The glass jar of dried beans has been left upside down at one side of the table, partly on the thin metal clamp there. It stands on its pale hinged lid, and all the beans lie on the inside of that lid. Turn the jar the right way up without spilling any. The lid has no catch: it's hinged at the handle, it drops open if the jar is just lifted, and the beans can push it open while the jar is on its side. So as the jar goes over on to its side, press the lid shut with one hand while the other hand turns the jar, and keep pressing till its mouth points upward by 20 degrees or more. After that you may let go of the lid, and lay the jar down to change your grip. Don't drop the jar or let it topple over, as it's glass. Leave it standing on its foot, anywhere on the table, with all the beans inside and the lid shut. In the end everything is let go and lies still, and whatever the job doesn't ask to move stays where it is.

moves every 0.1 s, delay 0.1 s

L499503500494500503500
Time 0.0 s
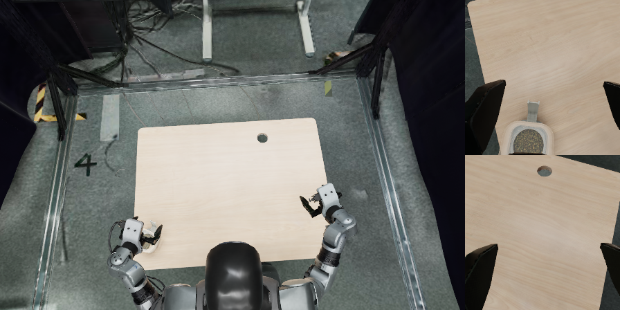C569 R568755316465561571590501543082e565740246 L434758291528558577595497467082e446746225

L498506500488501505500
L496510499482501508500
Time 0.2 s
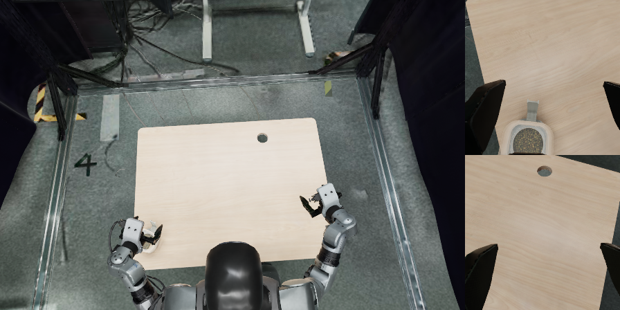C569 R568755316465561571590501543082e565740246 L434758292528561574594497467082e445745225

L496512498480501509500
L495515497477501510500
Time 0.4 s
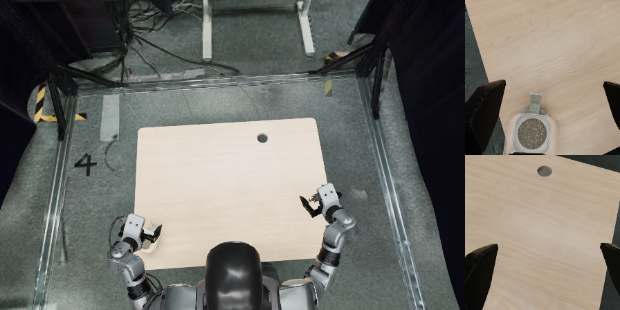C569 R568755316465561571590501543082e565740246 L433759292525570567594499466082e440742227

L495516497475500510500
L494517496473500511500
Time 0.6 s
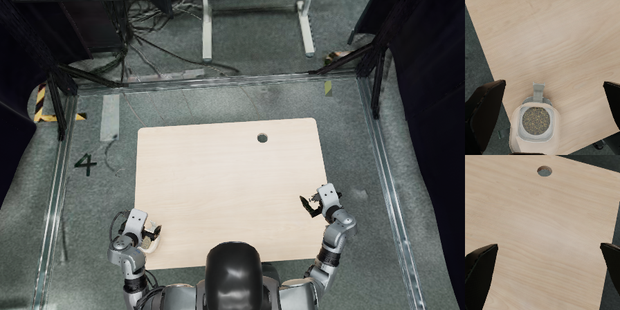C569 R568755316465561571590501543082e565740246 L432761292521580556593500464082e435738231

L494518495472500511500e480469530
L493519494472500511500
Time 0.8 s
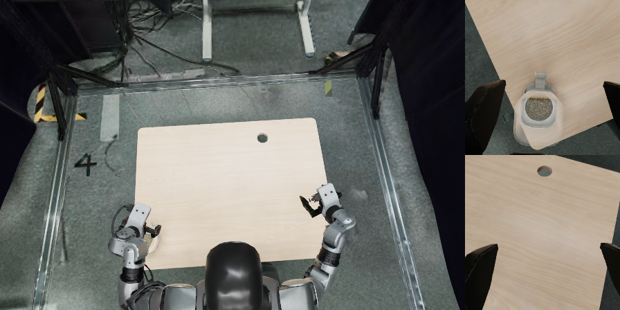C569 R568755316465561571590501543082e565740246 L431763292516589543593501463082e431733236

L495520492471500510500
L494520491471500511500
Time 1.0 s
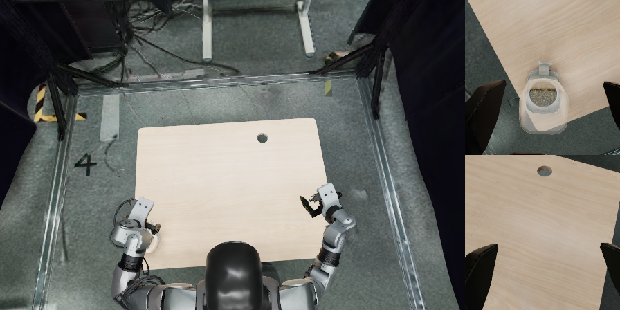C569 R568755316465561571590501543082e565740246 L430765292510595528592502461082e428728242

L492519490471500512500
L491517490473499511500
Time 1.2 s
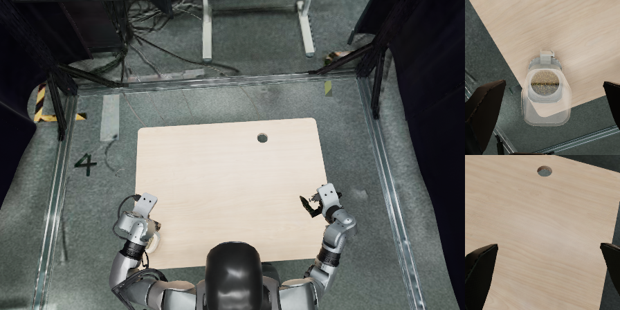C569 R568755316465561571590501543082e565740246 L429768292504599513592501460082e428724249

L490516490474499512500
L489513491478499512500
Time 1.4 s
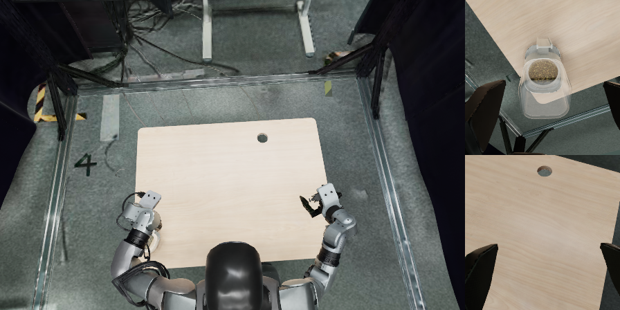C569 R568755316465561571590501543082e565740246 L429770291500600497591499459082e430721256

L489511493480500511500
L490506495488499508500e509492517
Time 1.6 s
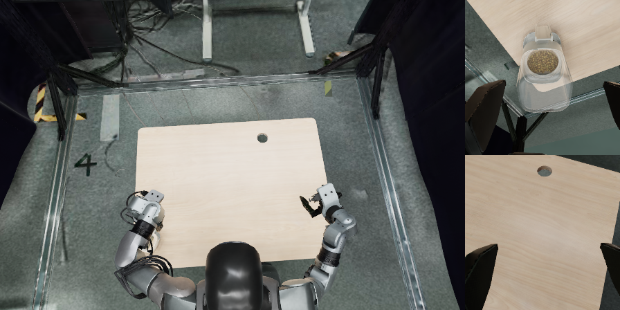C569 R568755316465561571590501543082e565740246 L429773290494599484591498458082e432720261

L491501498495499505500e504493508
L497500497
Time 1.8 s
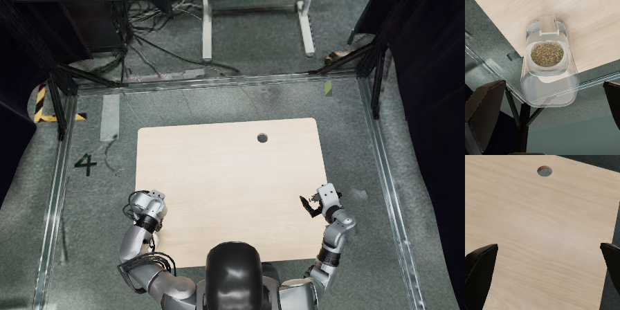C569 R568755316465561571590501543082e565740246 L428774289490597477590499457082e434719264

L498499501
L498498502
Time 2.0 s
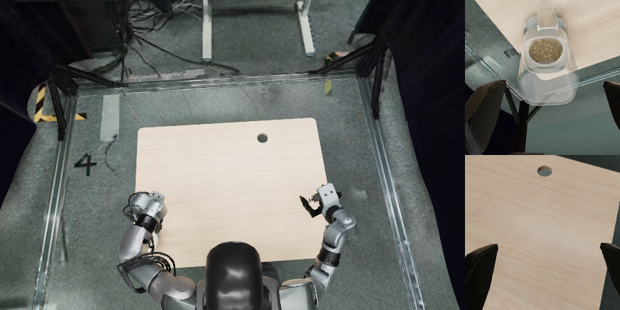C569 R568755316465561571590501543082e565740246 L427774288489596475591499458082e434718264

L498497502
L499498502
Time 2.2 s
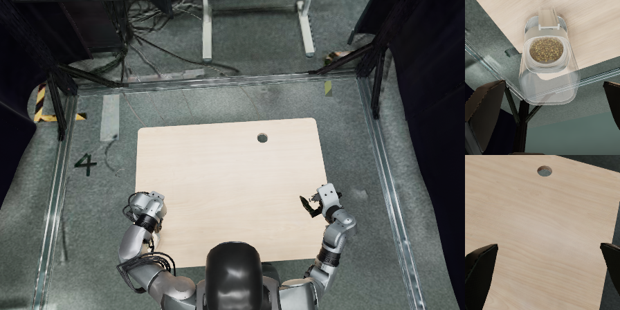C569 R568755316465561571590501543082e565740246 L427774288489596475591499458082e434718264

L500498503
L500499502
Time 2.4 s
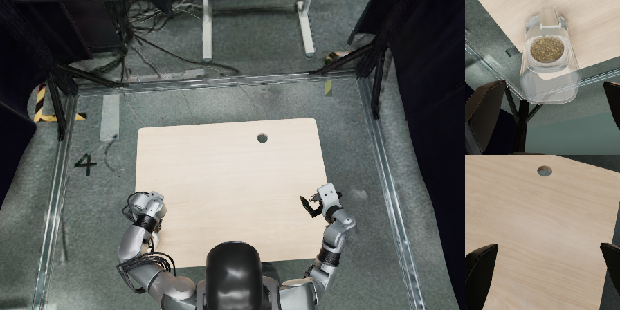C569 R568755316465561571590501543082e565740246 L427774289489596476591500458082e434718264

hold
hold
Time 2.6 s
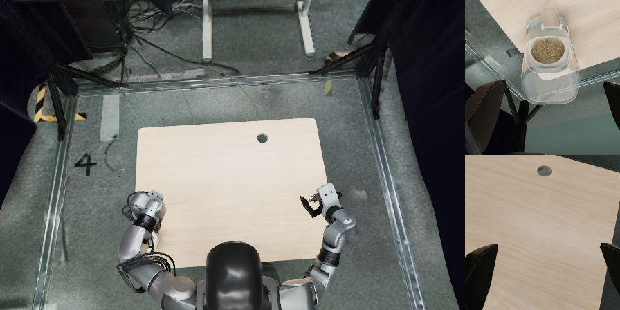C569 R568755316465561571590501543082e565740246 L427774289489597476591500459082e434718264

hold
hold
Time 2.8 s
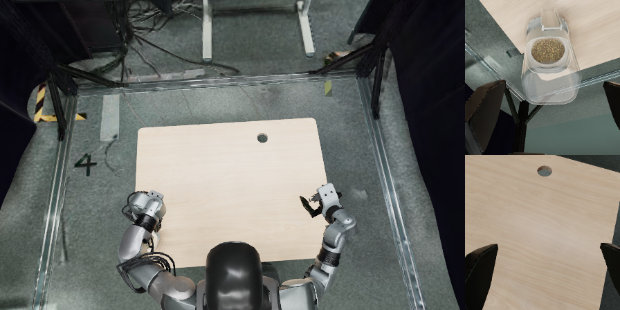C569 R568755316465561571590501543082e565740246 L427774289489597477591500459082e434718264

L497510494498498503500
L494519488498495506500
L491525483496495506500
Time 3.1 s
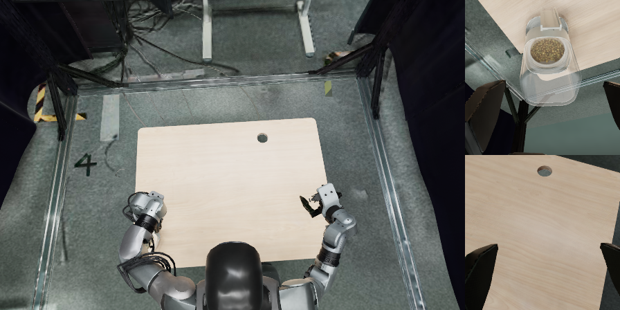C569 R568755316465561571590501543082e565740246 L427776288489596475592500460082e434720264

L489524485496497505500
L489522487496499505500
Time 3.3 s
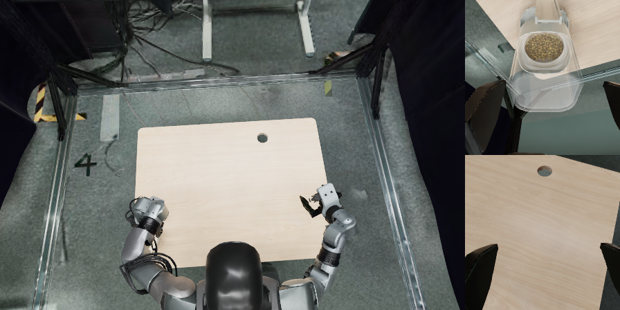C569 R568755316465561571590501543082e565740246 L426781284487595472593502463082e435723263

L490520487495500504500
L491516490496500503500
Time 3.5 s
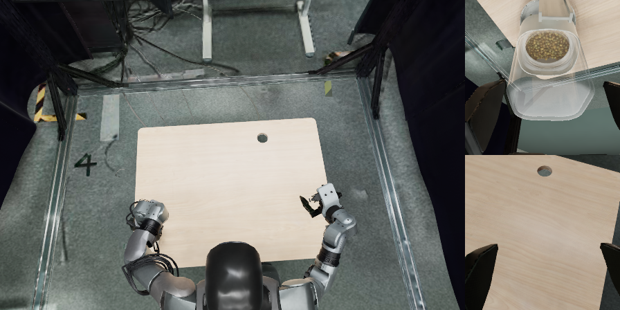C569 R568755316465561571590501543082e565740246 L424785282485594469593503463082e436726263

L492513492497501502500
L493511492497501502500
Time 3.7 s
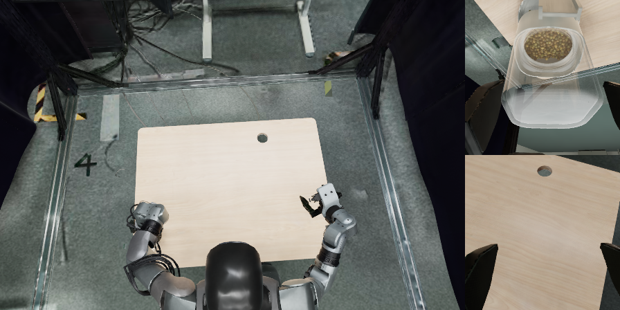C569 R568755316465561571590501543082e565740246 L424787280485593467593502463082e437727262

L494509494497501502500
L495508495498501502500
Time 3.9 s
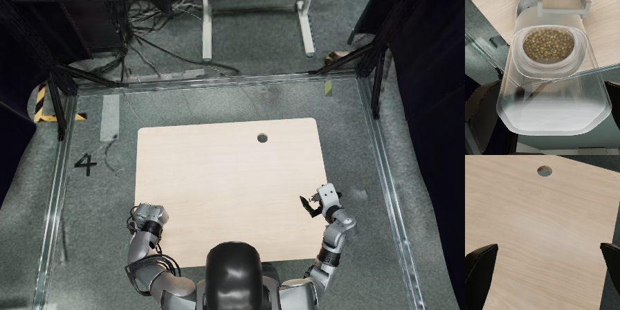C569 R568755316465561571590501543082e565740246 L423789279484592465593502463082e437728262

L495507494498501502500
L495507494498501502500
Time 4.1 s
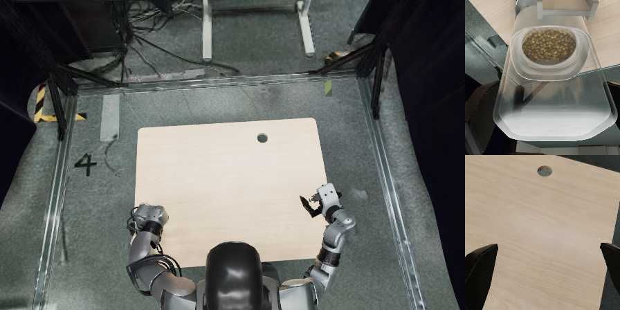C569 R568755316465561571590501543082e565740246 L423791278484592464593502463082e438729262

L495506495498500502500
L496503496498500502460
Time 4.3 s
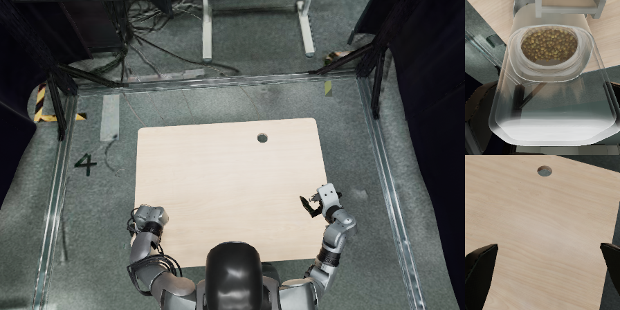C569 R568755316465561571590501543082e565740246 L422792277483592463593502463082e438730262

L496500498499501502460
L498500498499501501460
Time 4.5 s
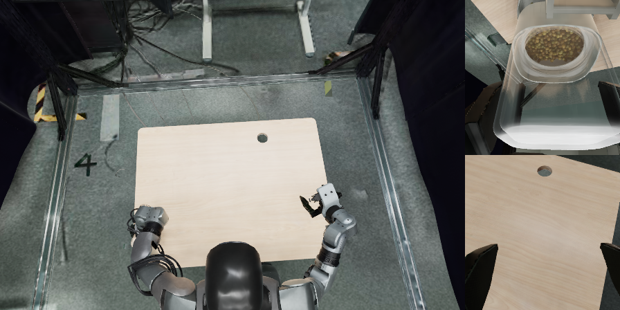C569 R568755316465561571590501543082e565740246 L422792277482591463593503463073e439730262

L498500498499501501460
L498500498499501501460
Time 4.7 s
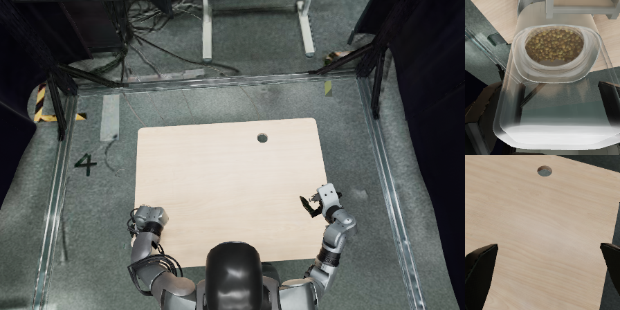C569 R568755316465561571590501543082e565740246 L422792277482591463593503463073e439730262

L498500498
L498500498
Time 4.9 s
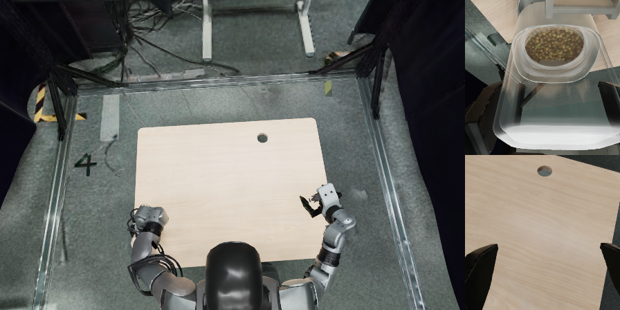C569 R568755316465561571590501543082e565740246 L422792277482591463593503463073e439730262

L498500499
L498500499
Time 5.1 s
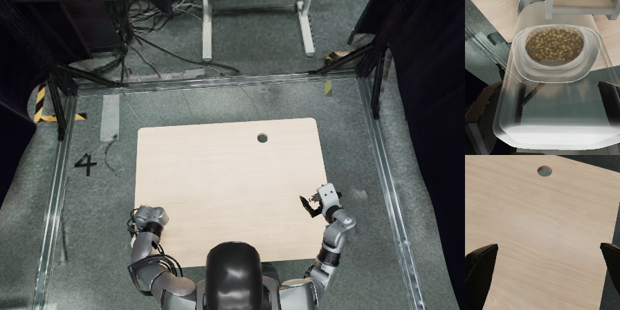C569 R568755316465561571590501543082e565740246 L421792277482591463593503463073e439730262

L498500499
R497503498500497500460 L503498498501508500490
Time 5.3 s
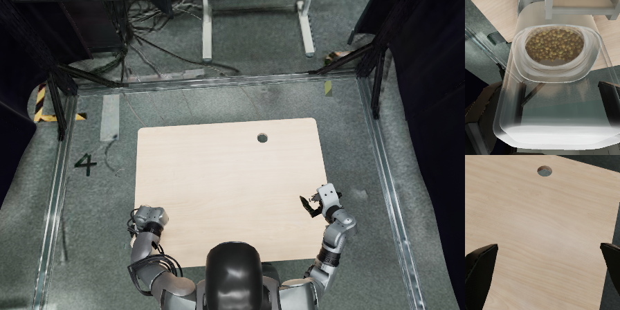C569 R568755316465561571590501543082e565740246 L421792277482591463593503463073e439730262

R494505496500495500460 L507496497502515498490
R490507494500493500460 L512496498503521497490
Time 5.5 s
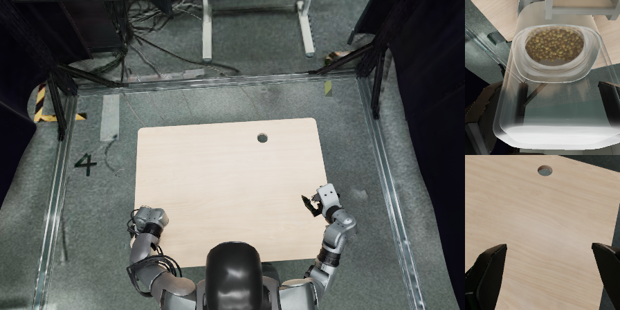C569 R568756316465561571590501544058e565740246 L421792275480591463591503458073e437730260

R488507494500492501460 L515496504504523496490
R487507493501491501472 L517498505504523496490
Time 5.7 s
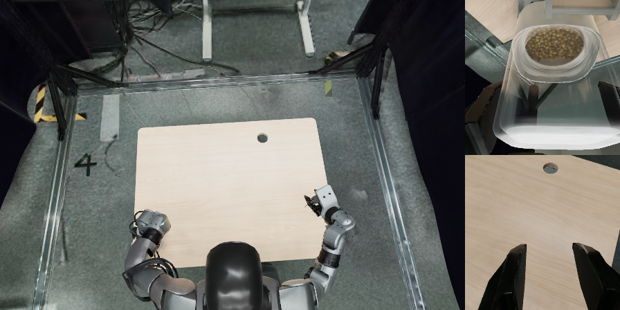C569 R566757314462561569588501547027e565741245 L423792274477591466585501447073e435730257

R487508493501491501489e505498489 L517498505503523497490
R486509493501491500500e505498489 L518498504503523497490
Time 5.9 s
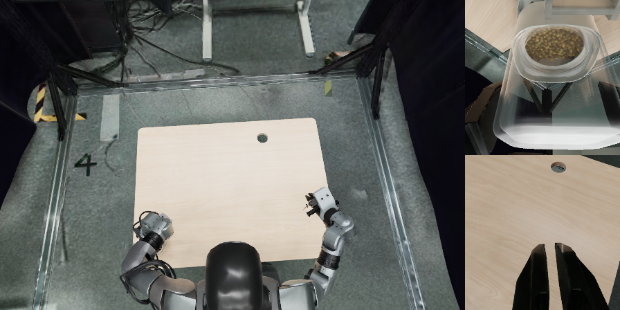C569 R564759313458561567586501552006e565741243 L426792274475592471577500436073e433729255

R485508493500491501500 L518498504502524497490
R484508493501491501500 L520498504502524497490
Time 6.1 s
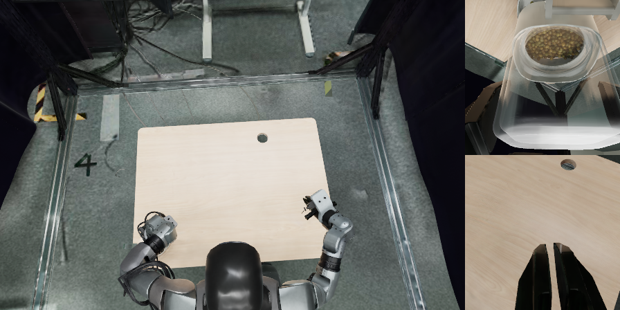C569 R562761311455561565583501556005e566741241 L428791274473593475567500426073e433729254

R484510491501490501500 L522499505502523497490
R483512490501490501500 L524498505502523497490
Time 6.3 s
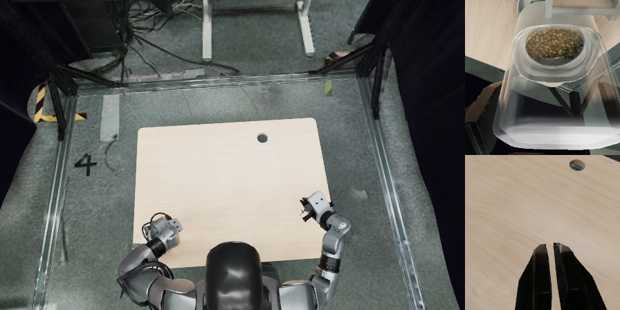C569 R560762310452561563580501560005e566741240 L431791274471593479556499417073e432728254

R482512489500490501500 L526498506502523497490
R481513488500489501500 L529498506502524497490
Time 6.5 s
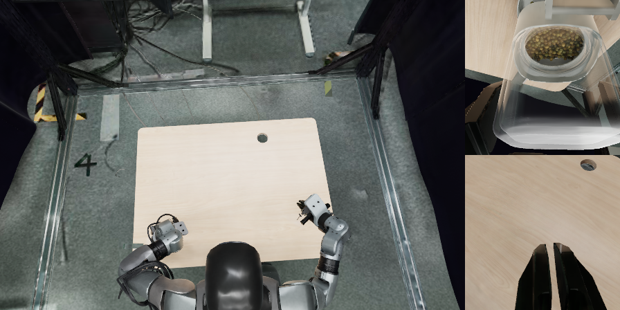C569 R557765308448561560576501565005e565741238 L435791275470594483545498410073e432728254

R480514487501489500500e502499489 L531499506501523497490
R478516486501488501500e501499489 L534499506501523498490
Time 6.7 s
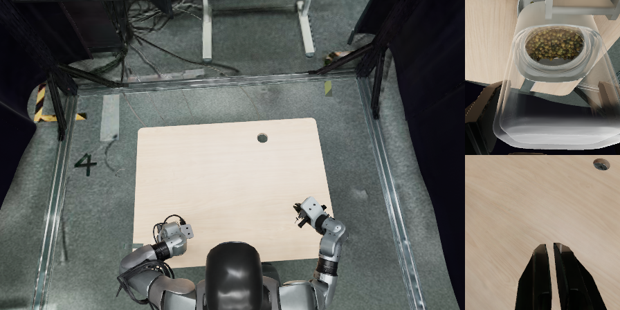C569 R554767305444561556572501570005e565742236 L440791276469594488531498405073e433728256

R476516486501488501500 L535498506501523498490
R474517485501487501500 L539498505501523498490e516507514
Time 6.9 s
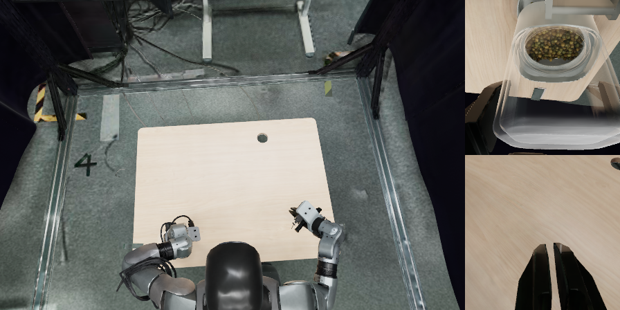C569 R550770302440562552566501575005e565741234 L445791277469595494517499402073e435729258

R472520483500486501500 L541499505500523498490e519508515
R482514488500491500500 L528499506501515498490
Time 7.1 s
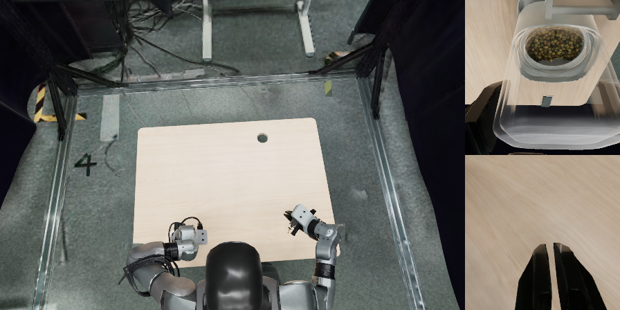C569 R546773299436561547560502580005e564742233 L452791278469595497504498400073e438730261

R482515487500490500500 L527497508502513499490
R479518484500488500500 L532498507501514498490
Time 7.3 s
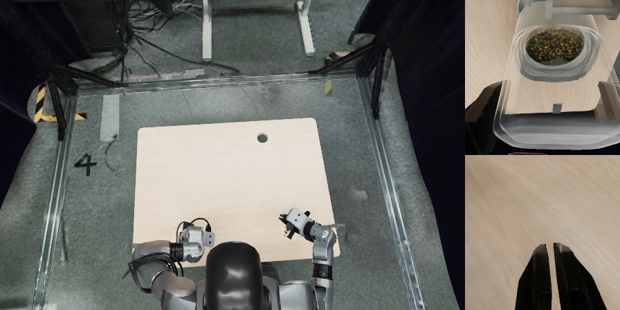C569 R542776297433560543555502584005e563742232 L457791279470595500494498400073e441731263

R477520483500488500500 L537498509501515497490
R475521482500487499500 L534498509500512498490
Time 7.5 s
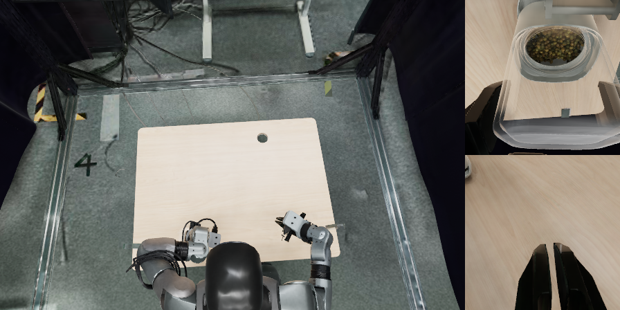C569 R539779294430560538549502587005e563743232 L463791280471596503485499401073e444732266

R473522480500485499500 L537498509500511498490
R474522481500485500500e499501502 L537498510500510498490
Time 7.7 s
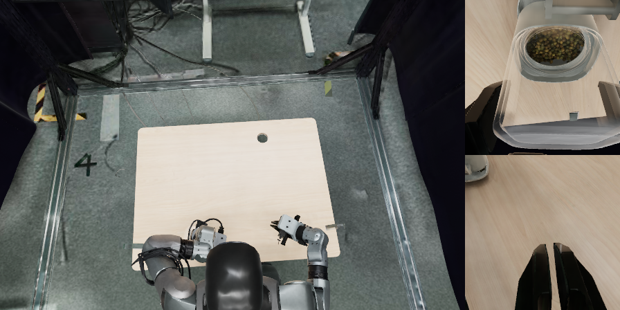C569 R535782291427560532542501591005e562743231 L469791281473596505478499403073e448732269

R476521482500485500500 L531499508500508498490
R477519483500485500500 L527499507499506498490
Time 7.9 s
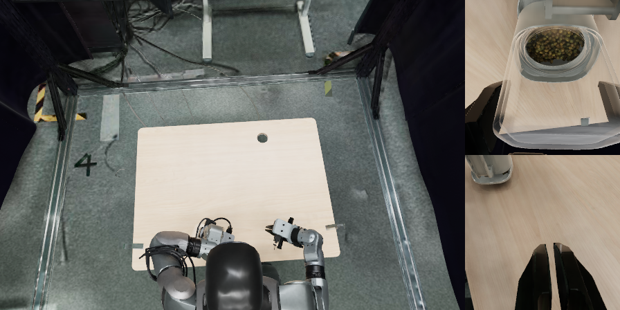C569 R531786288425561525533501594005e561743232 L475791283474596507472500404073e453733271

R480517485500487500500 L524499506499506498490
R485513488500490500500 L519498506499504498490
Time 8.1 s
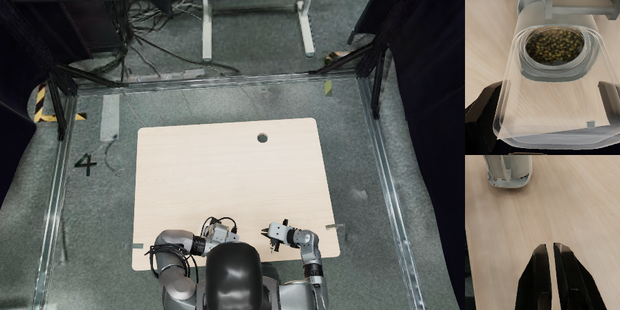C569 R527789285423561519525501597005e561744233 L479791284475596508468499405073e456733272

R488510490500491500500 L516498505500503497490
R489509491500492500500 L515498504500502497490
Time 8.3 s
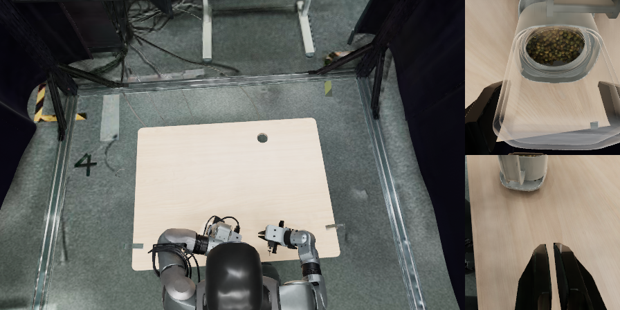C569 R525791283422561514519501598005e561744234 L481791285475596507467498406073e457733273

R489508492500493501500 L514498504500502497490
R491507493500494501500 L514498503500503497490
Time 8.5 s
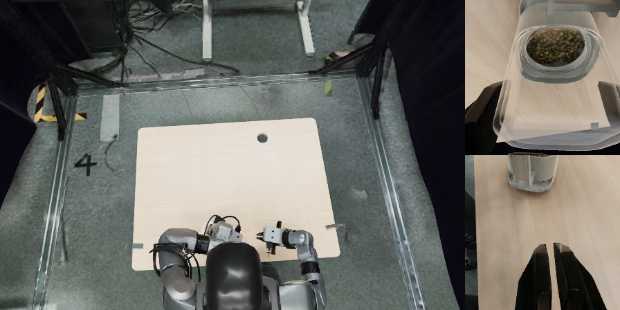C569 R523792282421561511514501599005e560744235 L482792285475597507467498406073e458733273

R492506494500495500500 L512498503500503497490
R493505495500495500500 L513498503500502497490
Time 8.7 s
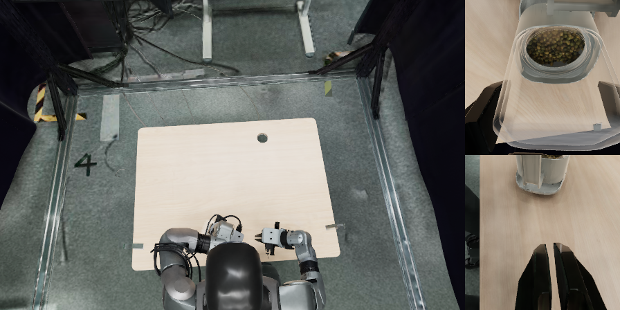C569 R522793281421561508510501599005e560744236 L483792286476597508466499406073e459733273

R493505495500495500500 L513498503499502497490
R493505495499495501500 L514498502499502497490
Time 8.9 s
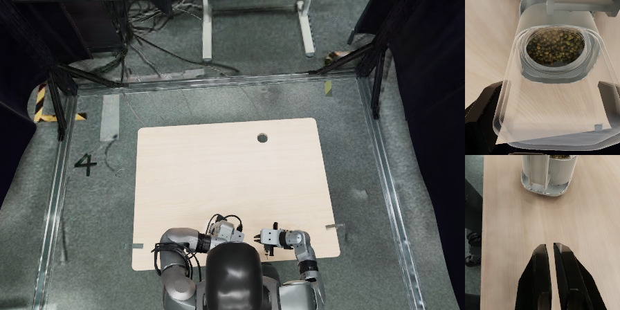C569 R521794280421561506508500600005e560744237 L483791286476597508466499406073e459733273

R494504496499497501500 L511498501499502497490
R496502497 L510498501500502498490
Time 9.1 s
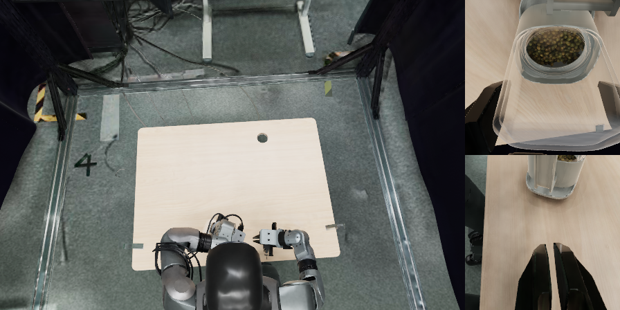C569 R520795280421561504505500600005e559745238 L484792287476597508465499406073e460733273

R497501498 L508498500
R498501498 L507498500
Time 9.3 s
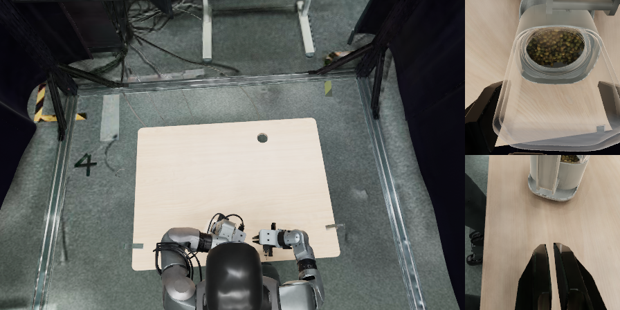C569 R520795279421561503505501600005e559745238 L485792287477597508465499406073e460733273

R498501498 L507498500
R498501498 L507498500
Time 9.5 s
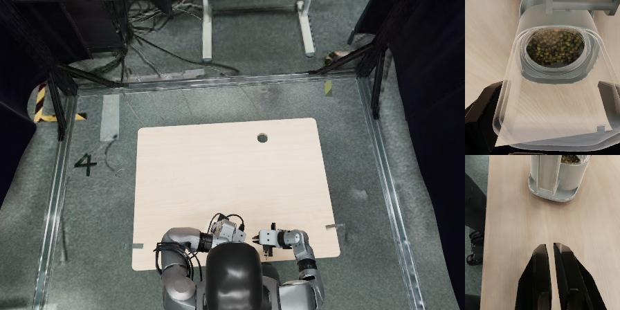C569 R520795279421561503504501600005e559745238 L485792287477597508465499406073e460733273

R499500499 L506498500
L504498501
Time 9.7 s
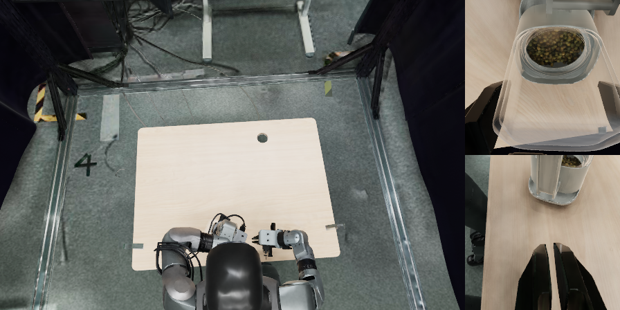C569 R520795279420560503504501600005e559745238 L486791286477597508463499407073e461733273

L502498501
L501499501
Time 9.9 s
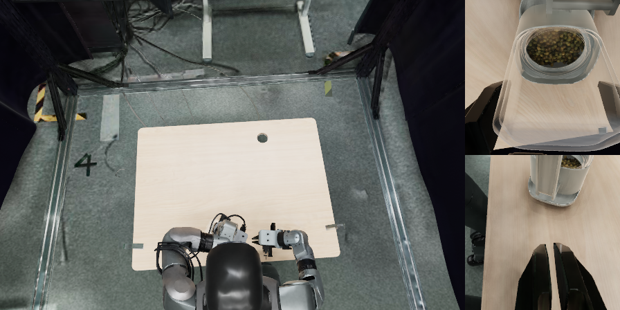C569 R520795279420560503504501600005e559745238 L486791286478597507463499407073e461733273

hold
hold
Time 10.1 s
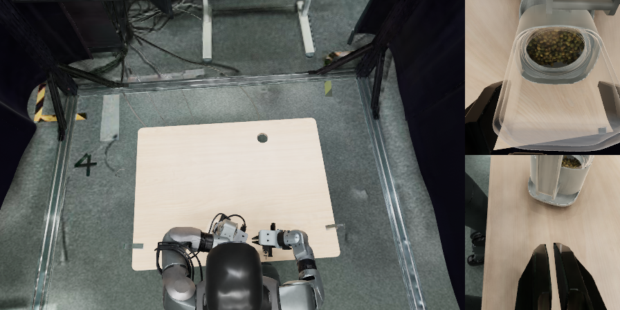C569 R520795279420561503504501600005e559745238 L486791286478597507463498407073e460733273

R491502503 L495500503497500492490
R483503505 L491502504494500485490
R477506507 L488502505491500480490
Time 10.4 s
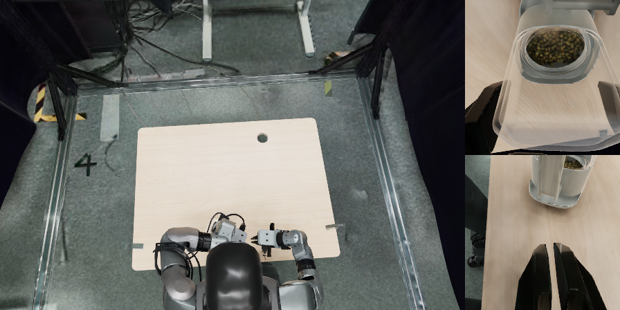C569 R518795279420560503504501600005e558745238 L485791287483598506464499407073e457733272

R477507507 L493502503491502478490
R474509508 L493503502491503478490
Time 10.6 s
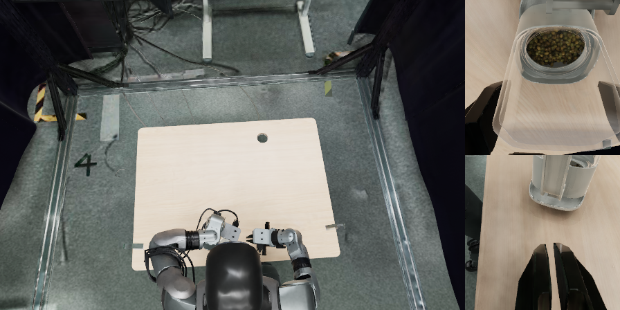C569 R513796281420559503504501600005e556746239 L482791289494600502465499406073e449732269

R472510508 L493504501491502478490
R470511508 L493505500490502477490
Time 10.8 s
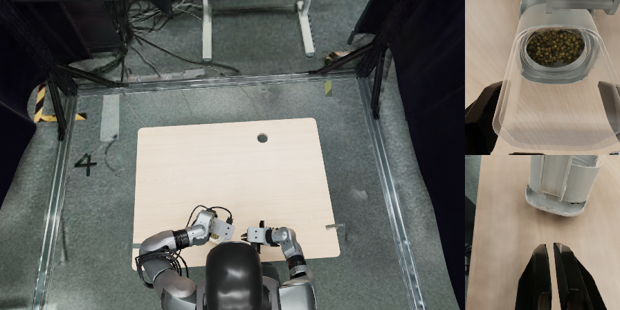C569 R508797282420559503505501600005e553747241 L480791290506600498464500407073e443731266

R471511507 L493506500489501478490
R481508504 L496506498492501484490
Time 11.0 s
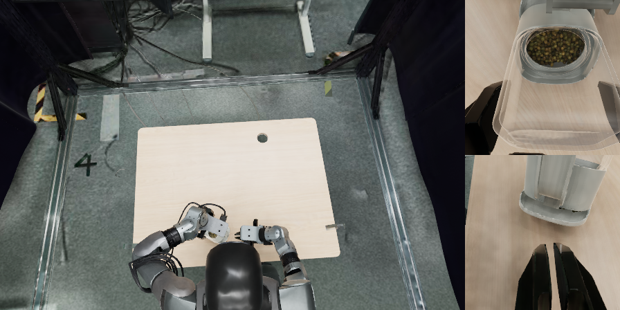C569 R503799284420559503505501600005e550747244 L478791291519598493463500407073e440730264

R484506503 L496507497493500486490
R483504504 L494508496493499487490
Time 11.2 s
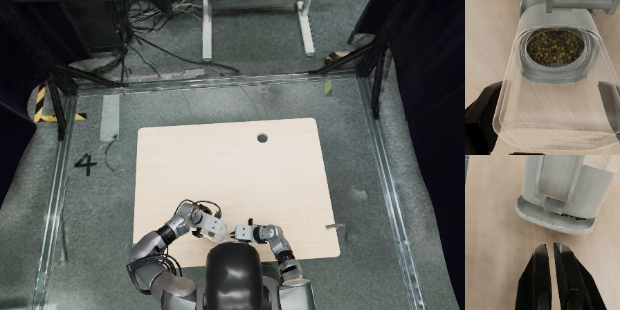C569 R499800284420560503505501600005e547747245 L477791292527596489462500407073e438729263

R482503505 L494508496493499487490
R488503502 L495508495494499491490
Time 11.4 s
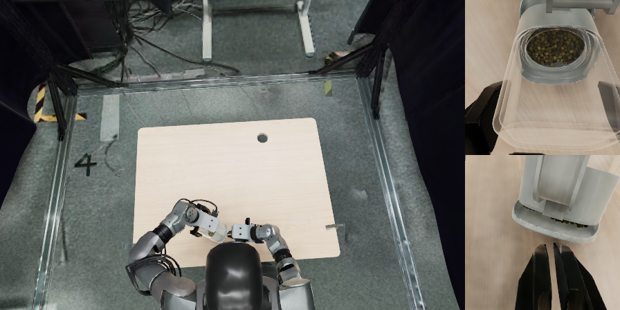C569 R496800285420560503505501600005e546747247 L476792292535593487462501407073e438729262

R490502501 L495508495494499492490
R490501502 L495508495494499493490
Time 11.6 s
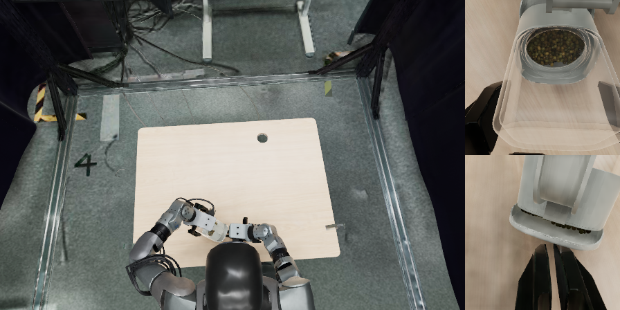C569 R494801285420560503505501600005e544747248 L476792293540591485462501408073e438729262

R489500502 L495508494494499493490
R490500502 L494508494495499494490
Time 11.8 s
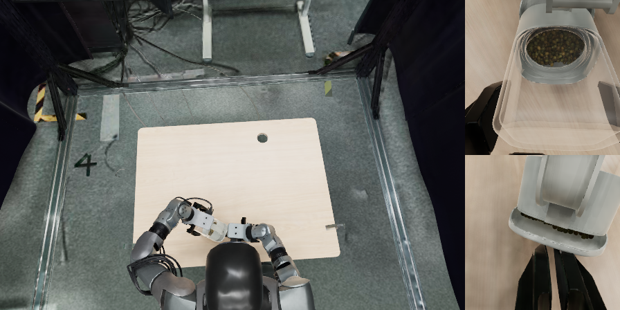C569 R493801285420560503505502600005e544747248 L475792293544588483462501408073e439730262

R490499502 L494508494495499495490
R489499502 L494508494495499495490
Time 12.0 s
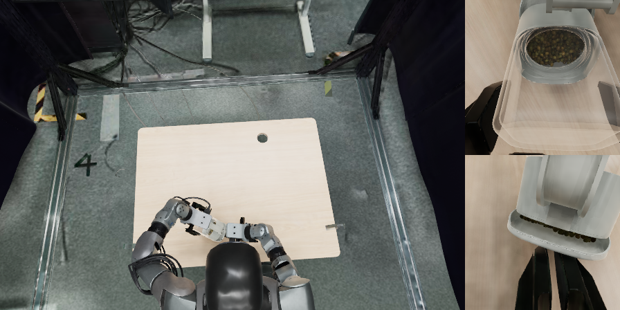C569 R492801286421561503505502600005e543747248 L475793293547586482462502408073e440731263

R490499502 L494508494495499496490
R492498502 L495507493496499497490
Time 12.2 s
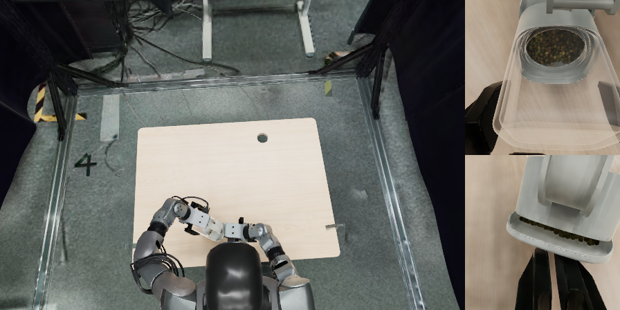C569 R491802286421561503506502600004e542747249 L474793293550584481462502408073e441731263

R494497502 L496506493497498499490
R495497501 L497506492497498500490
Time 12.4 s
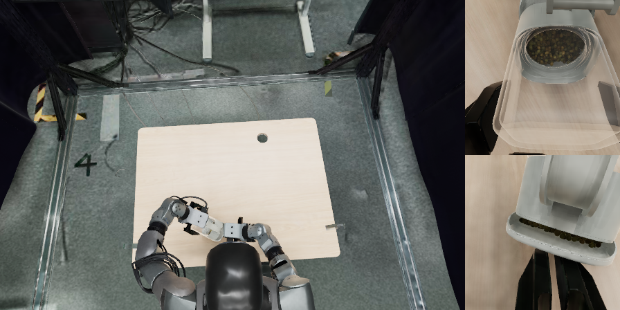C569 R490802286421561503506502600004e542747249 L474793294552583480462502408073e442732264

R495497502 L497506492497499501490
R495497502 L497505493497499501490
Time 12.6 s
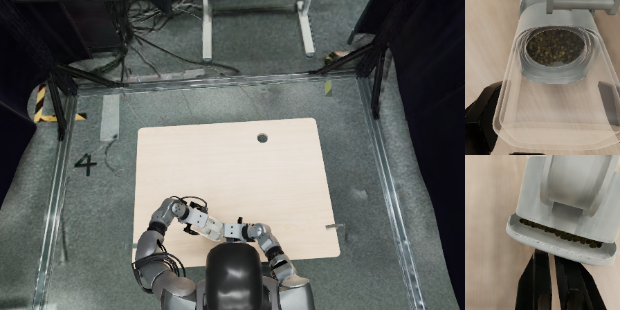C569 R490802286421561503506502600004e542747249 L474793294552583480462502408073e441732264

R496497502 L498505493497499501490
R496497501 L498505492497499501490
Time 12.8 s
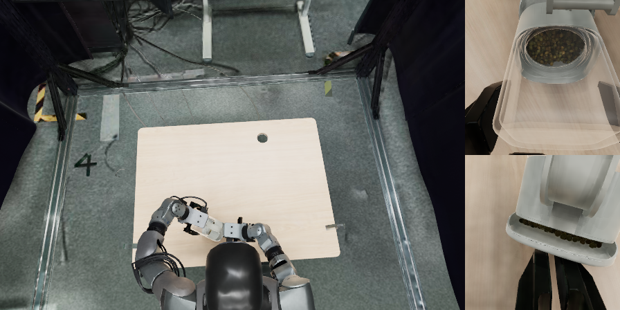C569 R490802286421562503505502600004e542747249 L474793294552583480462502407073e441732264

R496497501 L498505493497499500490
R496497501 L498505492
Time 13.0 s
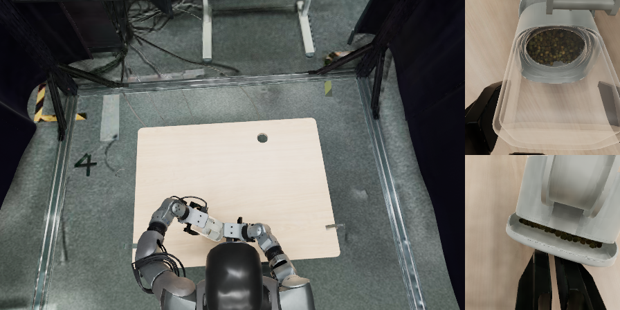C569 R490802286421562503505502600004e542747249 L474793294552583480463501407073e441732264

R497497501 L498505493
R497498501 L499505493
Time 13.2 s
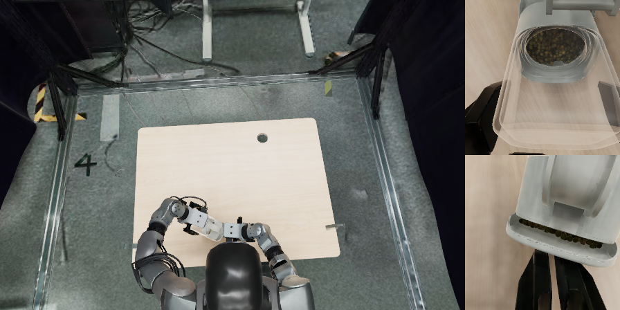C569 R490802286421562503505502600004e541747249 L473794294552583481463501407073e441732263

R497498501 L499505493
R498498501 L499504494
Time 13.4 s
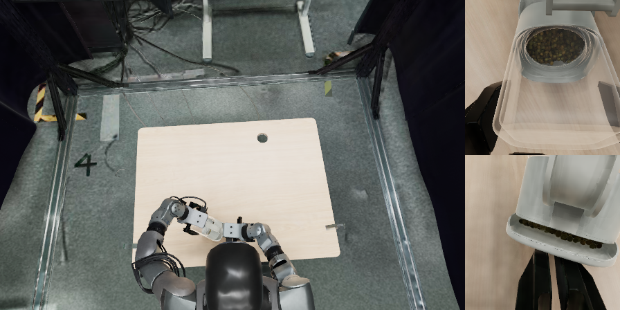C569 R490802286421562503505502600004e541747249 L473794294552583481463502407073e441732263

R498498501 L499504493
R498498501 L499504493
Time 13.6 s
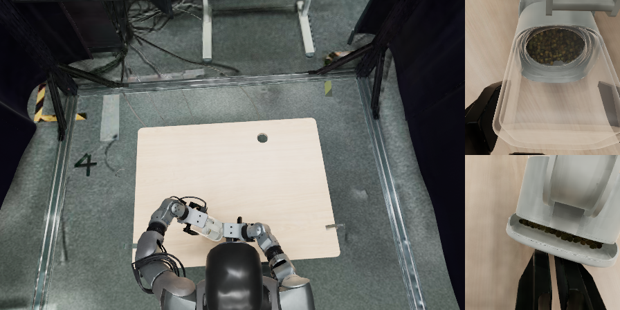C569 R490802286421562503505502600004e541747249 L473794294552583481463502407073e441732263

R505493500 L504503491495496494490
R512489498501498501500 L510502488493492487490
R517484499 L514499486492489482490
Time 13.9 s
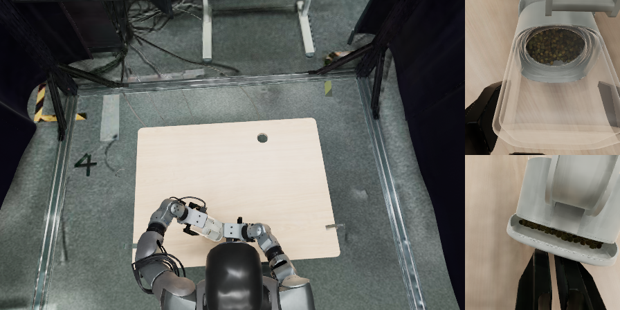C569 R490801285421562502504501600004e542747248 L474794293555581481466501406073e442733263

R518481501500499502500 L517494488493488480490
R517478503 L517488491494488479490
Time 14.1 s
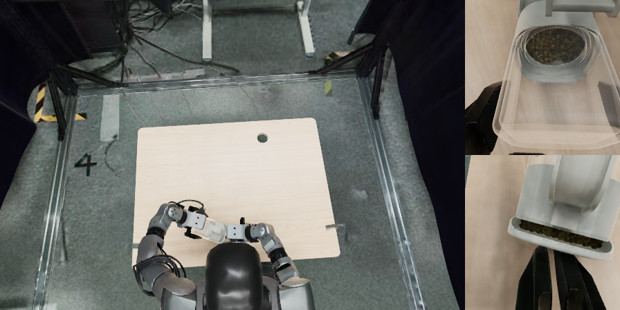C569 R493799284421562500501501600004e545748246 L476795290564574481473499404073e442735261

R517477503500500502500 L519486493496489478490
R517474503 L520483493497489477490
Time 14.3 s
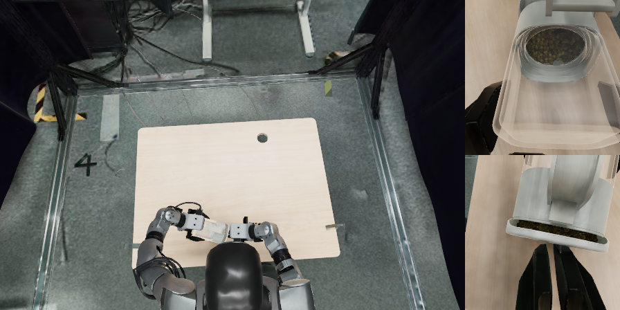C569 R496795284421561499500501600004e547748245 L478793288573566484481498402073e442736259

R516473502500500502500 L520481493498489477490
R515470502 L520477493499489476490
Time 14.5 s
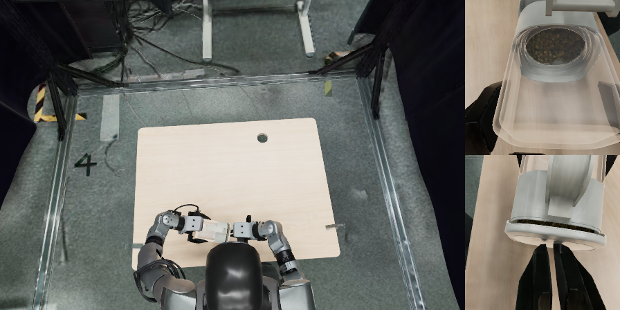C569 R499791285420561499499501600004e549748243 L480792287582557489489498401073e442738256

R515470501499500502500 L520474494500489476490
R514468501499500502500 L520471495502489476490
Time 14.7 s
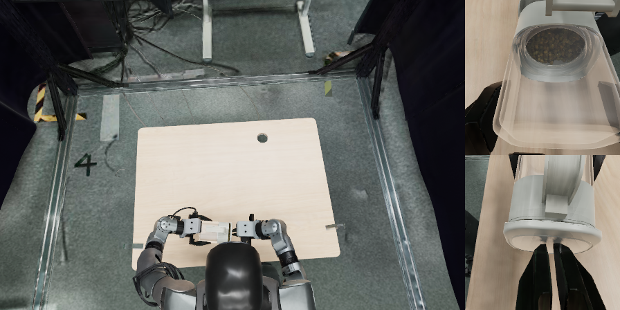C569 R501786285420560498498500600004e550747242 L483789286588546495496497400073e441740252

R514467500499499502500 L520469495503489476490
R513465499e522493502 L519466495504490477490
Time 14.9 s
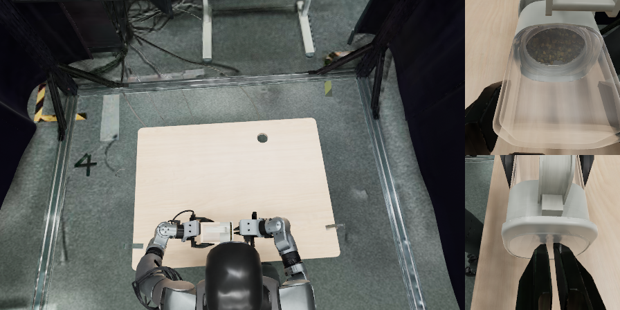C569 R503780285419559498496499600004e552747242 L486786284594535502504497400073e440741249

R513465498497500501500e525490504 L518464495504489476490
R511464496496500501500 L518462495505489477490
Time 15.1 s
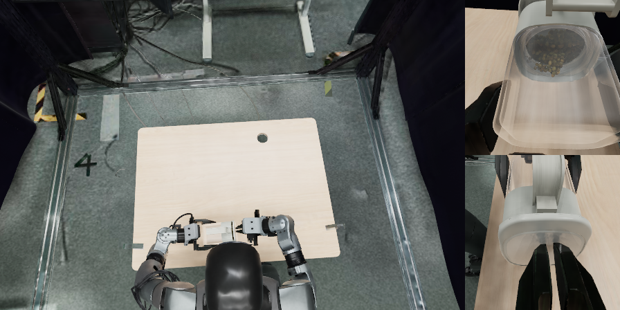C569 R505773286419558498495497600004e555746242 L489781283597524509510497401073e440742244

R509463496496500501500 L516461497506488477490
R510461495496500501500 L516458496507488477490
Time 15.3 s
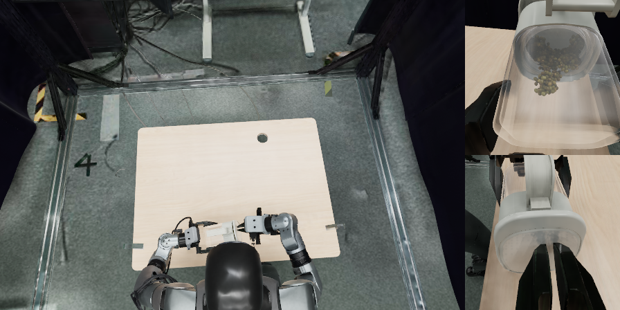C569 R506767286418557497495498600004e558744244 L491776282598512516517496401073e440742240

R511459495496499501500e522486512 L516456496508488477490
R509475495496500500500e519487508 L511467498507492484490
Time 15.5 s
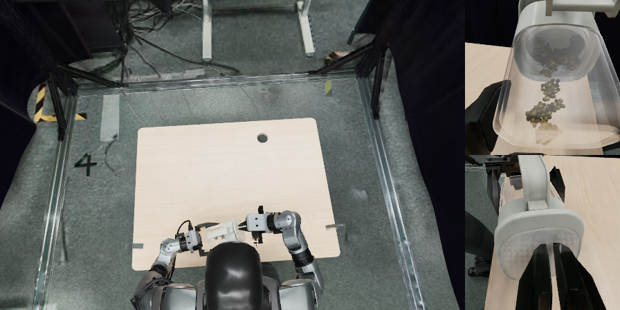C569 R507759286418556496493497600004e560743246 L494771281597500524524497403073e440743237

R506491496496501500500 L506479500505496491490e504503490
R503502498495503500500 L501489501503498496490e503502494
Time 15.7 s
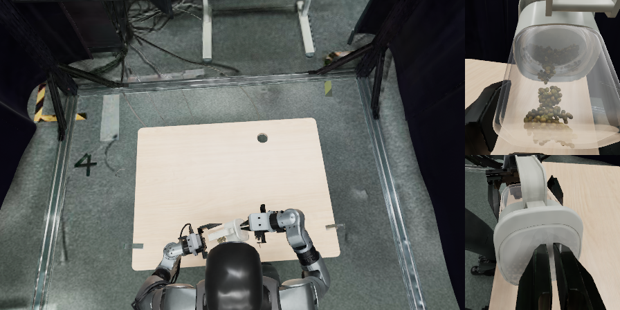C569 R508754286417556495492496600004e563741248 L496766280596492527527498404073e441744234

R505504497495502499500 L502491500503500497490
R505505497495502498500 L503491500503500497490
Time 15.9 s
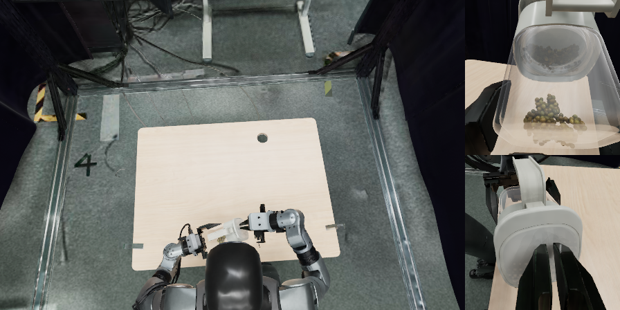C569 R507754286417555496493496600004e563741248 L495766280595491528528497404073e441744233

R506505497496502498500 L503492499503500497490
R506505497496502498500 L503492499503500497490
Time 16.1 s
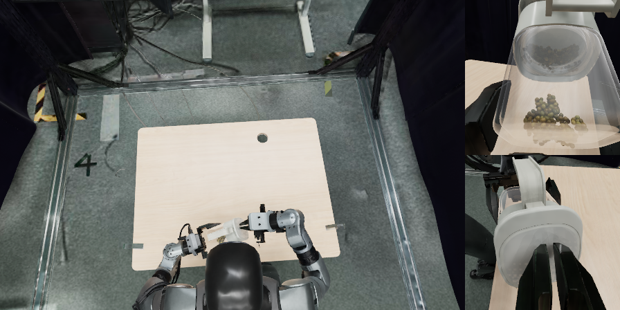C569 R507753286417555496493497600004e563741248 L495766281595491528528497404073e441744233

R506505497496501498500 L503492499503501497490
R506506497496501498500 L503493499503501497490
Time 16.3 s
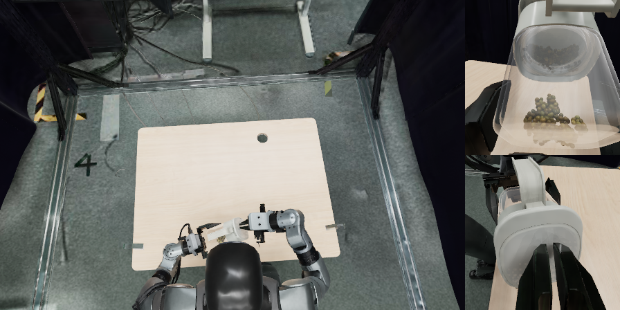C569 R507753286417555496493496600004e563741248 L495766281595491529528498404073e441744233

R506506497496501498500 L503493500503500497490
R506506497495501498500 L502493500502500498490
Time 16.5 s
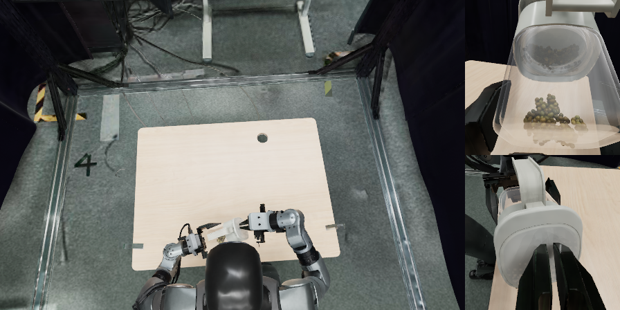C569 R507753286417555496493496600004e563741248 L495766281595491529529498404073e441744233

R506506497495502498500 L502493500502500498490
R506506497495502498500 L503493500502500497490
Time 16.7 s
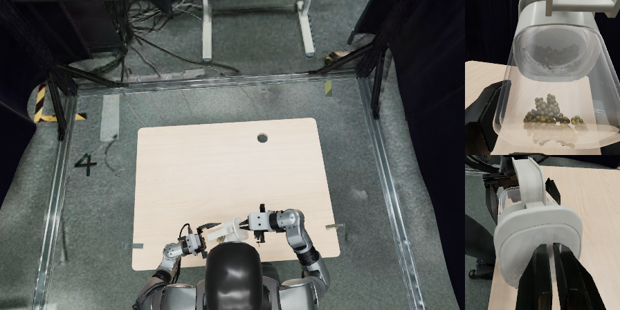C569 R507753286417555496493496600004e563741248 L495766281595491529529498404073e441744233

R506506497495502498500 L503493499502500497490
R506506497495502498500 L503493499503500497490
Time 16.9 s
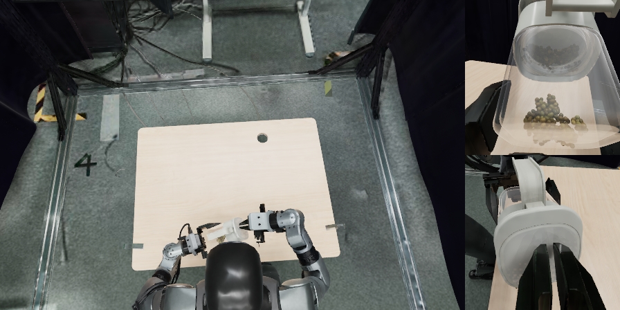C569 R507753286417555496493496600004e563741248 L495766281595491529528498404073e441744233

R501488495496495495539 L502494499502500498490
R495469494496489492539 L502494499502501498490
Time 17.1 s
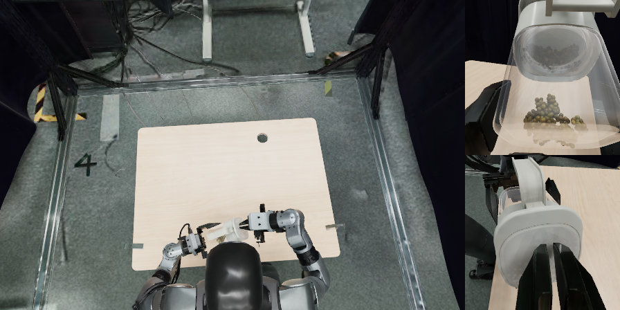C569 R507752286417556496493496600011e563740250 L495765281595490528528498404073e441744233

R490456490496484490525 L503495500
R491456490495485490506e505456554 L502497500
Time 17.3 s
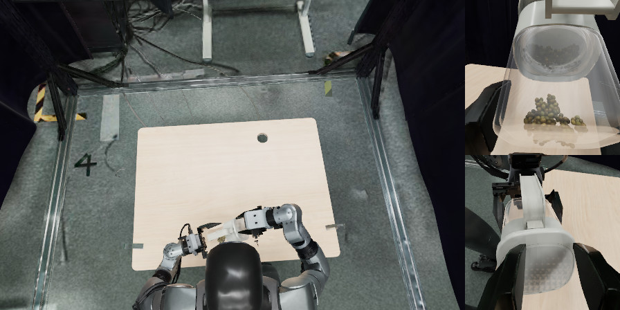C569 R504745285420559488481494598039e563737258 L496764281595489528528499404073e441744233

R499476494494493492500
R503494496493500496500
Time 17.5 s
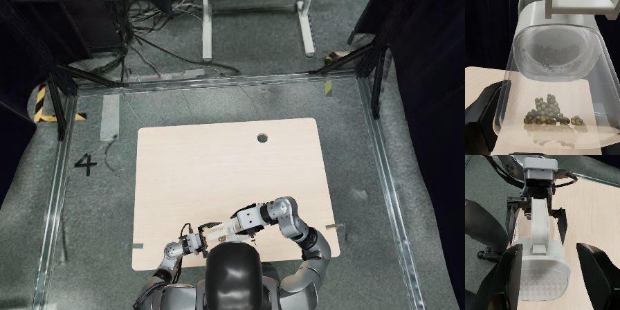C569 R502736283425564480470494595042e563730267 L496764281595488528528500404073e442744233

R506504502494505498500
R507503505497505498500
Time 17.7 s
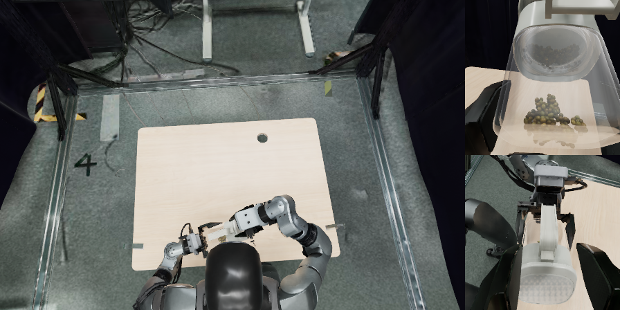C569 R501735282427564476467498594042e563728269 L496764281595488527528500404073e442744233

R507502506497505498500
R507502507497506498500
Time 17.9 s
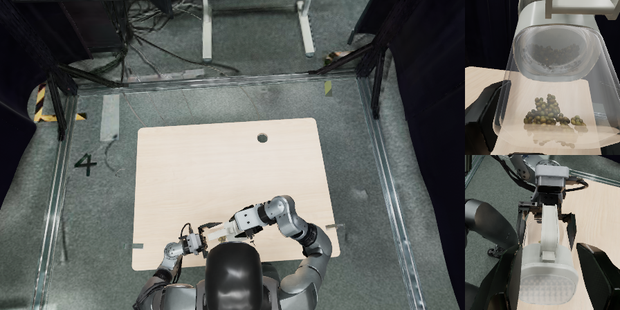C569 R502736281427564476467498594042e563728269 L496764281595488528528500404073e442744233

R506501506498505499500
R504500504
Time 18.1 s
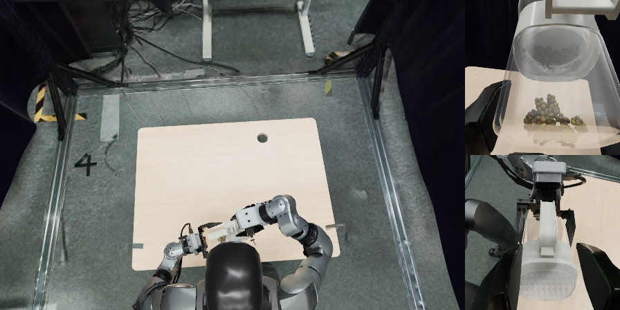C569 R502736282427564477470500595042e563728269 L496764281595488528528499404073e442744233

R502500502
hold
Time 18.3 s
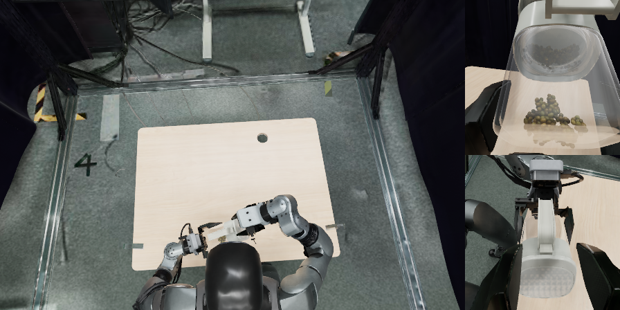C569 R503736283427564478471500596042e564727269 L496764281595488528528499404073e441744233

hold
hold
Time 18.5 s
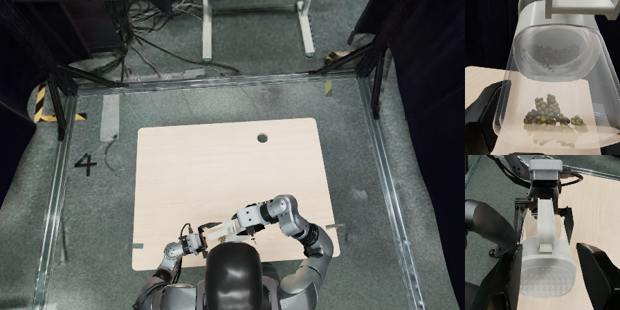C569 R503736283427564478471501596042e564727269 L496764281595488528528499404073e441744233

R490511497
R482520495
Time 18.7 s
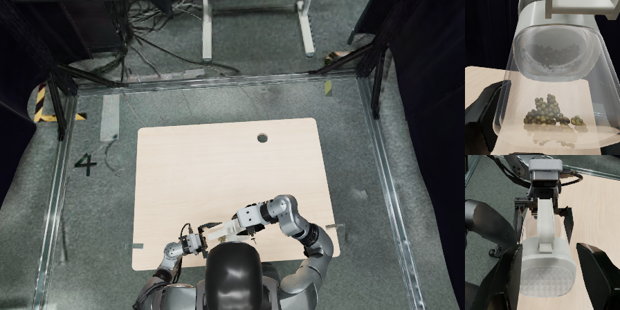C569 R503736283427564478472501596042e563728268 L496764281595488528528499404073e441744233

R482521494
R484517496e498501501
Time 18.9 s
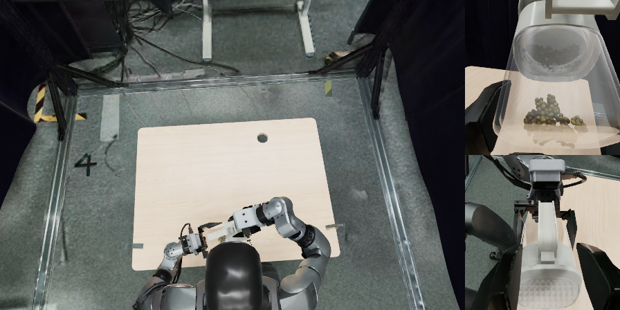C569 R499740282426564477472502596042e562730268 L496764281595488528528499404073e441744233

R484514496e499498503
R484512492
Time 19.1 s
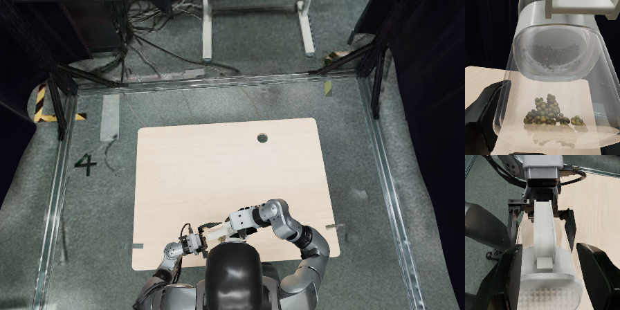C569 R497743282427565479473500596042e561730268 L496764281595488528528499404073e441744233

R486510493
R488508495
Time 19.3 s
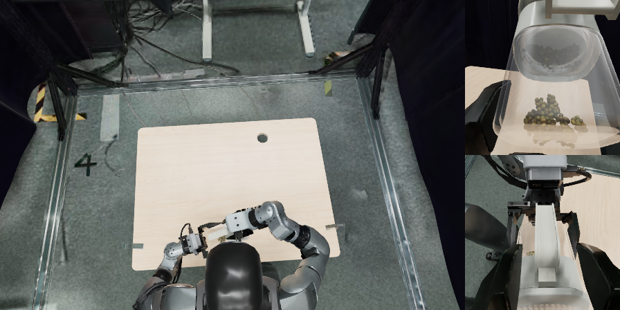C569 R495745281427565479473501596042e561730268 L496764281595488528528499404073e441744233

R491506497
R492505498
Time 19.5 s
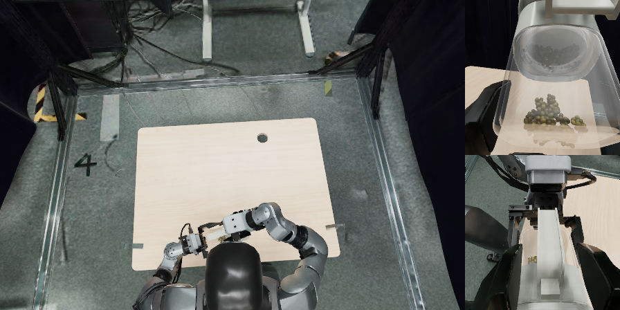C569 R493746280427564478472501596042e560731268 L496764281595488528528499404073e441744233

R493505499
R492505498
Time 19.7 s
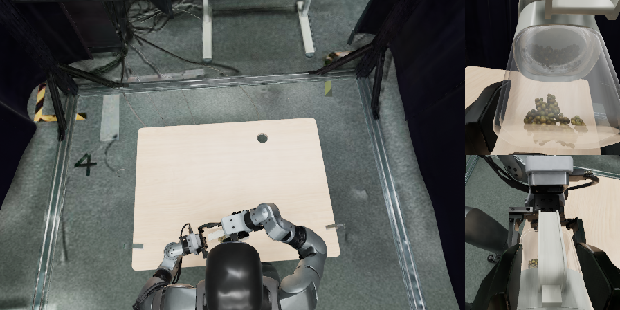C569 R492747279427564477472502596042e559731268 L496764281595488528528499404073e441744233

R492505498
R495504499
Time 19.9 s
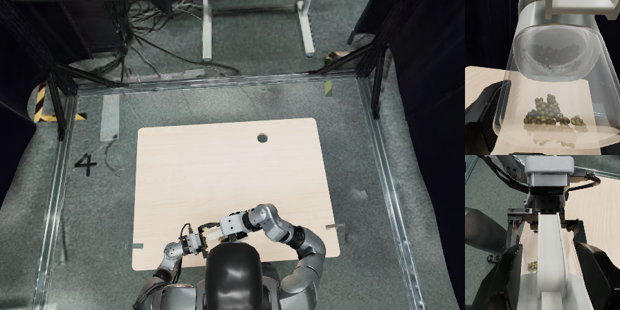C569 R491748279427564477472502596042e559732268 L496764281595488528528499404073e441744233

R497502500500500500460
R498501500500500500460
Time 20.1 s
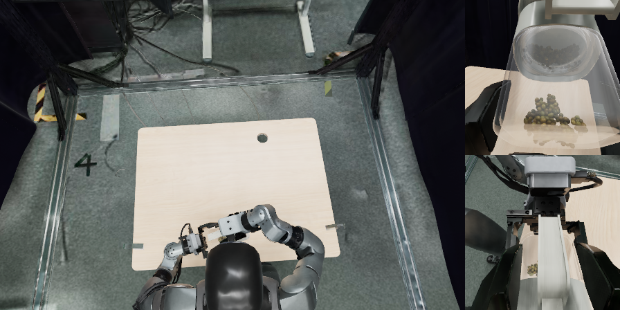C569 R490748279427565477472502596035e558732268 L496764281595488528528499404073e441744233

R498500500500500500472
R499500499501500500481
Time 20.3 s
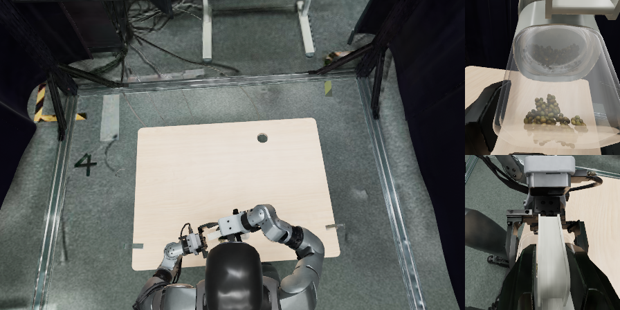C569 R490749279427565477472502596020e558732268 L496764281595488528528499404073e441744233

R499500499501500500481
R499500499501500500481
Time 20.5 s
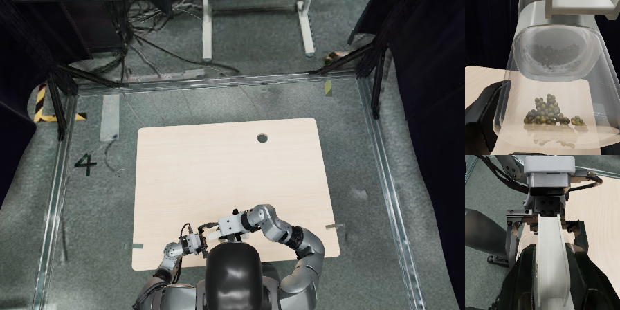C569 R490749279427565477472502596020e558732268 L496764281595488528528499404073e441744233

hold
hold
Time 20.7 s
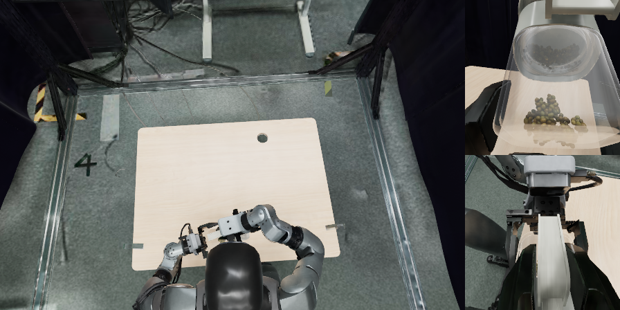C569 R490749279427565478472502596020e558732268 L496764281595488528528499404073e441744233

hold
hold
L500500500501500500514
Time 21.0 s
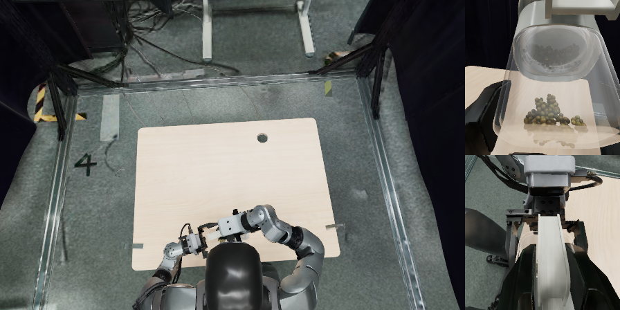C569 R490749279427565478472501596020e558732268 L496764281595488528528499404073e441744233

L500500500501500500509
L500500500500500500508
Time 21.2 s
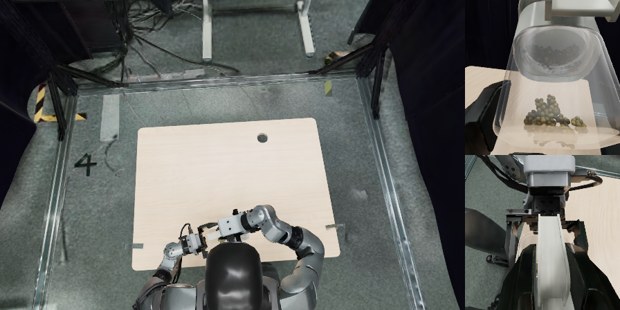C569 R490749279427565478473502596020e558732268 L496763281595487528528500404076e441744233

R499497500 L499504499
R499497501 L499503499
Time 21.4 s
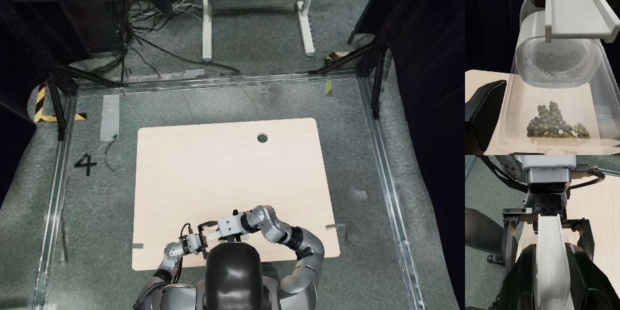C569 R490749279427565478473502596020e558732268 L496763281595487528528501404081e442744233

R499497501 L499502499
R499498501 L500502499
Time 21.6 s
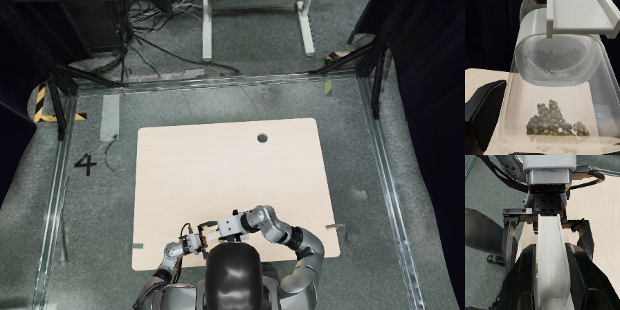C569 R490749279427565478473502596020e558732268 L496763281595487528528500404081e442744233

R508504503502499492490 L489503496498500507500
R516510504504499484490 L478504494496500515500
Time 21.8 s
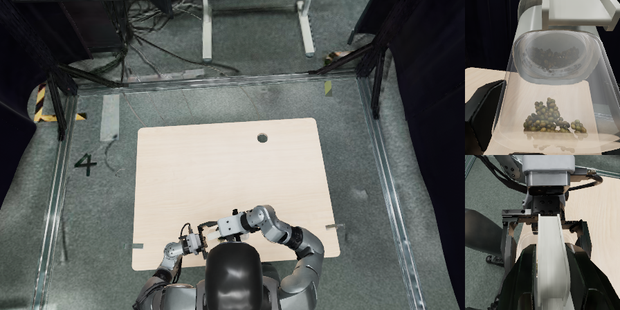C569 R490749279428565478472501596020e558732269 L496764281595489528528499404081e440743233

R525518506505500479490 L469503492496500519500
R529521505505501478490 L467502491496500519500
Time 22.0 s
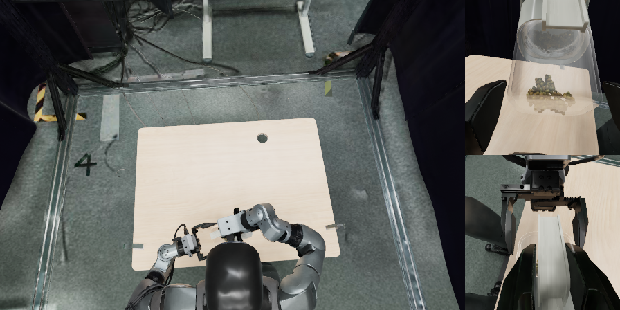C569 R493750280435573480471500596020e558729271 L490765279596500528528499404081e436739231

R521516504503501485490 L477500495497500512500
R523517505503501485490 L479499496498500511500
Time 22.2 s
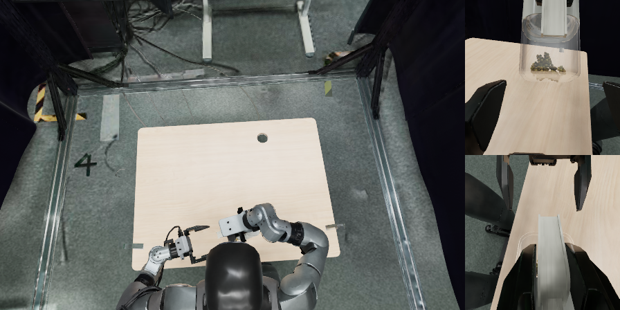C569 R497753281444581483472500596020e560726272 L484766277595512528528499404081e431733230

R529520508504501483490 L477500497498499512500
R526517509504501485490 L480501497498499510500
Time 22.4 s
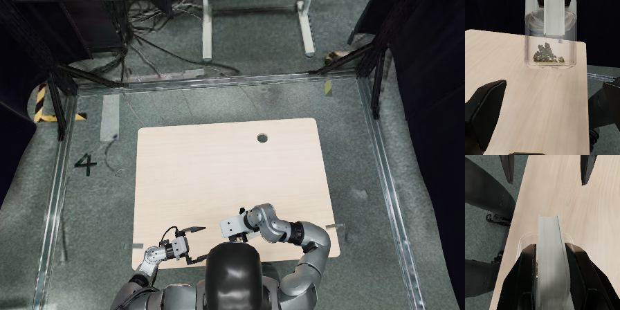C569 R501756282450585484471501596020e561724273 L481766275594519527527499404081e429729229

R527518509503501485490 L487499500499499507500
R530520510504500484490 L488499501499499505500
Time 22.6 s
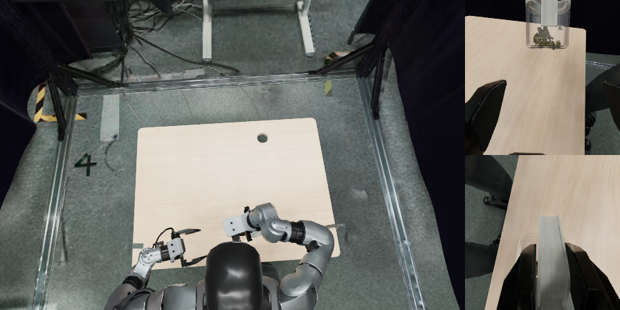C569 R505759283458590486471501596020e562722273 L477766274593526526527500404081e427725229

R531519511505501484490 L489500500499499505500
R531520511504501485490e507486502 L493499502
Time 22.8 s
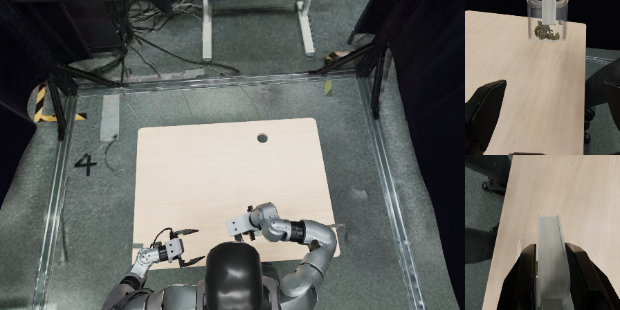C569 R510762285467594489471501596020e563721274 L476767274592529526527500404081e426723229

R533521512505501484490e506487502 L497499502
R532520512504501485490 L498499503
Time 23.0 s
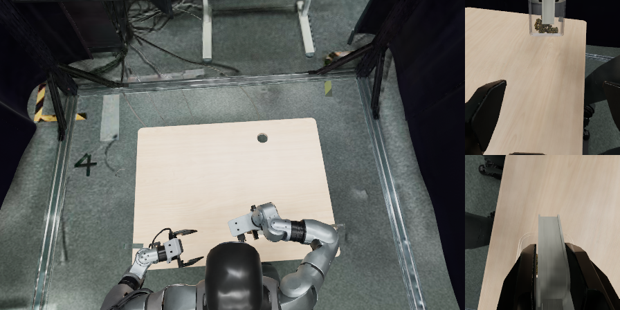C569 R515765287475596492470500596020e564719274 L475767274592530526527500404081e426723229

R532521509503500484490 L498499502
R536521515505501483490 L498499502
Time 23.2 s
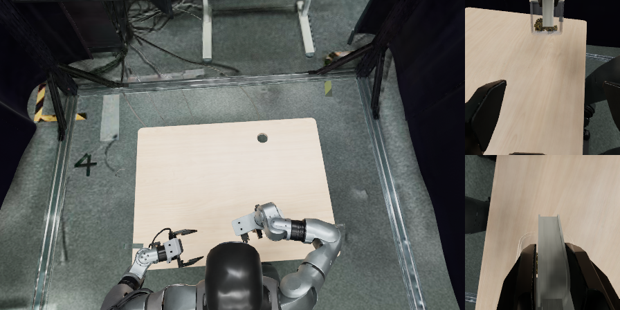C569 R520769288483598493469502595020e565717274 L475767274592530526527500404081e426723229

R534518515506501484490 L498499502
R536519515506501483490 L498499502
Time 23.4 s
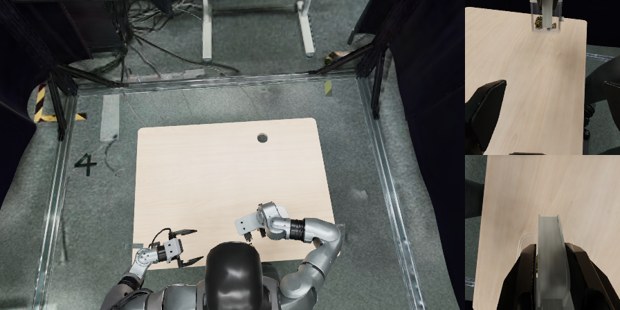C569 R525772290492600495469502595020e565716274 L475767274592530526527500404081e426722229

R538520517507500481490
R533516516507501484490
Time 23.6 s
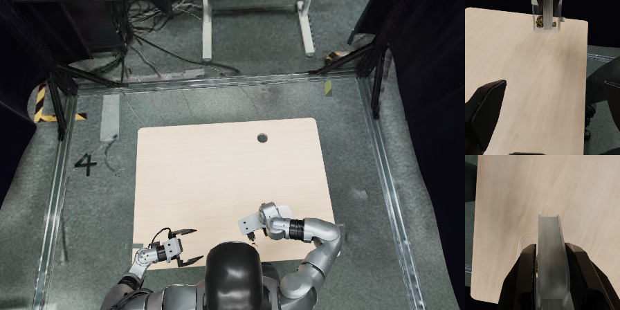C569 R529776291501600498468503595020e565716275 L475766274592530526528500404081e425722229

R533516516507501482490
R535517517508500480490
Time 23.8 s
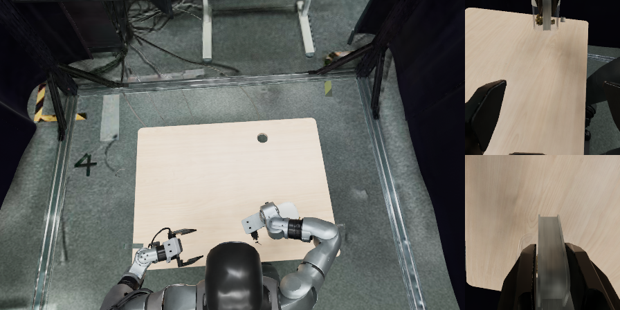C569 R534779293510600501467503594020e564716275 L474766274592530527528500404081e425722229

R537517520509500476490
R538514521510500475490
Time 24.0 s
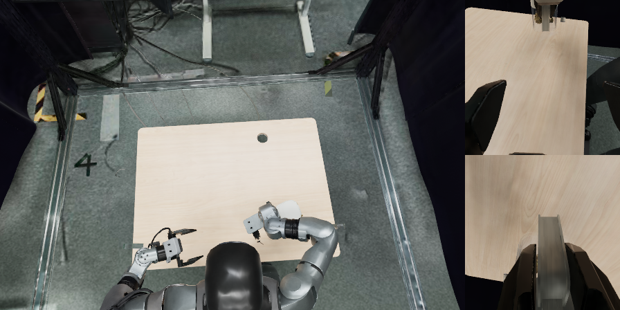C569 R538782296520598505466503594020e562717276 L474766274591530527528500404081e425722229

R534511520511500475490
R534508520511500475490
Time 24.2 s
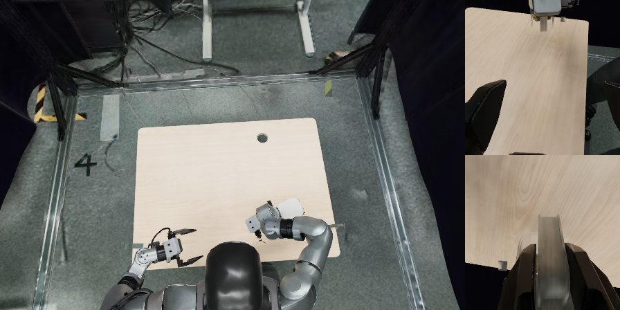C569 R542786298532594510464503593020e558719277 L474766274591530527528500404081e425722229

R531505519511500475490
R529503520512500475490
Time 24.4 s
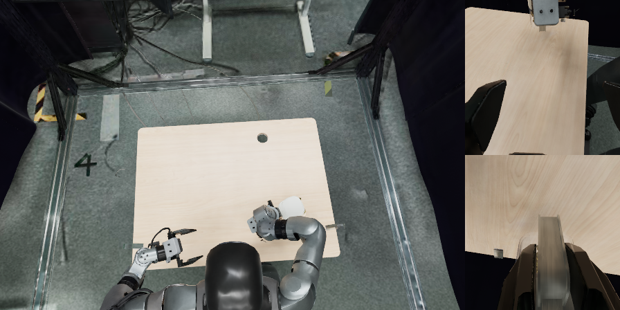C569 R545788300543589515462503593020e554721278 L474766274591530527528500404081e425722229

R522500516508501487490
R517498512504502499490
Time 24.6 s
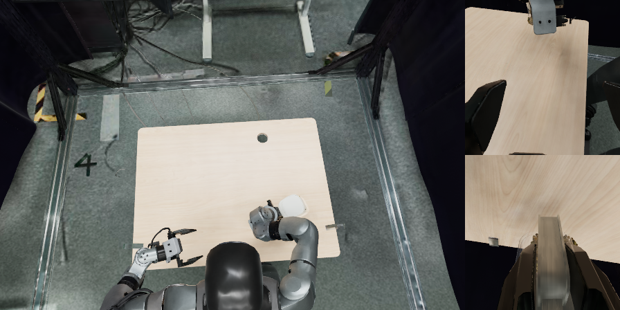C569 R547790303552583520461503592020e551723278 L474766274591530527528500404081e425722229

R511499506499503508490
R503501503497502512490
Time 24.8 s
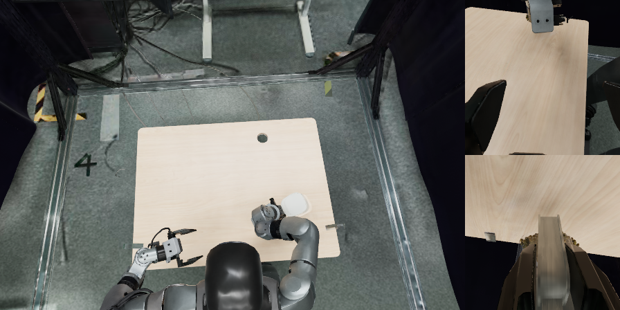C569 R550789304552583520462502592020e552723278 L474766274591530527528500404081e425722229

R499503502496502513490
R499504502497502513490
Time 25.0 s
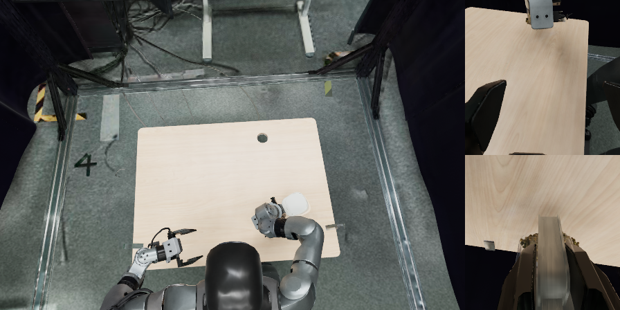C569 R549790304545588517462502592020e555722277 L474766274591530527528500404081e425722229

R498505502497502513490
R499504502496502512490
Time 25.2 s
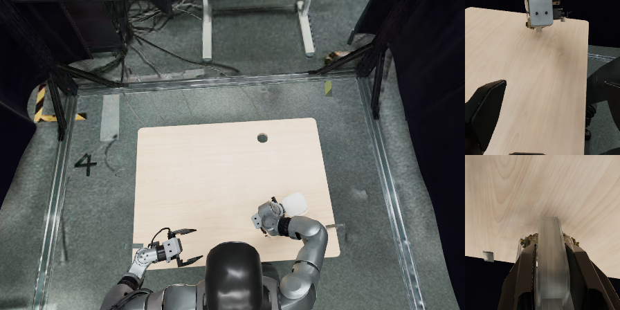C569 R548791304537592514461502592020e557721277 L474766274591530527528500404081e425722229

R499504503496502512490
R501504503497503512490
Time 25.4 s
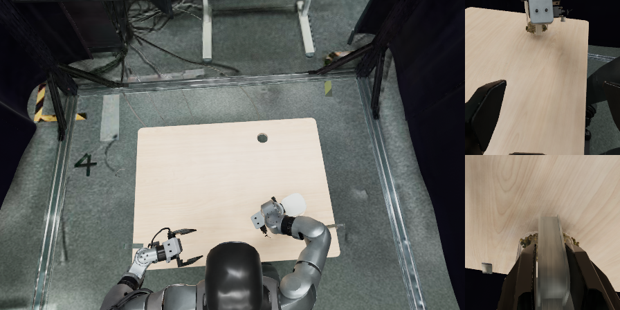C569 R546792303528595510461502592020e559721276 L474766274591530527528500404081e425722229

R502504503497503513490
R501504503496503513490
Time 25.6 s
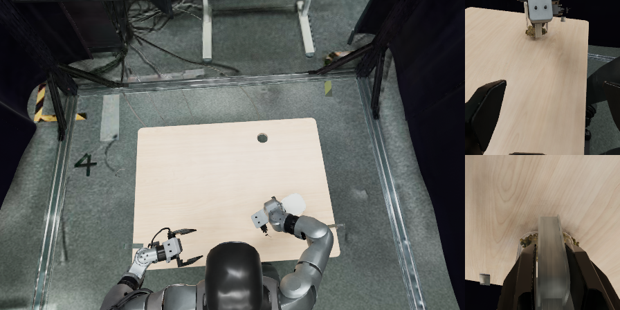C569 R545793303521598507461502592020e561721275 L474766274591530527528500404081e425722229

R502502504498503508490
R506503504500503503490
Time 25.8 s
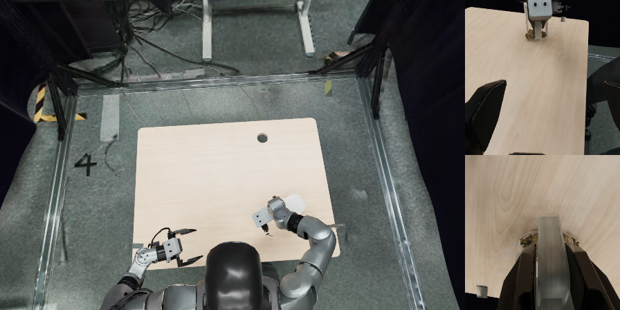C569 R544794303513599504461501592020e562721274 L474766274591530527528500404081e425722229

R508505503501503499490
R508508502501503498490
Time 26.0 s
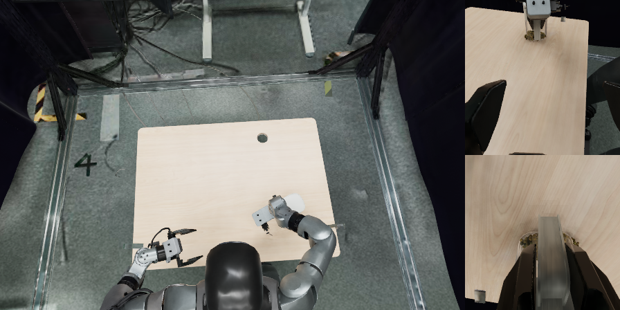C569 R544794304511599504461500592020e562721274 L474766274591530527528500404081e425722229

R508507500500502498490
R508506498
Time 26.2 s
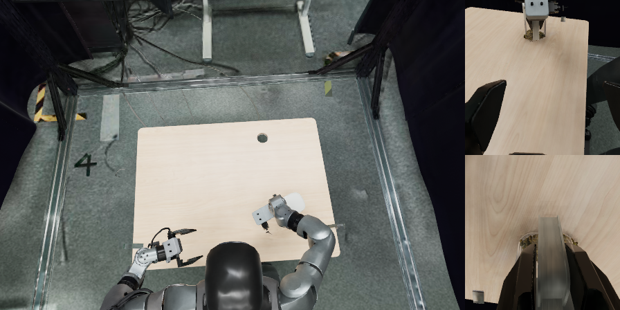C569 R544795305511599505462500593020e562721274 L474766274591530527528500404081e425722229

R508505497
R508504497
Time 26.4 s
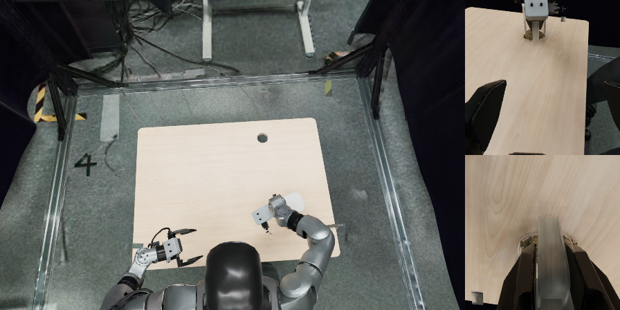C569 R544795305511599505462500592020e561721274 L474766274591530527528500404081e425722229

R508504497
R507504497
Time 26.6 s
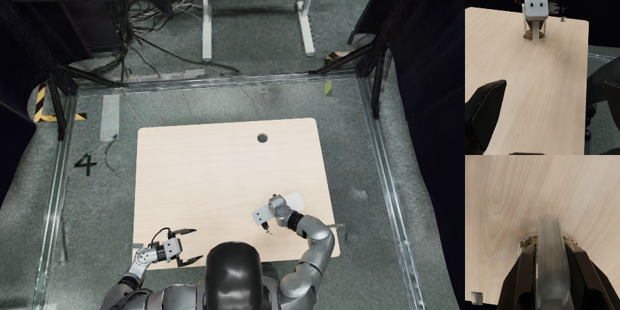C569 R544795305511599505462500592020e561721274 L474766274591530527528500404081e425722229

R507503497
R507503497
R507503497
R508504498499502498517
R507504498499502498517
R507503497499502498514
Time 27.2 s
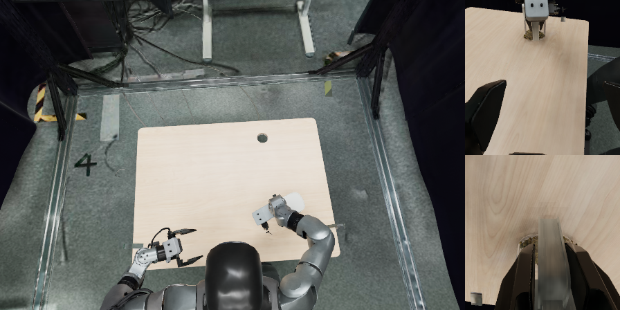C569 R544796305511599505462500592028e561722274 L474766274591530527528500404081e425722229

R504500500
R502499500
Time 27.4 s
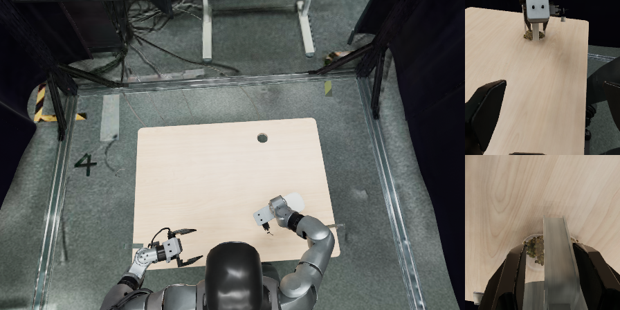C569 R545797304512599504462501593036e561722274 L474766274591530527528500404081e425722229

hold
hold
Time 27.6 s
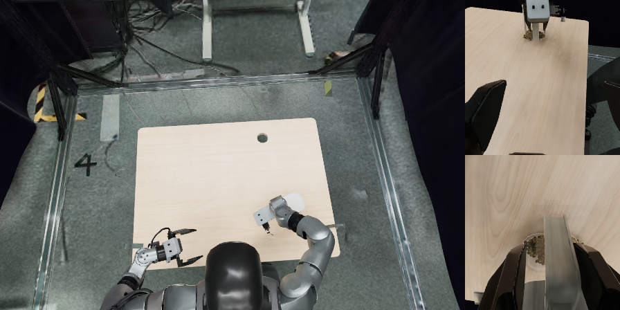C569 R545797304512599504463501593036e562722274 L474766274591530527528500404081e425722229

R496487499
R491474497
R481460494498500506517
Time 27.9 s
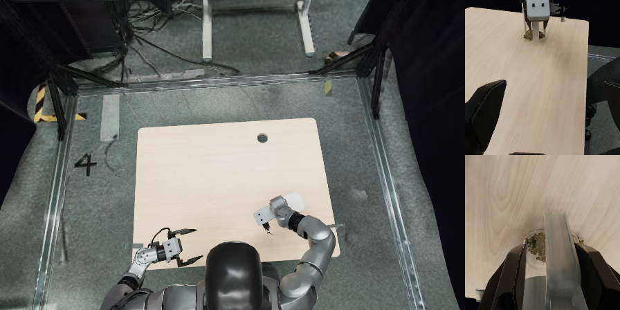C569 R545794304513599504463501593036e562720274 L474766274591530527528500404081e425722229

R474453492496500513517
R473456492495500517521
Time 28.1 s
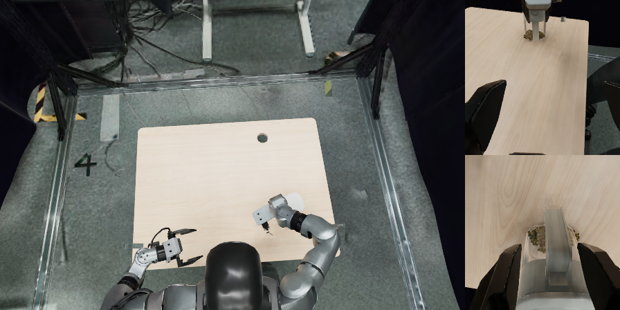C569 R543787303510599503464501593048e565717274 L474766274591530527528500404081e425722229

R473461493495499518513
R480476496497498512507
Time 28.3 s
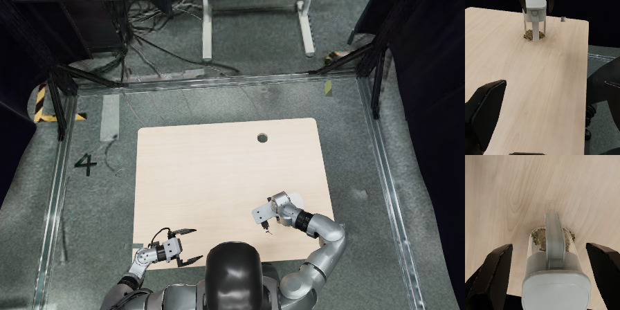C569 R540780301501600499465501594061e568713274 L474766274591530527528500404081e425722229

R488487499499498507500
R493495501
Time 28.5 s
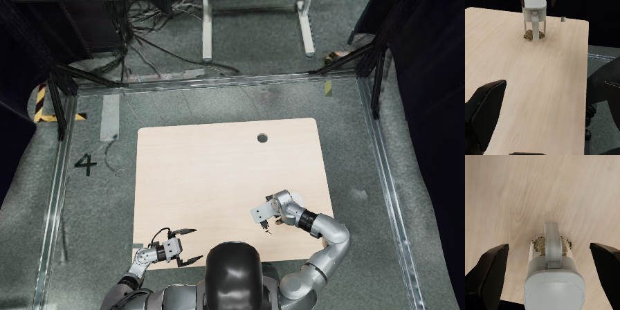C569 R538776300495600497464501593065e569711273 L474766274591530527528500404081e425722229

R496497502
R497498502
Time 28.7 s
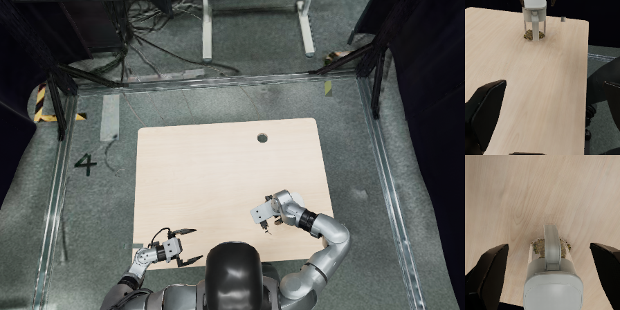C569 R537776300494600496464501593065e569711273 L474766274591530527528500404081e425722229

R497498502
R498498502
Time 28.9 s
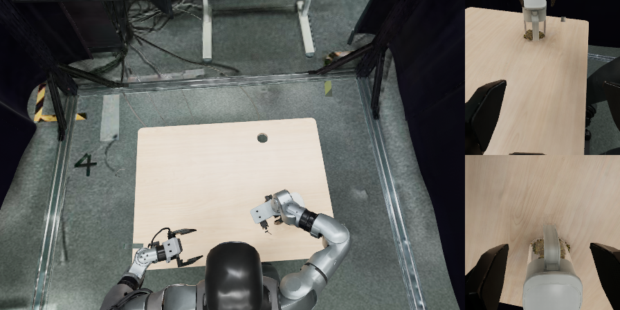C569 R537776300493600497463501593065e569711273 L474766274591530527528500404081e425722229

R498499501
hold
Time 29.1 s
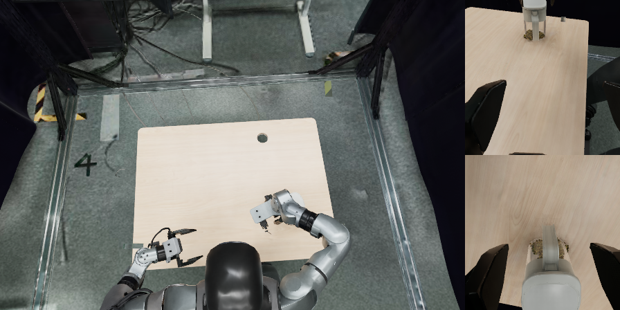C569 R536775301493600497463500593065e569711273 L474766274591530527528500404081e425722229

hold
hold
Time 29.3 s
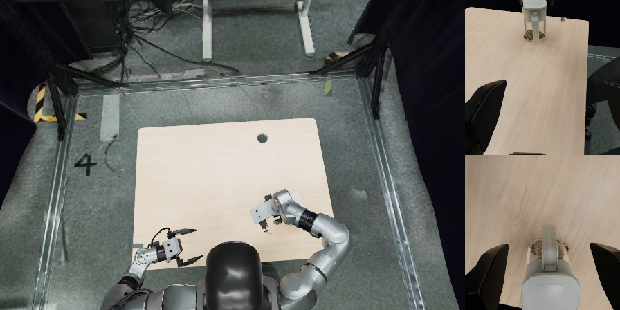C569 R536775301493600497463500593065e569711273 L474766274591530527528500404081e425722229

hold
hold
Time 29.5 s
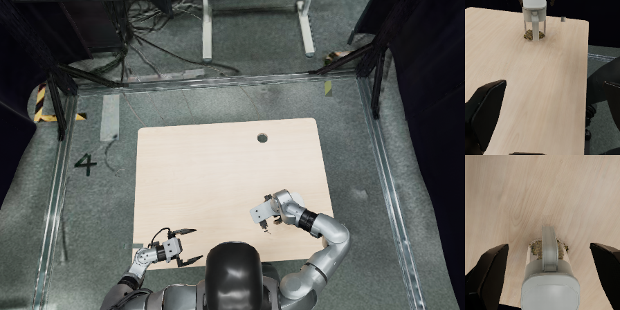C569 R536775301493600497463500593065e569711273 L474766274591530527528500404081e425722229

hold
hold
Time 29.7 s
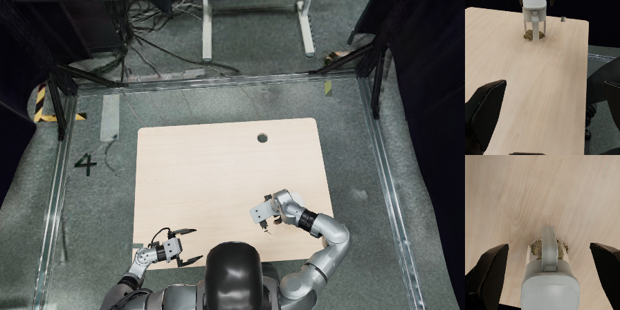C569 R536775301493600497463500593065e569711273 L474766274591530527528500404081e425722229

hold
hold
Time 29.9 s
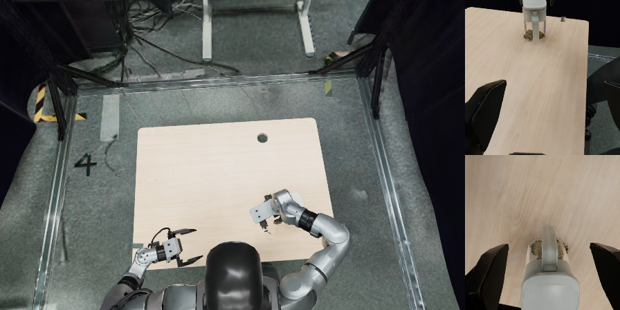C569 R536775301493600497463500593065e569711273 L474766274591530527528500404081e425722229

hold
hold
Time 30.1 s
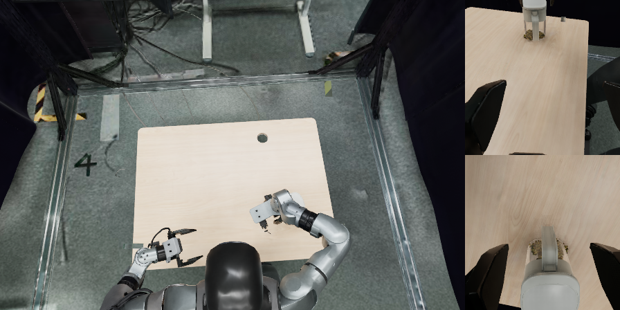C569 R536775301493600497463500593065e569711273 L474766274591530527528500404081e425722229

hold
hold
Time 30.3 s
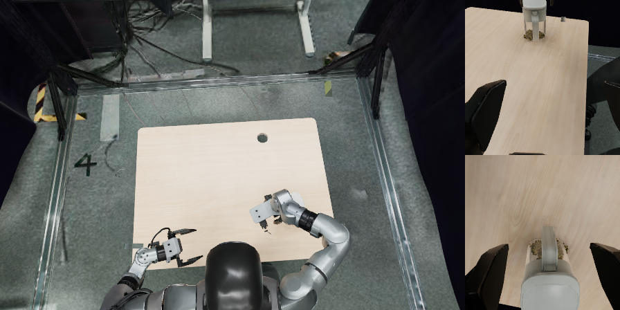C569 R536775301493600497463500593065e569711273 L474766274591530527528500404081e425722229

done
